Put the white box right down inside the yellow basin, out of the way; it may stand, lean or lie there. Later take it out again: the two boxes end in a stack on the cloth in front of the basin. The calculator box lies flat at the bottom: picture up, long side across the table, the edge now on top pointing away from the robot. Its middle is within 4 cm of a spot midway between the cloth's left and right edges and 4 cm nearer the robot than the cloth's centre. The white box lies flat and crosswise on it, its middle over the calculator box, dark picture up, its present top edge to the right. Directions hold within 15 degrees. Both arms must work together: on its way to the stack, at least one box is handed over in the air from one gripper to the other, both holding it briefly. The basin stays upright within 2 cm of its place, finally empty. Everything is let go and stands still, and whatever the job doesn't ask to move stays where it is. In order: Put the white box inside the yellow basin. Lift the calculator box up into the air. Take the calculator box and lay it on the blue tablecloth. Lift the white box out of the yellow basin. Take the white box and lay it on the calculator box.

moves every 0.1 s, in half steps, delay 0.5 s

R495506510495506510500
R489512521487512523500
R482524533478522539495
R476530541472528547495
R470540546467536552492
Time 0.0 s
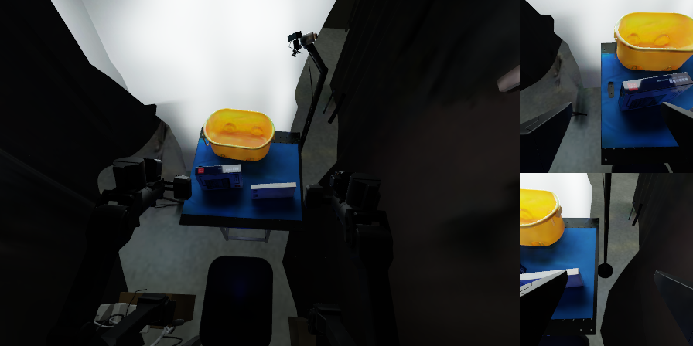C561 R558647320507563577600499492087 L434649328506564576600502491087

R468544548463540554500
R468550546461544552493
R468554544459548550500
R468560540456552546494
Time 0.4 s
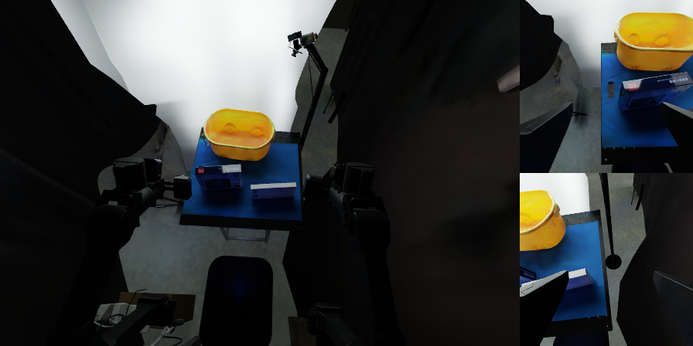C561 R556651325503572569597515480081 L434649328506564576600502491086

R468560536454552542500
R467562530454552536493
R467564526454552532500
R471560520457550526494
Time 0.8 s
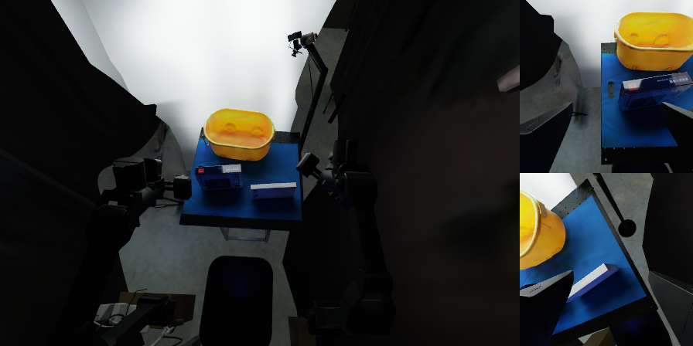C561 R550661334492586550576538447074 L434649328506564576600502491086

R475552515463544522500
R480538509473532513500
R484528507478524509500
R492514502488510505500
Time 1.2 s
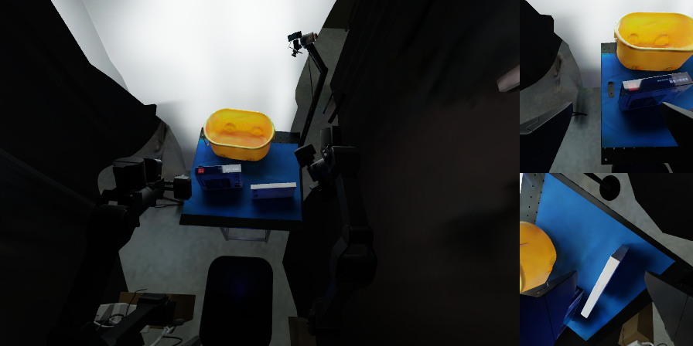C561 R543674341481595526540532414065 L434649328506564576600502491086

R496504502
hold
hold
hold
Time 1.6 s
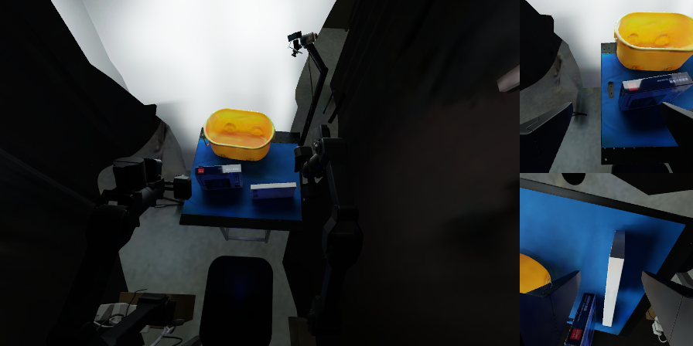C561 R539683343474596511512514402061 L434649328506564576600502491086

hold
R496520498492502500495
R490542497484502501495
R488552497484502501494
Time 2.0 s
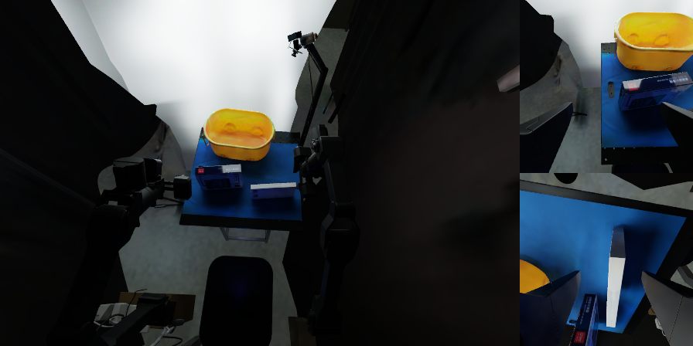C561 R538685343473596507507509401061 L434649328506564576600502491086

R488546499490502499500
R490538499496502498491
R490536499
R494522500498500500460
R498506500498500500460
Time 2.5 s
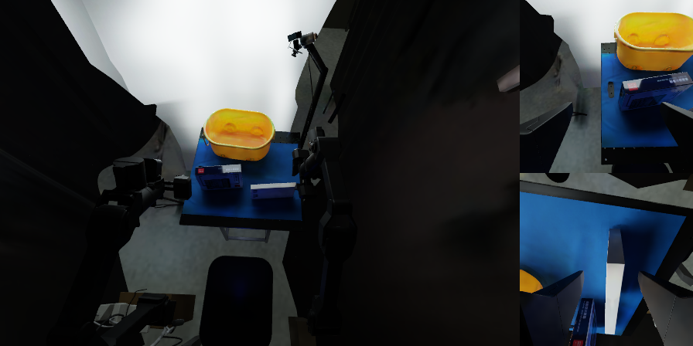C561 R537689343473596502507504400054 L434649328506564576600502491086

R500498500500500500468
R500500500502500500487
R500500500500500500489
R500500500500500500489
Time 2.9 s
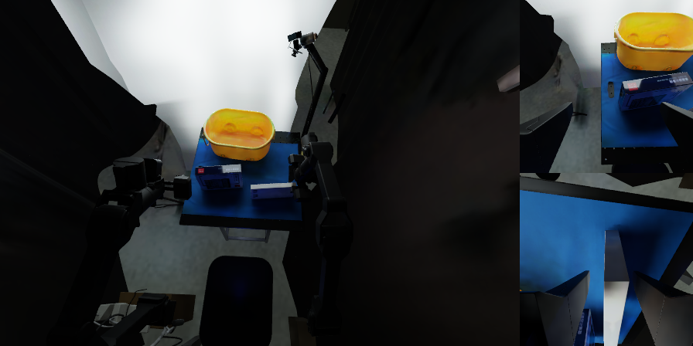C561 R535698342473596498506500400037 L434649328506564576600502491086

R500500500500500500489
hold
hold
hold
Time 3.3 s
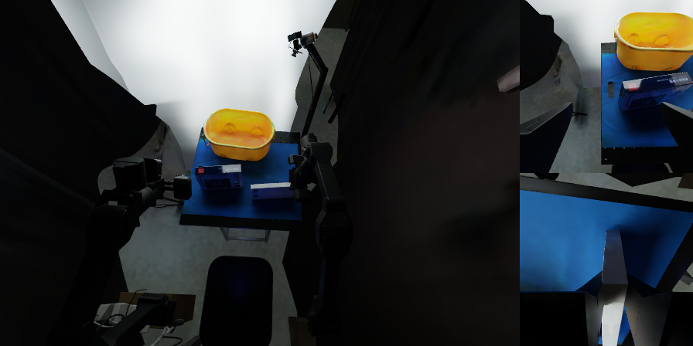C561 R535698342473596497506499400011 L434649328506564576600502491086

hold
R498478498504496500490
R496458496508494498490
R488426505524484491490
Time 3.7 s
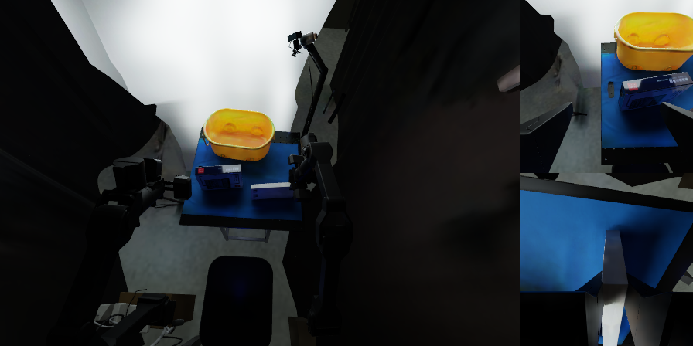C561 R535698342473596497506499400011 L434649328506564576600502491086

R481406511535472484490
R475392523549464477490
R472388532555460475490
R466388538559458473490
R464388540559458471490
R462392544560460469490
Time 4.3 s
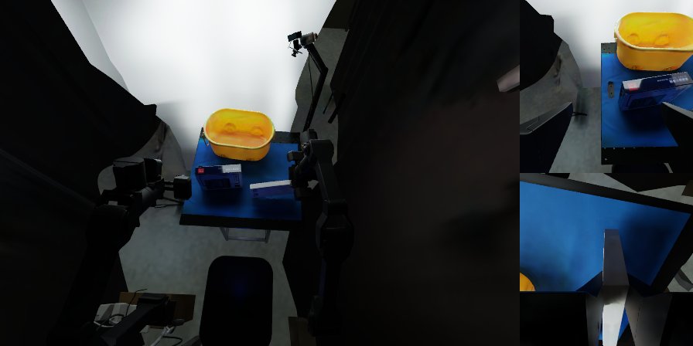C561 R533689343477597505513508401011 L434649328506564576600502491086

R460394546560462467490
R459400550560466465490
R455406552560468463490
R449416557562470461490
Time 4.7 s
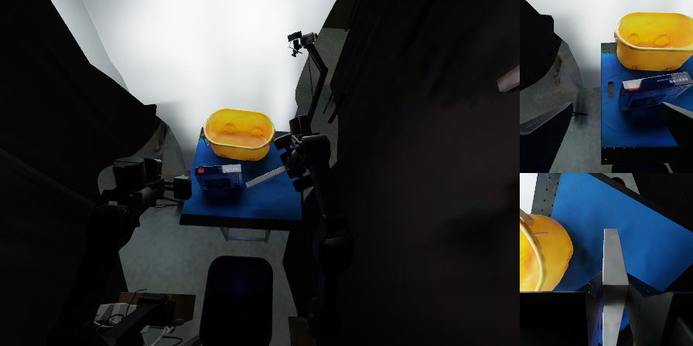C561 R528670349487594531540534415011 L434649328506564576600502491086

R443426559562474459490
R439444563562478457490
R435456563562482457490
R435478555564488457490
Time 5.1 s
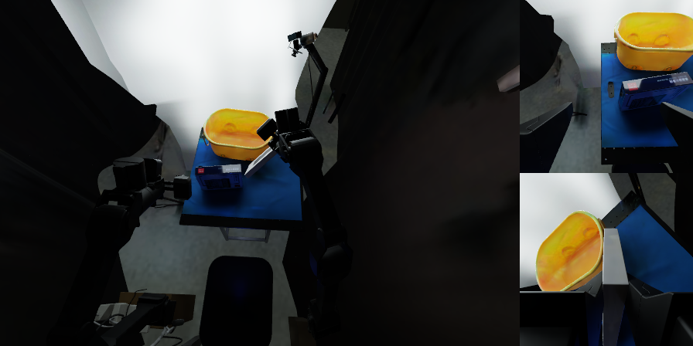C561 R519648360494574567573550452011 L434649328506564576600502491086

R436494547564492459490
R446510531562496465490
R455516516558498469490
R470518502547500478490
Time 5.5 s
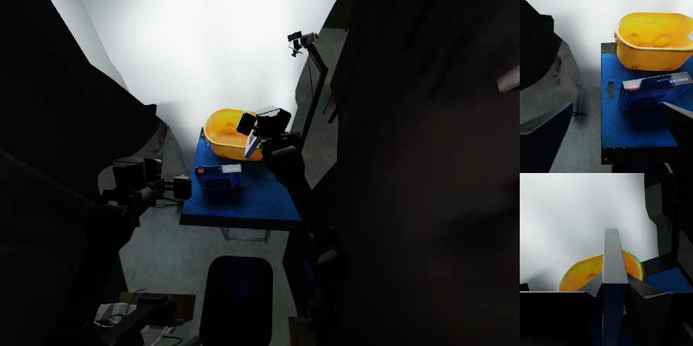C561 R507635373495541591592538488011 L434649328506564576600502491086

R480514493537500482490
R490504495520500493490
R498496496508500498490
R502492500
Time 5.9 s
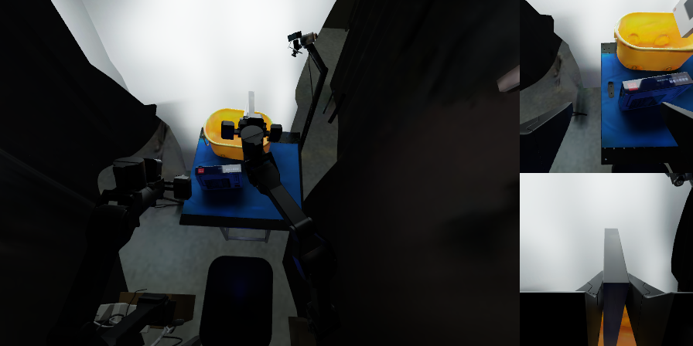C561 R496636381494506600599514505011 L434649328506564576600502491086

R502492500
R500492498
R500492498
R500496500
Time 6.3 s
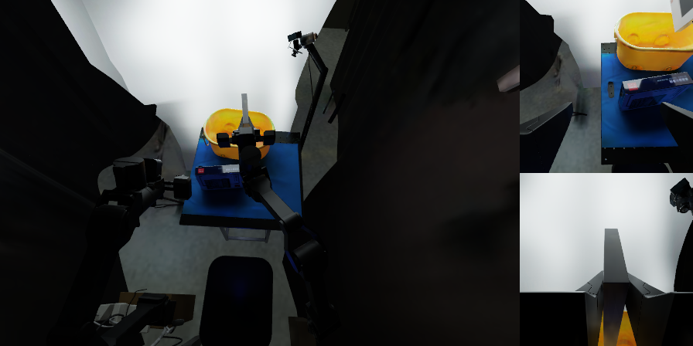C561 R491640381493481598600500507011 L434649328506564576600502491086

hold
hold
hold
hold
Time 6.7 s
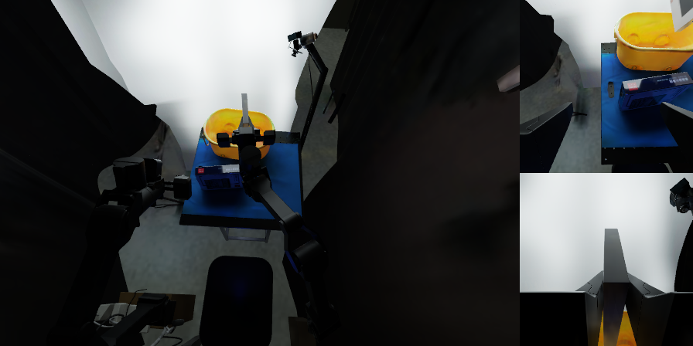C561 R491639381493481598600500507011 L434649328506564576600502491086

R499518510494500500490
R497536522486500501490
R498558536478500499490
R496570542474500499490
R496574542472500497490
R496576540470500498490
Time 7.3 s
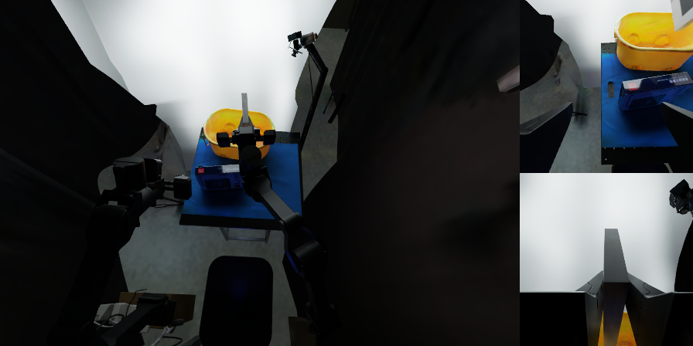C561 R491639381493481598600500507011 L434649328506564576600502491086

R496572536472500497490
R496572532474500499490
R497564526476500499490
R497556522478500499490
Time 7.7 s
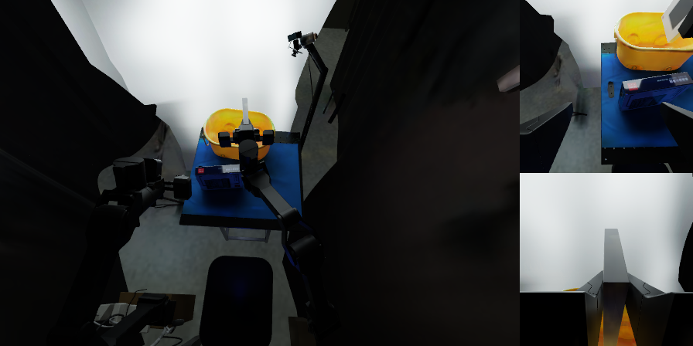C561 R491649387493493600600500507011 L434649328506564576600502491086

R499546516482500499490
R501536512486500499490
R498526508490500499490
R498524506492500498490
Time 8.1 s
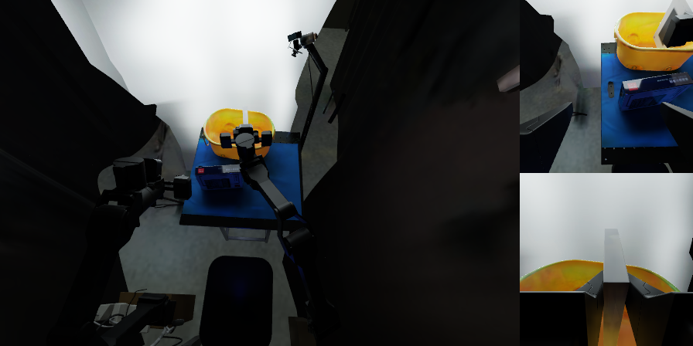C561 R490666395494515599600500506011 L434649328506564576600502491086

R500512504
R500506502
R500502500498500500540
R498500500500498500540
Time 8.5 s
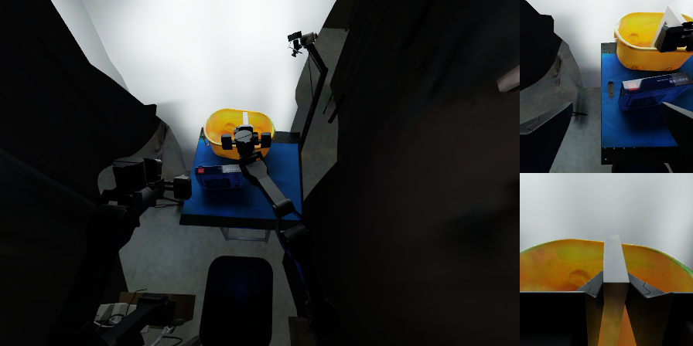C561 R490675397494527596600500507011 L434649328506564576600502491086

R498502500500500500539
R500510500498500500517
R500508500
R502504500
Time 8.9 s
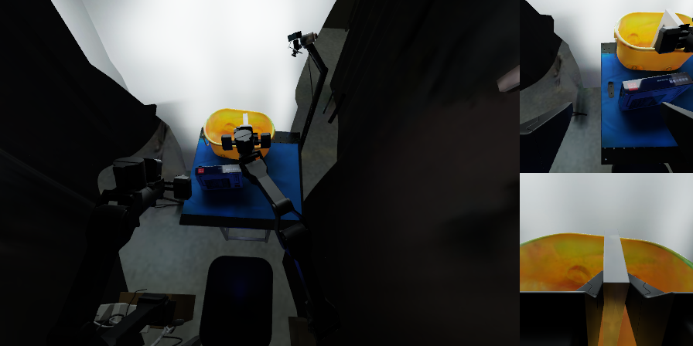C561 R490677398494529595600500506014 L434649328506564576600502491086

hold
hold
hold
hold
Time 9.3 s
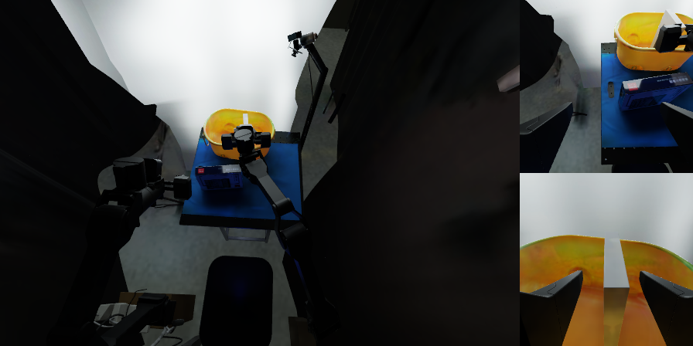C561 R490676398493529596600501507057 L434649328506564576600502491086

hold
R503490480 L516496493506508502500
R504480460 L529492484510516501500
R503474438496502504500 L553484471520530505500
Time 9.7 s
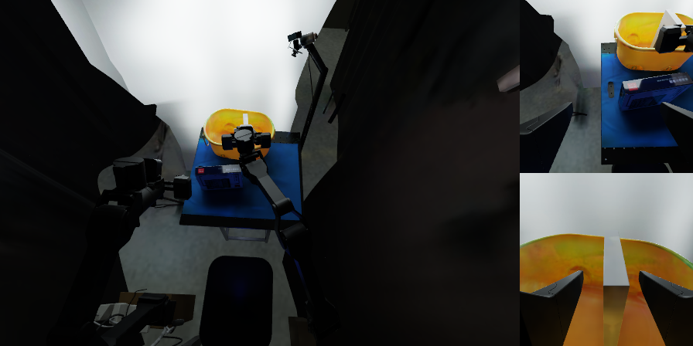C561 R490676398494529595600501507056 L434649328506564576600502491086

R502470428492504506500 L568480460526538507500
R498476426479512521500 L585478444534548506500
R494480430468520534500 L591476433540552506500
R492488430458530546500 L588478421544554508500
R490494432457536552500 L584480416546554508500
R486502433459542556530 L577484408548554505500
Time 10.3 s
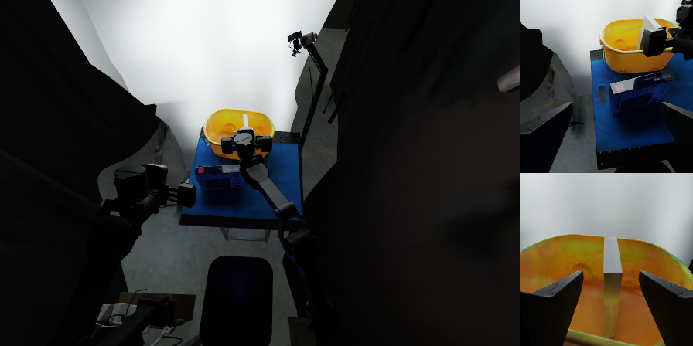C561 R491672389494530595600502506056 L441647324516557581597505478086

R482508433461546558530 L571488404550552503500
R480518433463550556518 L561494399552550501500
R478522433465552556500 L553498395554548501500
R475528437469552554500 L543502396554546499500
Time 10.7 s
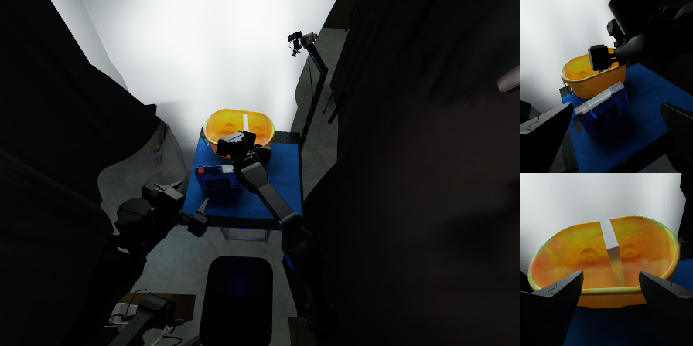C561 R489668375499550587596526487056 L459642311544535583583519447086

R471532441471552554500 L537504396554544497500
R469532452474548547500 L525506407548536496500
R472530461478544541500 L518506415542532494500
R479526473485532529500 L511508439532524494500
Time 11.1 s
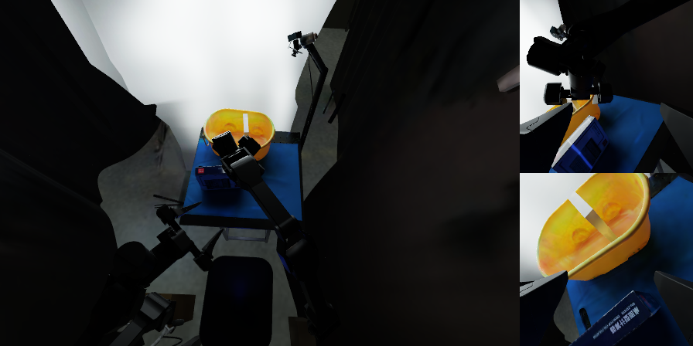C561 R487669363501569573573549453086 L471640294569511571563539433086

R481522481489524523500 L508506456524518495500
R492514492495510510500 L503502478512508497500
R496502498 L500500492
hold
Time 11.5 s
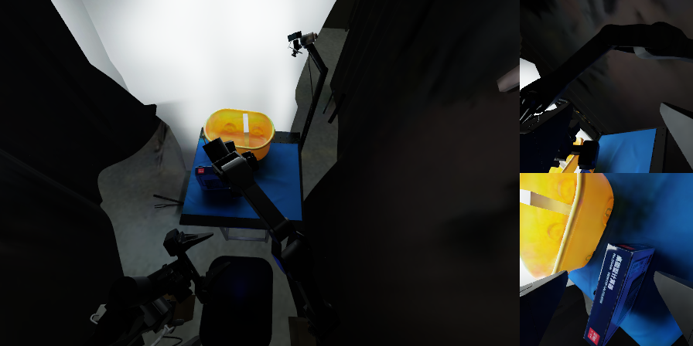C561 R480675351498582557526555421086 L479640272589486544542565437086

hold
hold
hold
hold
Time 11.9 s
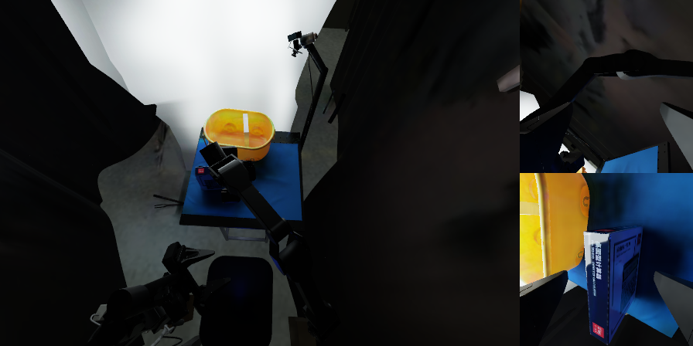C561 R478679347495585552507552415086 L480640264592477531538572442086

hold
R497522514
R495548528498502500500
R496558532
R498552530
R497542526
R497538524
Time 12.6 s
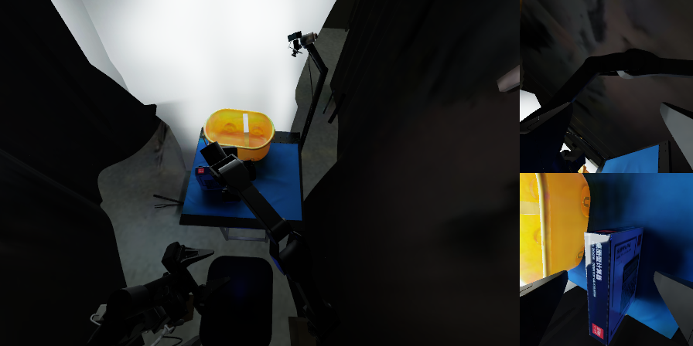C561 R478679348495585552507552415086 L480640264592477532538573443086

R502522496498500500491
R504508468498500500491
R504498456498500500486
R502496458500500500487
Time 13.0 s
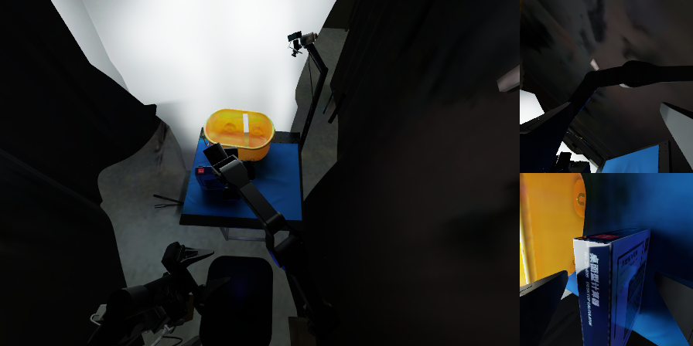C561 R477689354496586551506552415086 L480640264592477532538573443086

R504498462500500498480
R504500464500500498492
R504502468498500500483
R505502472
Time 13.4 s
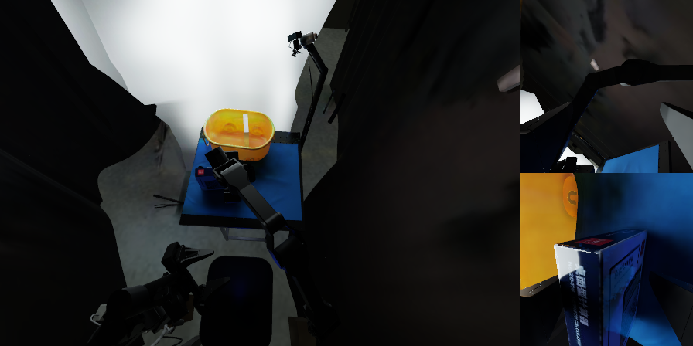C561 R477693352495586551507551414073 L480640264592477532538573443086

R503502484500500500460
R502502496500500500463
R500500500500500500471
R500500500500500500474
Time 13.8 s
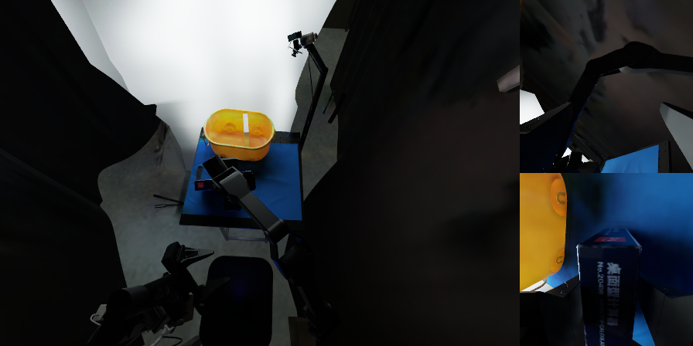C561 R478692344496586550508551414044 L480640264592477532538573443086

R500502500500500500474
R500500500500500500474
hold
hold
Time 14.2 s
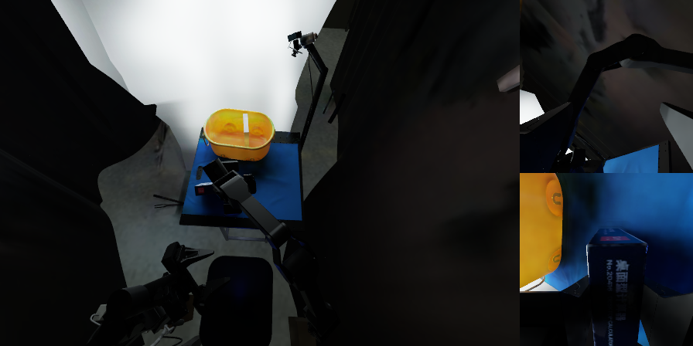C561 R478692341495586551507551414027 L480640264592477532538573443086

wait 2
R503484484
R506466468498498500490
R517442449490494505490
R527422441486488507490
R532406430486484509490
R532396426488482509490
R530392424494482508490
R528390422500482508490
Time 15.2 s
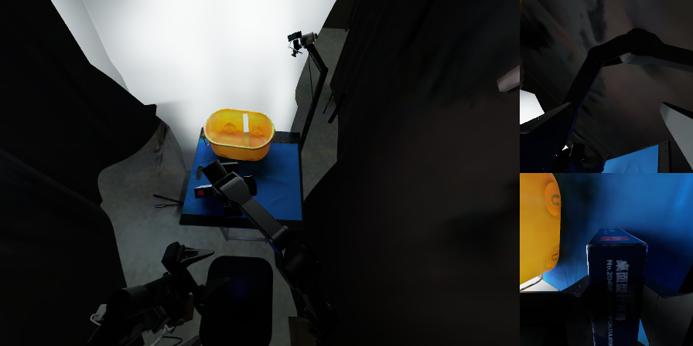C561 R479688337495587549509549413027 L480640264592477532538573443086

R526390425506486508490
R526388425510488507490
R530390426515490511490
R536388428517492515490
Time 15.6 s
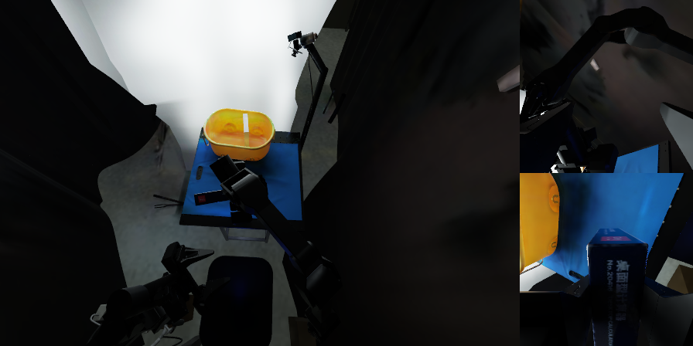C561 R484672325487591540513542410027 L480640264592477532538573443086

R542392426517494519490
R548394425519494523490
R554408421517488525490
R556416415516484529490
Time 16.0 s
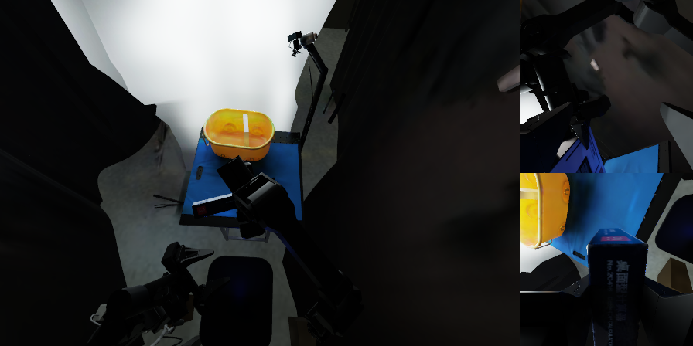C561 R490647308477588542521547414027 L480640264592477532538573443086

R549448405513472525490
R543474398511462519490
R527512408510456507490
R516536421508456500490
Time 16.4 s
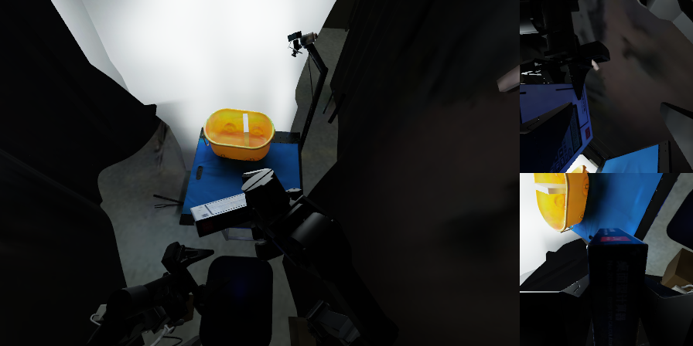C561 R499625294463578551518559422027 L480640264592477532538573443086

R507544446506466492490
R504538464504476492490
R501520482502488496490
R500506494
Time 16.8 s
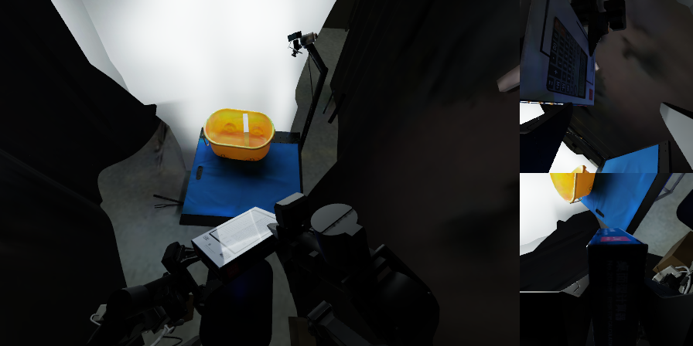C561 R508616275441566547523569431027 L480640264592477532538573443086

hold
hold
hold
hold
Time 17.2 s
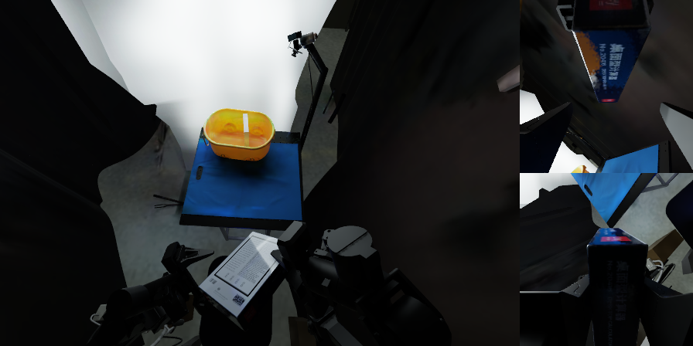C561 R510623265435567536539570440027 L480640264592477532538573443086

R494508506 L504498500502502498493
R487518513498498502490 L506492498502502494493
R483524517 L506494496502504494490
R483522515498496502490 L506494498502504494500
R485522515 L506494498502504494490
R485522515498498502490 L508494496502504494500
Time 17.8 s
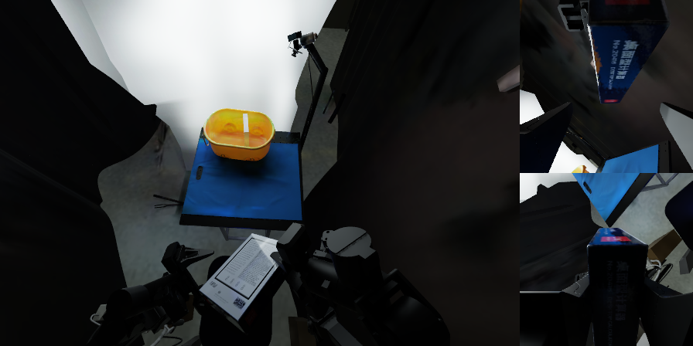C561 R509624265435567535540570441026 L480640264592476531538573443084

R490514509 L504498500500502498460
R496504502 L502500500500500500460
L500500500500500500460
L500500500500500500467
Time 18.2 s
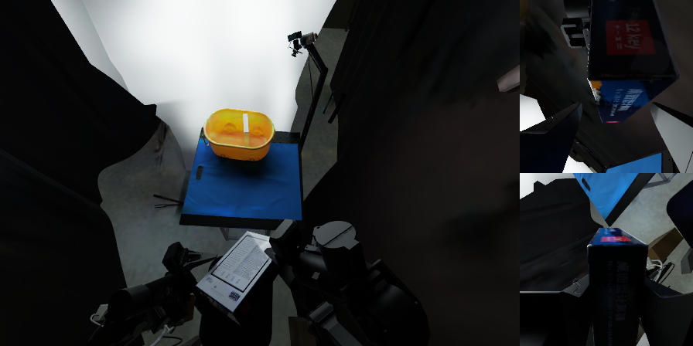C561 R506628268433567533540569440026 L481639263592472528540572443069

L500500502500500500470
L500500500500500500470
L500500500500500500470
hold
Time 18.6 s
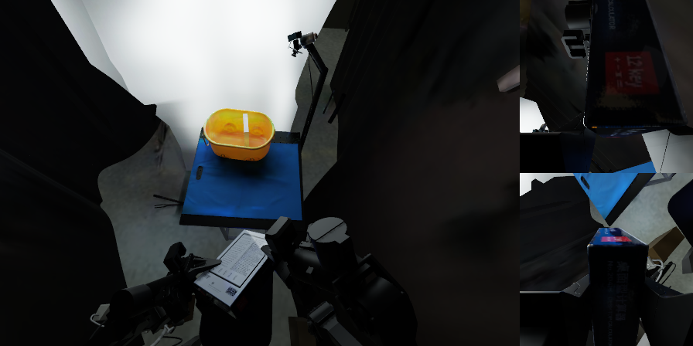C561 R505631269433567532540569440026 L482638262592470527540572443032

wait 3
R500500500500500500540
R500500500502500500540
R500500500500500500540
R502502500500500500524
hold
hold
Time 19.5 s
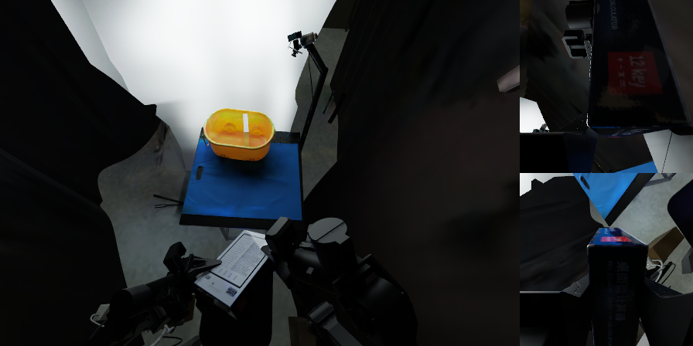C561 R505631269433567532540569440028 L482638263592470527540572443031

hold
hold
hold
R506492496 L498504502498498502490
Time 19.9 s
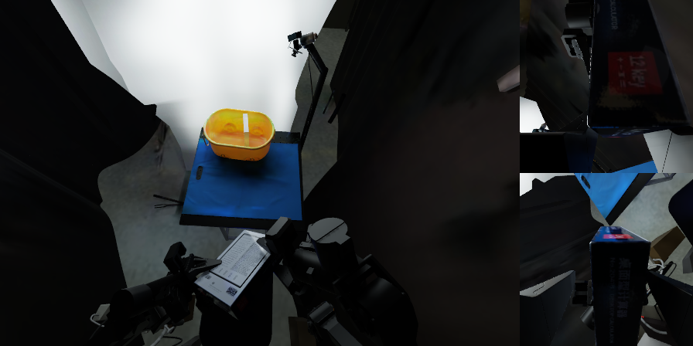C561 R505630269432566532540570440073 L482638263592470527540572443031

R511484489502502498500 L498506504
R517476489504502498508 L496510508496496504490
R519472489506502496508 L497512512494494504490
R517478517514502493505 L499514524480492501490
R512486541523500489500 L500514536466492494490
R510500582533500482500 L503518554447490485490
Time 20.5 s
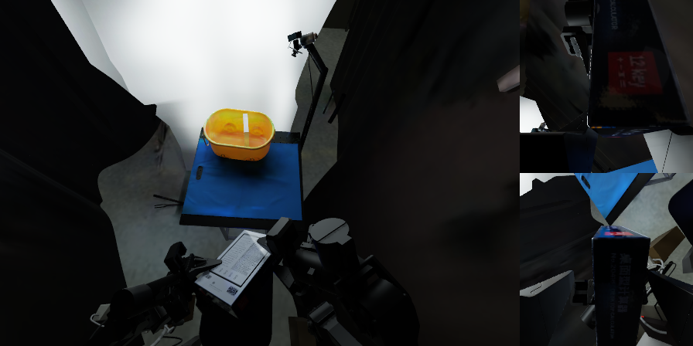C561 R505630269432566532540570440074 L482639263592471527540571442031

R508510608541498478500 L508524570433488479490
R513520626545500474493 L510528578427488474490
R519522627545500472493 L508530580424488468490
R530522623542500470494 L506534582424488464490
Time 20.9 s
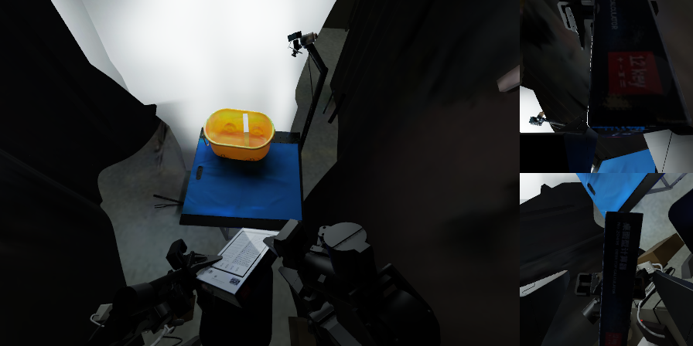C561 R509625269435566538541573445084 L482642266591476534541567438031

R536526620540500466500 L504536582424488464490
R546530614538502464494 L502538584426488462490
R554532609536504462500 L502540584428488460490
R563532601534504460494 L502542584428488460490
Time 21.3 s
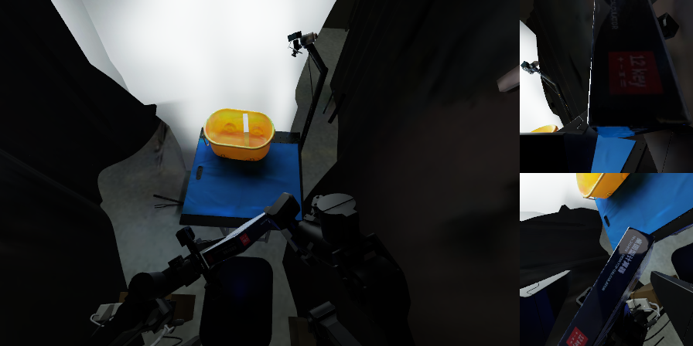C561 R511628291445563555554577466076 L484648280584484551554526420031

R569534595532504458500 L502542584428486460490
R570532580528506458495 L502546586430486458490
R568530571524506461500 L502550586430486456490
R557526553518506469500 L503552588430486456490
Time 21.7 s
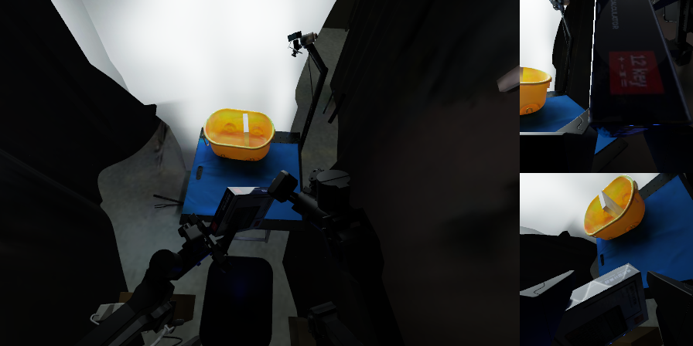C561 R519633314459557571572568486070 L485656296576496565561469427031

R550522543513504475500 L505552590430486456490
R536514528509504482500 L505552590430486456490
R525510521507502486500 L505554590430486456490
R511504509504502492500 L504554586434486459490
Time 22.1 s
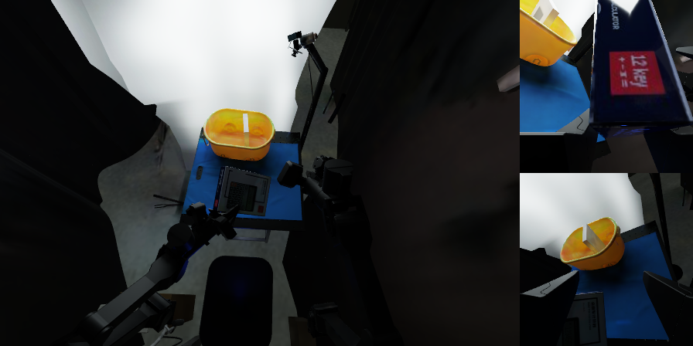C561 R533640332477550583588547496063 L485666313568511572552423462031

R506502504 L506556580440488461490
L505556558456490472490
L504556540469494480490
L503546520485498491490
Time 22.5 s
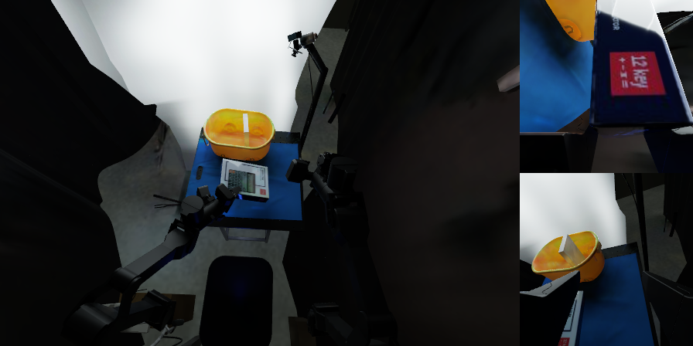C561 R542644339486546588594533498062 L486676328566525571531405505031

L500534508496500496490
L498516502
L500506500
hold
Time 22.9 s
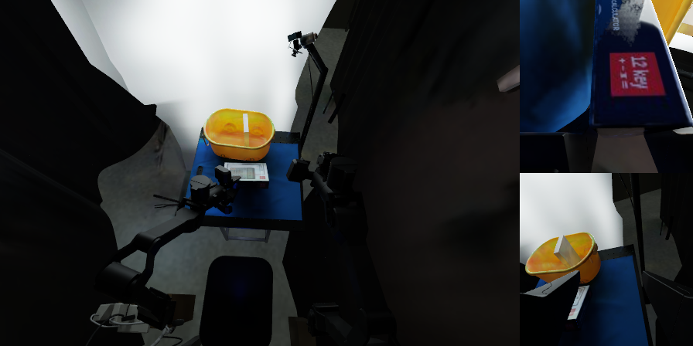C561 R543645341488545588595530497062 L487689344566537565502412548031

hold
hold
L498506500
L500514500502498498490
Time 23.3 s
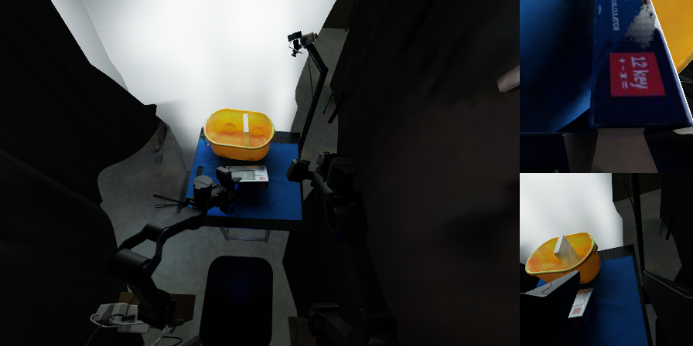C561 R543645341488545588595530497062 L487695345567538564500415552031

L502518498502502508490
L504520496503508516490
L510518493503514526514
L511522489502516530506
L515524487500518534526
L511524487502518534517
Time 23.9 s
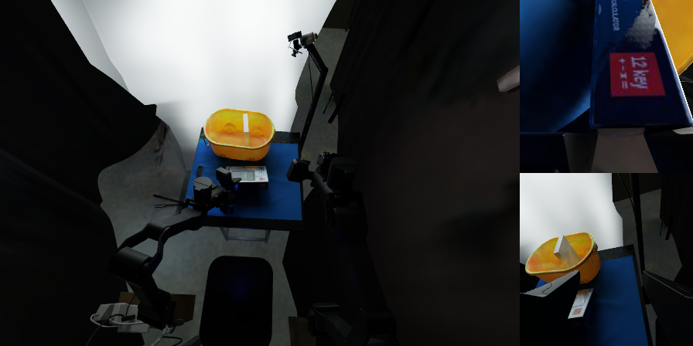C561 R543645341488545588595530497062 L487696345567538564499414551031

L512518491504518532531
L511518489504518532518
L507512486501512524518
L501512478501508518500
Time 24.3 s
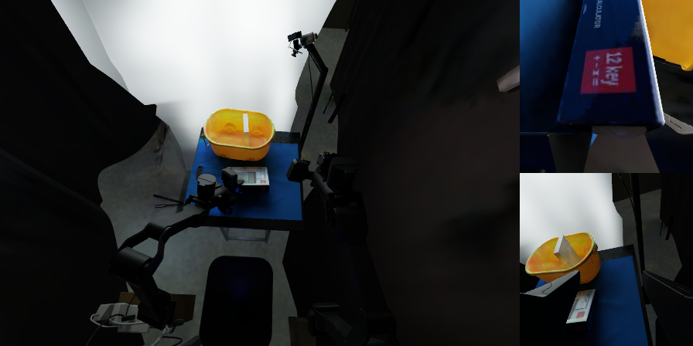C561 R543645341488545588595530497062 L489699344566547558519414548044

R493500512502500498500 L495506472500504508500
R485502527502498496500 L490502466
R471506550504498492500 L482480457
R463506564507498490500 L475458451
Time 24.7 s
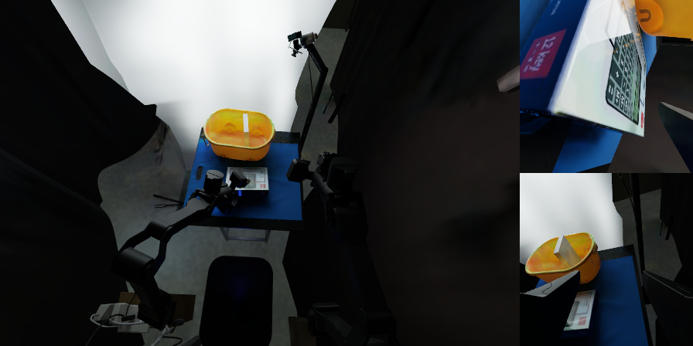C561 R543645341488545588595530497062 L491702342562560551543420541082

R446516577509498487500 L484444453497492484500
R438518585509498485500 L492440460496484470500
R426526586509496485500 L513442473493478446495
R420530584511496485500 L529448482490476430495
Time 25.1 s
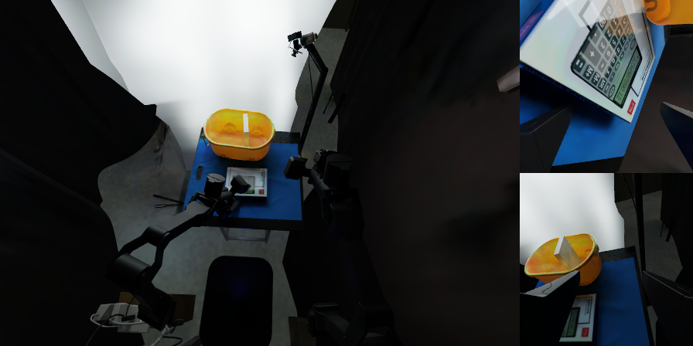C561 R541645344488545589596529498062 L490702336560562550549422539086

R412538577511498487500 L531450474486482421495
R408544571511498487500 L524444465484486419500
R405548561511498487500 L513440449482496419493
R405552553511498487500 L509436439482502419500
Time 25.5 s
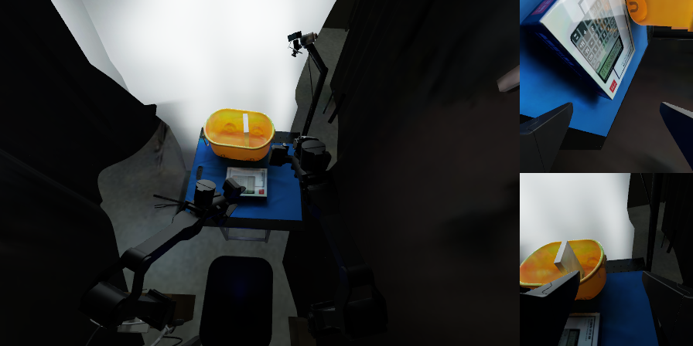C561 R530649360490541591598520502062 L488690329564554555534416543084

R412552541509498489500 L499442436482510429495
R421548530510498491500 L497444436483514439500
R443536521508500494500 L492464454488510459500
R457528514 L496476464490508470500
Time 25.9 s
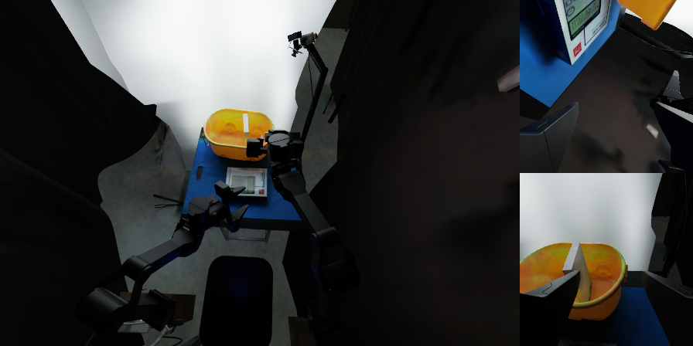C561 R514656374491535593599511505062 L493680324576525560488415551075

R478512507 L497490484495504486500
R494502502 L500500494
L498504500
L500504500
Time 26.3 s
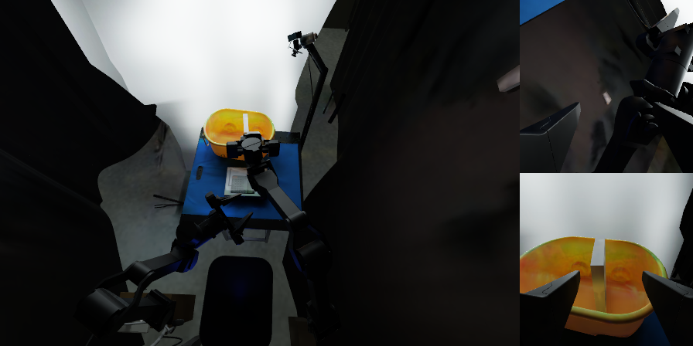C561 R495668382492529595600503507062 L494666312582489556450440562071

hold
hold
hold
hold
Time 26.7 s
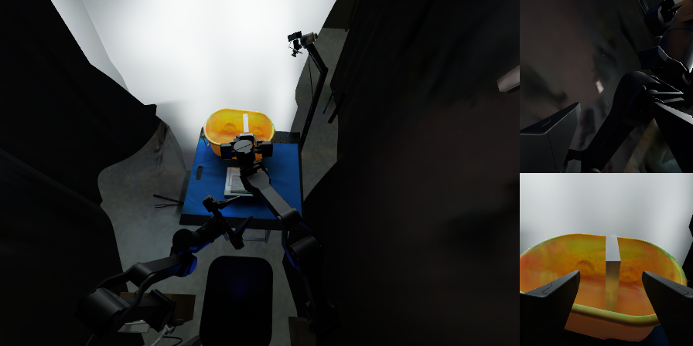C561 R491671384493528596600501507062 L494663309582483555445447565071

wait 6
R501512524502500500495
R498520544502500500495
R499522554500502500494
R497518550
R496514544500500500490
R494512540502500500494
R497506522502500500460
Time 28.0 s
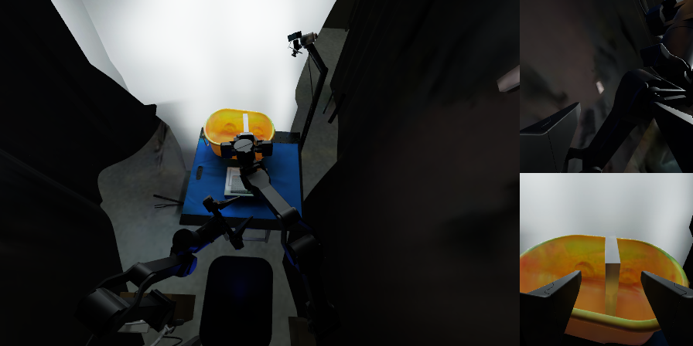C561 R491672387493527596600501507057 L494664309582483555446447565071

R498500506500498500460
R498502500498500500468
R498500500500500500487
R500498500500500500490
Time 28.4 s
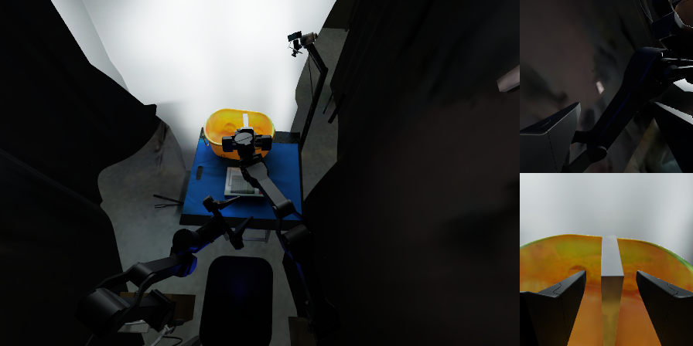C561 R491676396494527596600501506046 L494664309582484555446447565071

R500500500500500500490
R500500500500500500490
hold
hold
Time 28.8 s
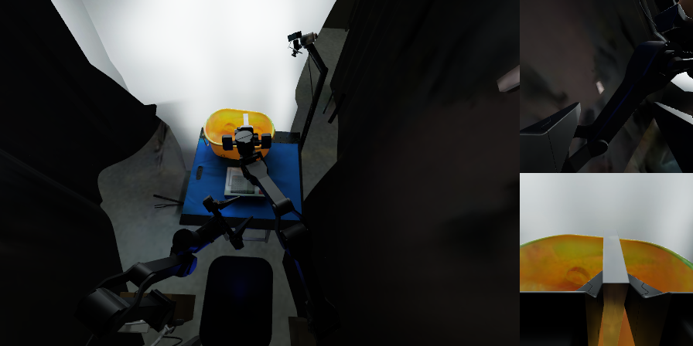C561 R491677398494527596600501506011 L494664309582484555446447565071

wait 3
R500484496506500500490
R501470490512500501490
R503440480522500501490
R503418472530500502490
R502398462536500504490
R504392456538500504490
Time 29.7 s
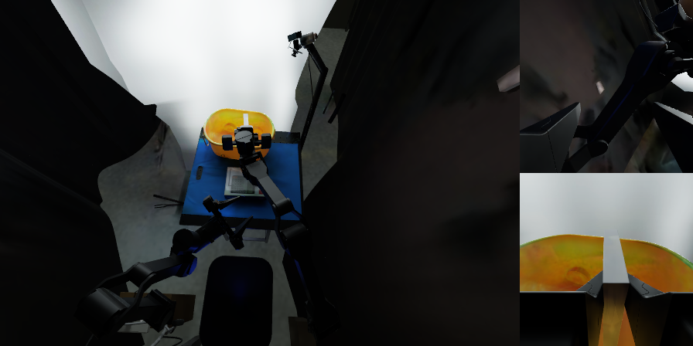C561 R491677398494527596600501506011 L494664309582484555446447565071

R507392448536500504490
R509392443534500504490
R521404451513496509490
R532418458495492514490
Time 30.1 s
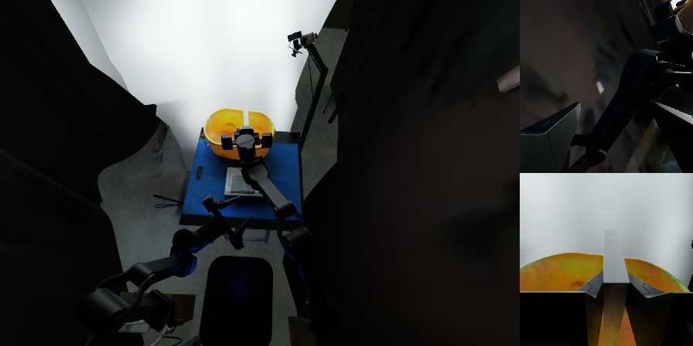C561 R491666394494513599600500506011 L494664309582484555446447565071

R550440461467488526490
R560464463446486531490
R568484452434488537490
R567496440430492540490
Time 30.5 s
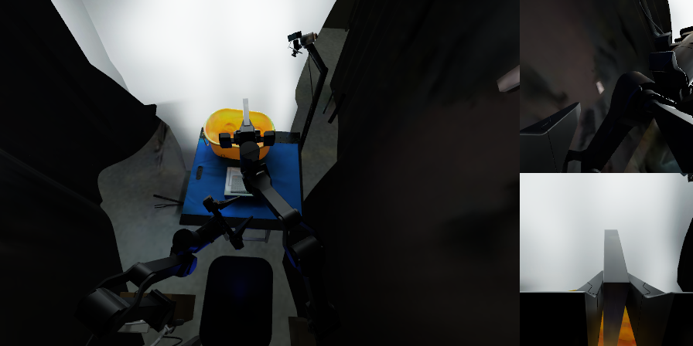C561 R492646385493491599600501507011 L494664309582484555446447565071

R566504426430500542490
R564510415430504544490
R561514407430510542490
R557520401430514542490
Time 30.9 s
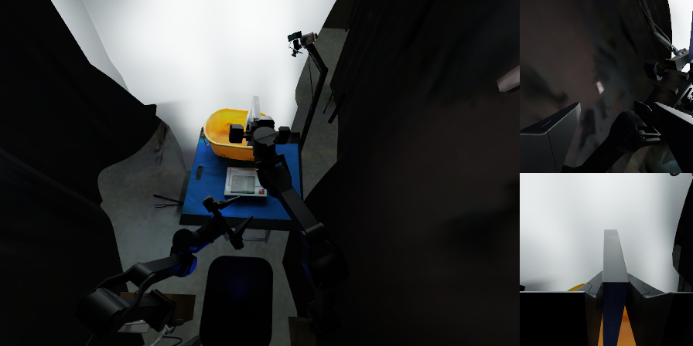C561 R502637377486516598597522510011 L494664309582484555446447565071

R551526399432516540490
R547534401432518538490
R540534416440516531490
R532534428445516527490
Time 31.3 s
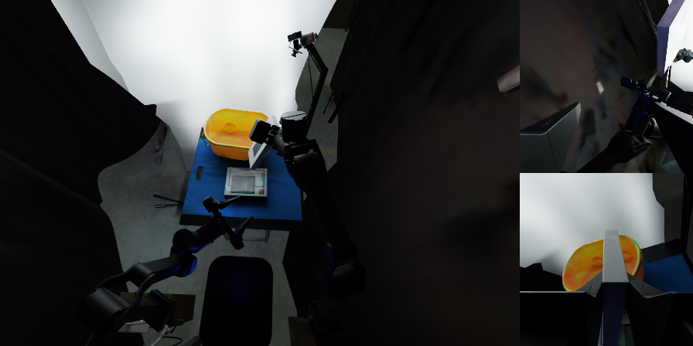C561 R516639362477555580586549490011 L494664309582484555446447565071

R521528449459512520490
R516520463471510516490
R505508482486504509490
R500500494
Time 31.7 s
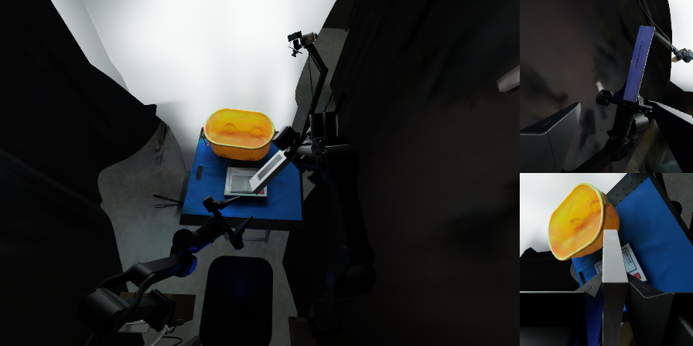C561 R526644342467580551568557454011 L494664309582484555446447565071

hold
hold
R500496500
R500496500
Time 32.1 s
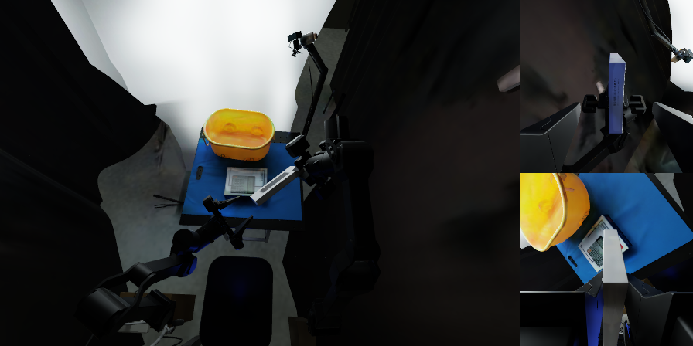C561 R531649333461586533557551436011 L494664309582484555446447565071

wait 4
R487500491 L500498500500500498493
R477500481496498500490 L502494498500502496493
R473500475494498502490 L504492496500502496493
R473500473494498502490 L502490496500502494500
R473502475494498502490 L502490498502502494492
R473502475 L502490498500502494500
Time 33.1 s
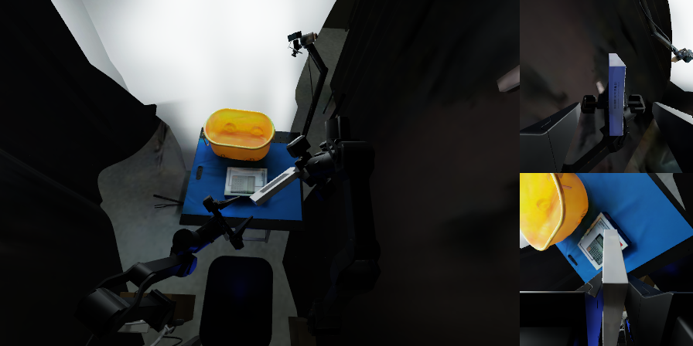C561 R531650332459586531556550434011 L494664309582483555446447565068

R485500485 L502494500500500496460
R496500494 L500498500500500498460
L498498500500500500461
L498500500500500500483
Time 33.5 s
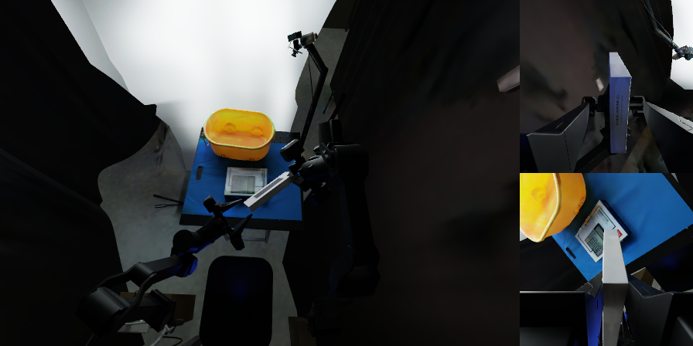C561 R525649327458586528556549434011 L494662308582481554445448566055

L500500500500500500490
L500498500500500500490
L500500500500500500490
hold
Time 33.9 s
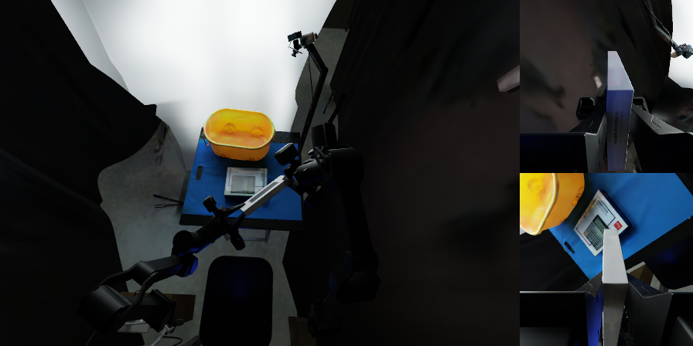C561 R522649324457586526557548433011 L495661308582479553444449566014

hold
hold
hold
R502500500498500500540
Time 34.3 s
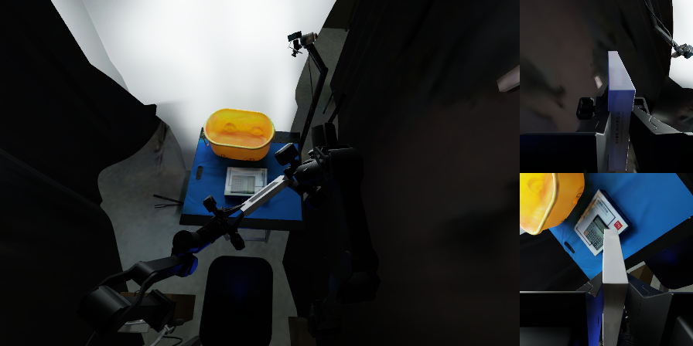C561 R522649324457586526557548433011 L494661308582480553445450566011

R500500500498500500540
R500500502500500500540
R498502500500500500521 L498496500
L498496500
hold
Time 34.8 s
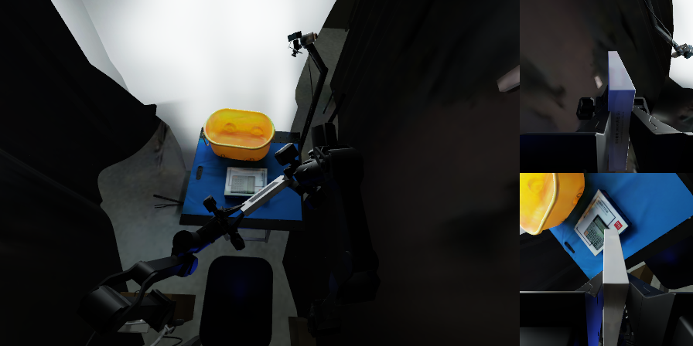C561 R522649324457586526557548433014 L495661308582479553445450566011

hold
R508500506 L498500500
R517500511502500500500 L498502498500498502490
R527498517504502500508 L496508498500498506490
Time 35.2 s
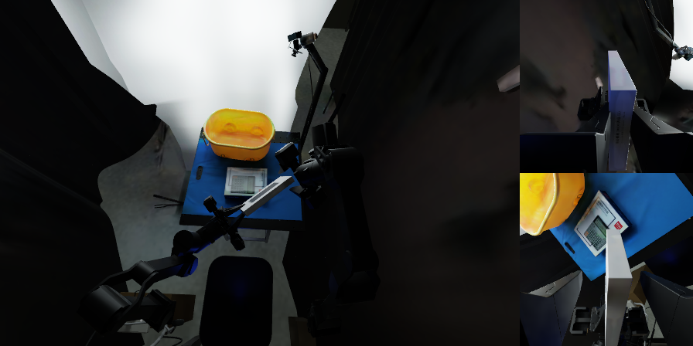C561 R522649325457586527556549433058 L494662308582480553445450567011

R531498518506502498508 L494510500500496508490
R539498518508504496508 L493518516505486516490
R547500514510504491500 L496522532507478522490
R560502507515504485507 L493534556510464536490
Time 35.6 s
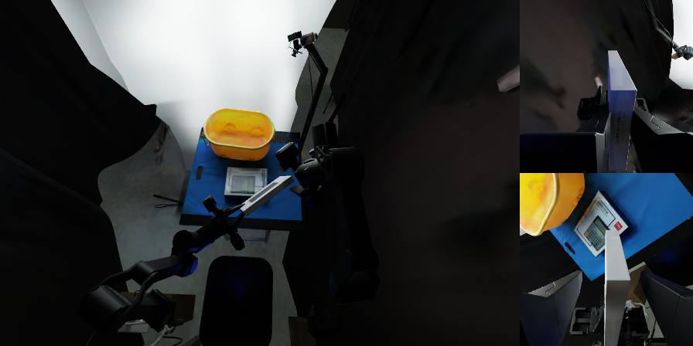C561 R523649325457586527556549433058 L494662308582480553445450567011

R568504498521502481500 L492540571514456545490
R572506492523502477507 L488548573515452557490
R573506488521504477500 L486552569513452561490
R573506484519506475506 L481550559509456566490
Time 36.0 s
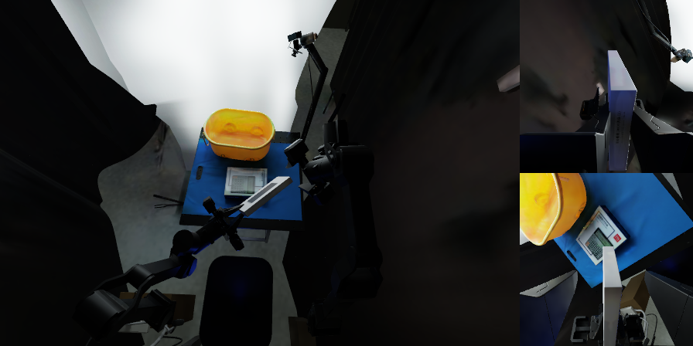C561 R530649328459586531556550434069 L493665309581486558445444562011

R573508482519506475500 L477548553508458570490
R561508481515504477506 L476544543508466568490
R555510481513504479500 L476542535505470564490
R539508484509502484500 L482542531502480546490
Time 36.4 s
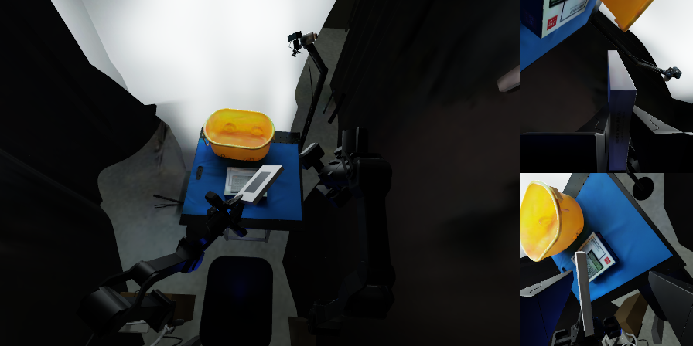C561 R544649328472585544561551440077 L492674322563504578454421541011

R529506488505502488500 L491538528502488530490
R514502495502502494500 L495534522501494512490
R506500498 L499524520
L499512512
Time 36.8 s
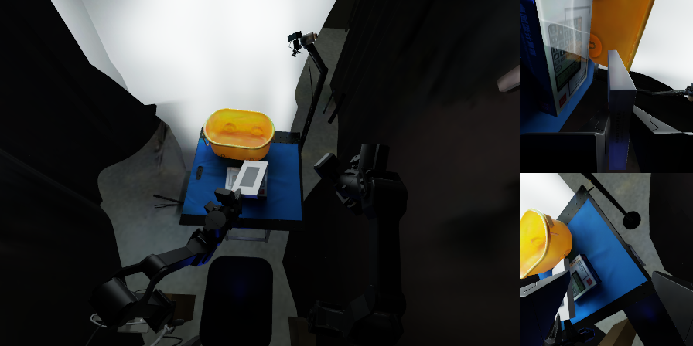C561 R557651324487583554568547444083 L487684332535521591488404527011

L500502504
hold
hold
hold
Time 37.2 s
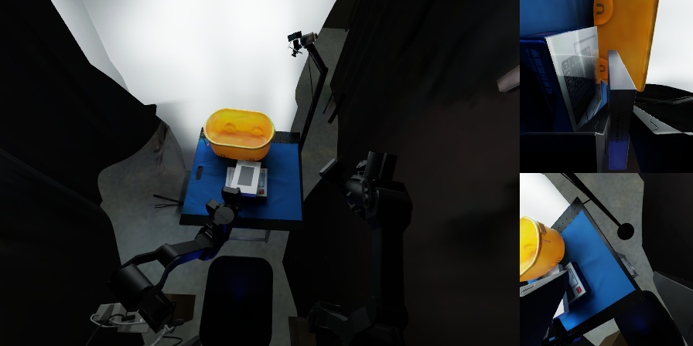C561 R563651322493582557570544444084 L485691337524526594504403525011

hold
L498508502500500502490
L498516502
L498518502496500502514
L500516500494502504500
L502514500492502504520
L502514500488502505500
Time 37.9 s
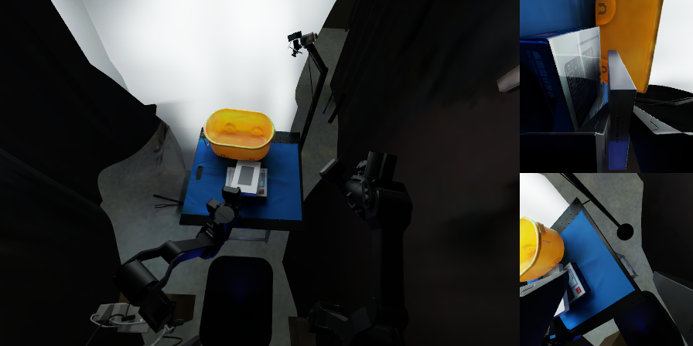C561 R563651322494582557570544444084 L485692338524526594504403525011

L502512500486500505525
L500512500486500507521
L500514500488502507532
L500512500488502505518
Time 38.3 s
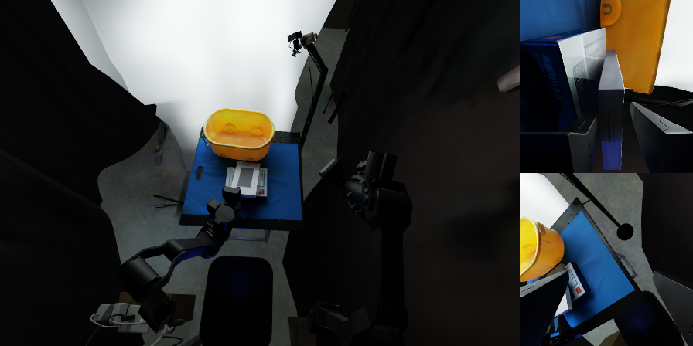C561 R563651322494582557570544444084 L485695338524528593506404527028

L500508492490500505522
L497504486490500505508
L495496476494500502506
L490490468
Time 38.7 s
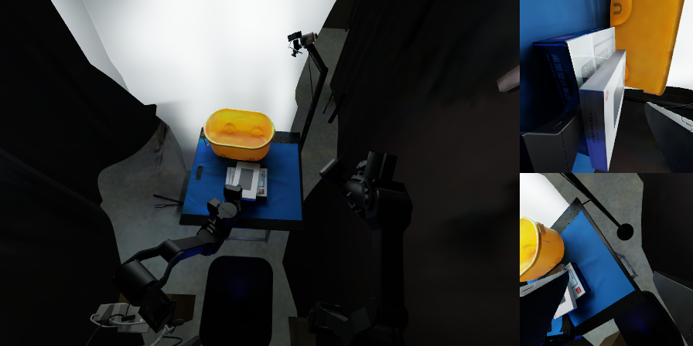C561 R563651322494582557570544444084 L485697338523536590510407535060

L478476463
L466464464
L454448466
L446440467
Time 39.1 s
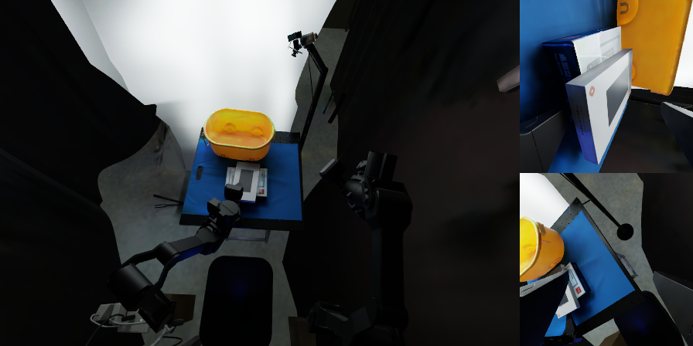C561 R563651322494582557570544444084 L485697336522542588512409540087

L448440469
L455448472
L467466480
L477478487
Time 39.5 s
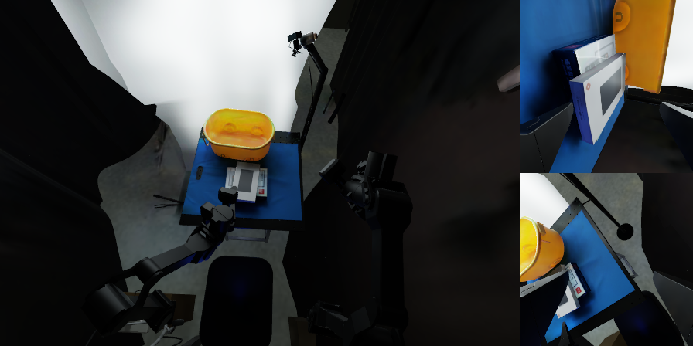C561 R563651322494582557570544444084 L480690330522542588511409540086

L492492492
hold
L500504500
L500504500
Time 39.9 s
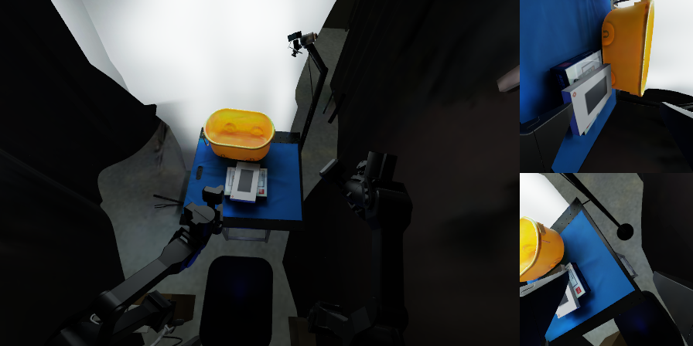C561 R563651322494582557570544444084 L472679325522542588511409541086

L500504500
L500504498
hold
hold
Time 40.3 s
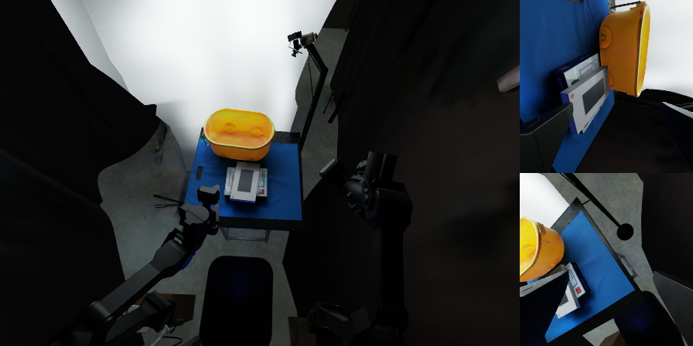C561 R563651322494582557570544444084 L469676324522542588511409541086

hold
hold
hold
hold
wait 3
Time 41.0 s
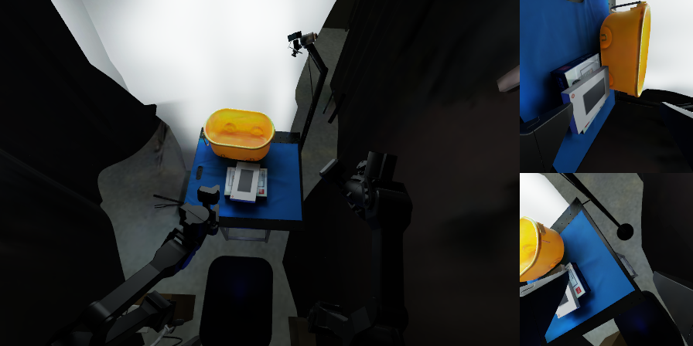C561 R563651322494582557570544444084 L469676324522543588511410541086

hold
hold
hold
hold
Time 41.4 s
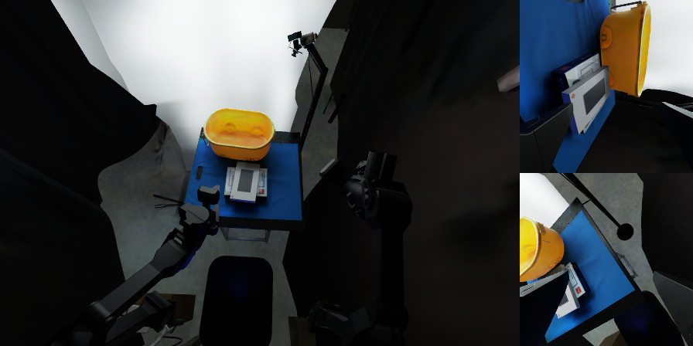C561 R563651322494582557570544444084 L469676323522543588511410541086

hold
hold
hold
hold
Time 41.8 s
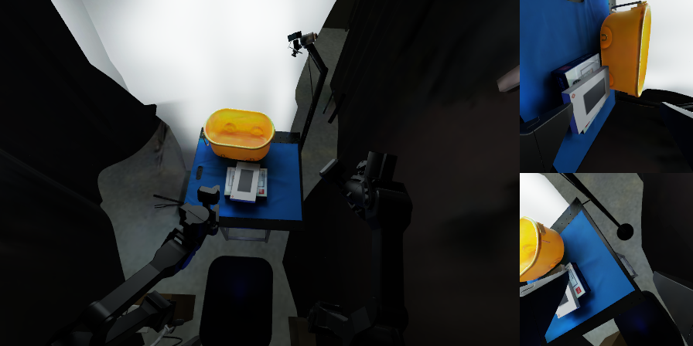C561 R563651322494582557570544444084 L469676323522543588511410541086

done
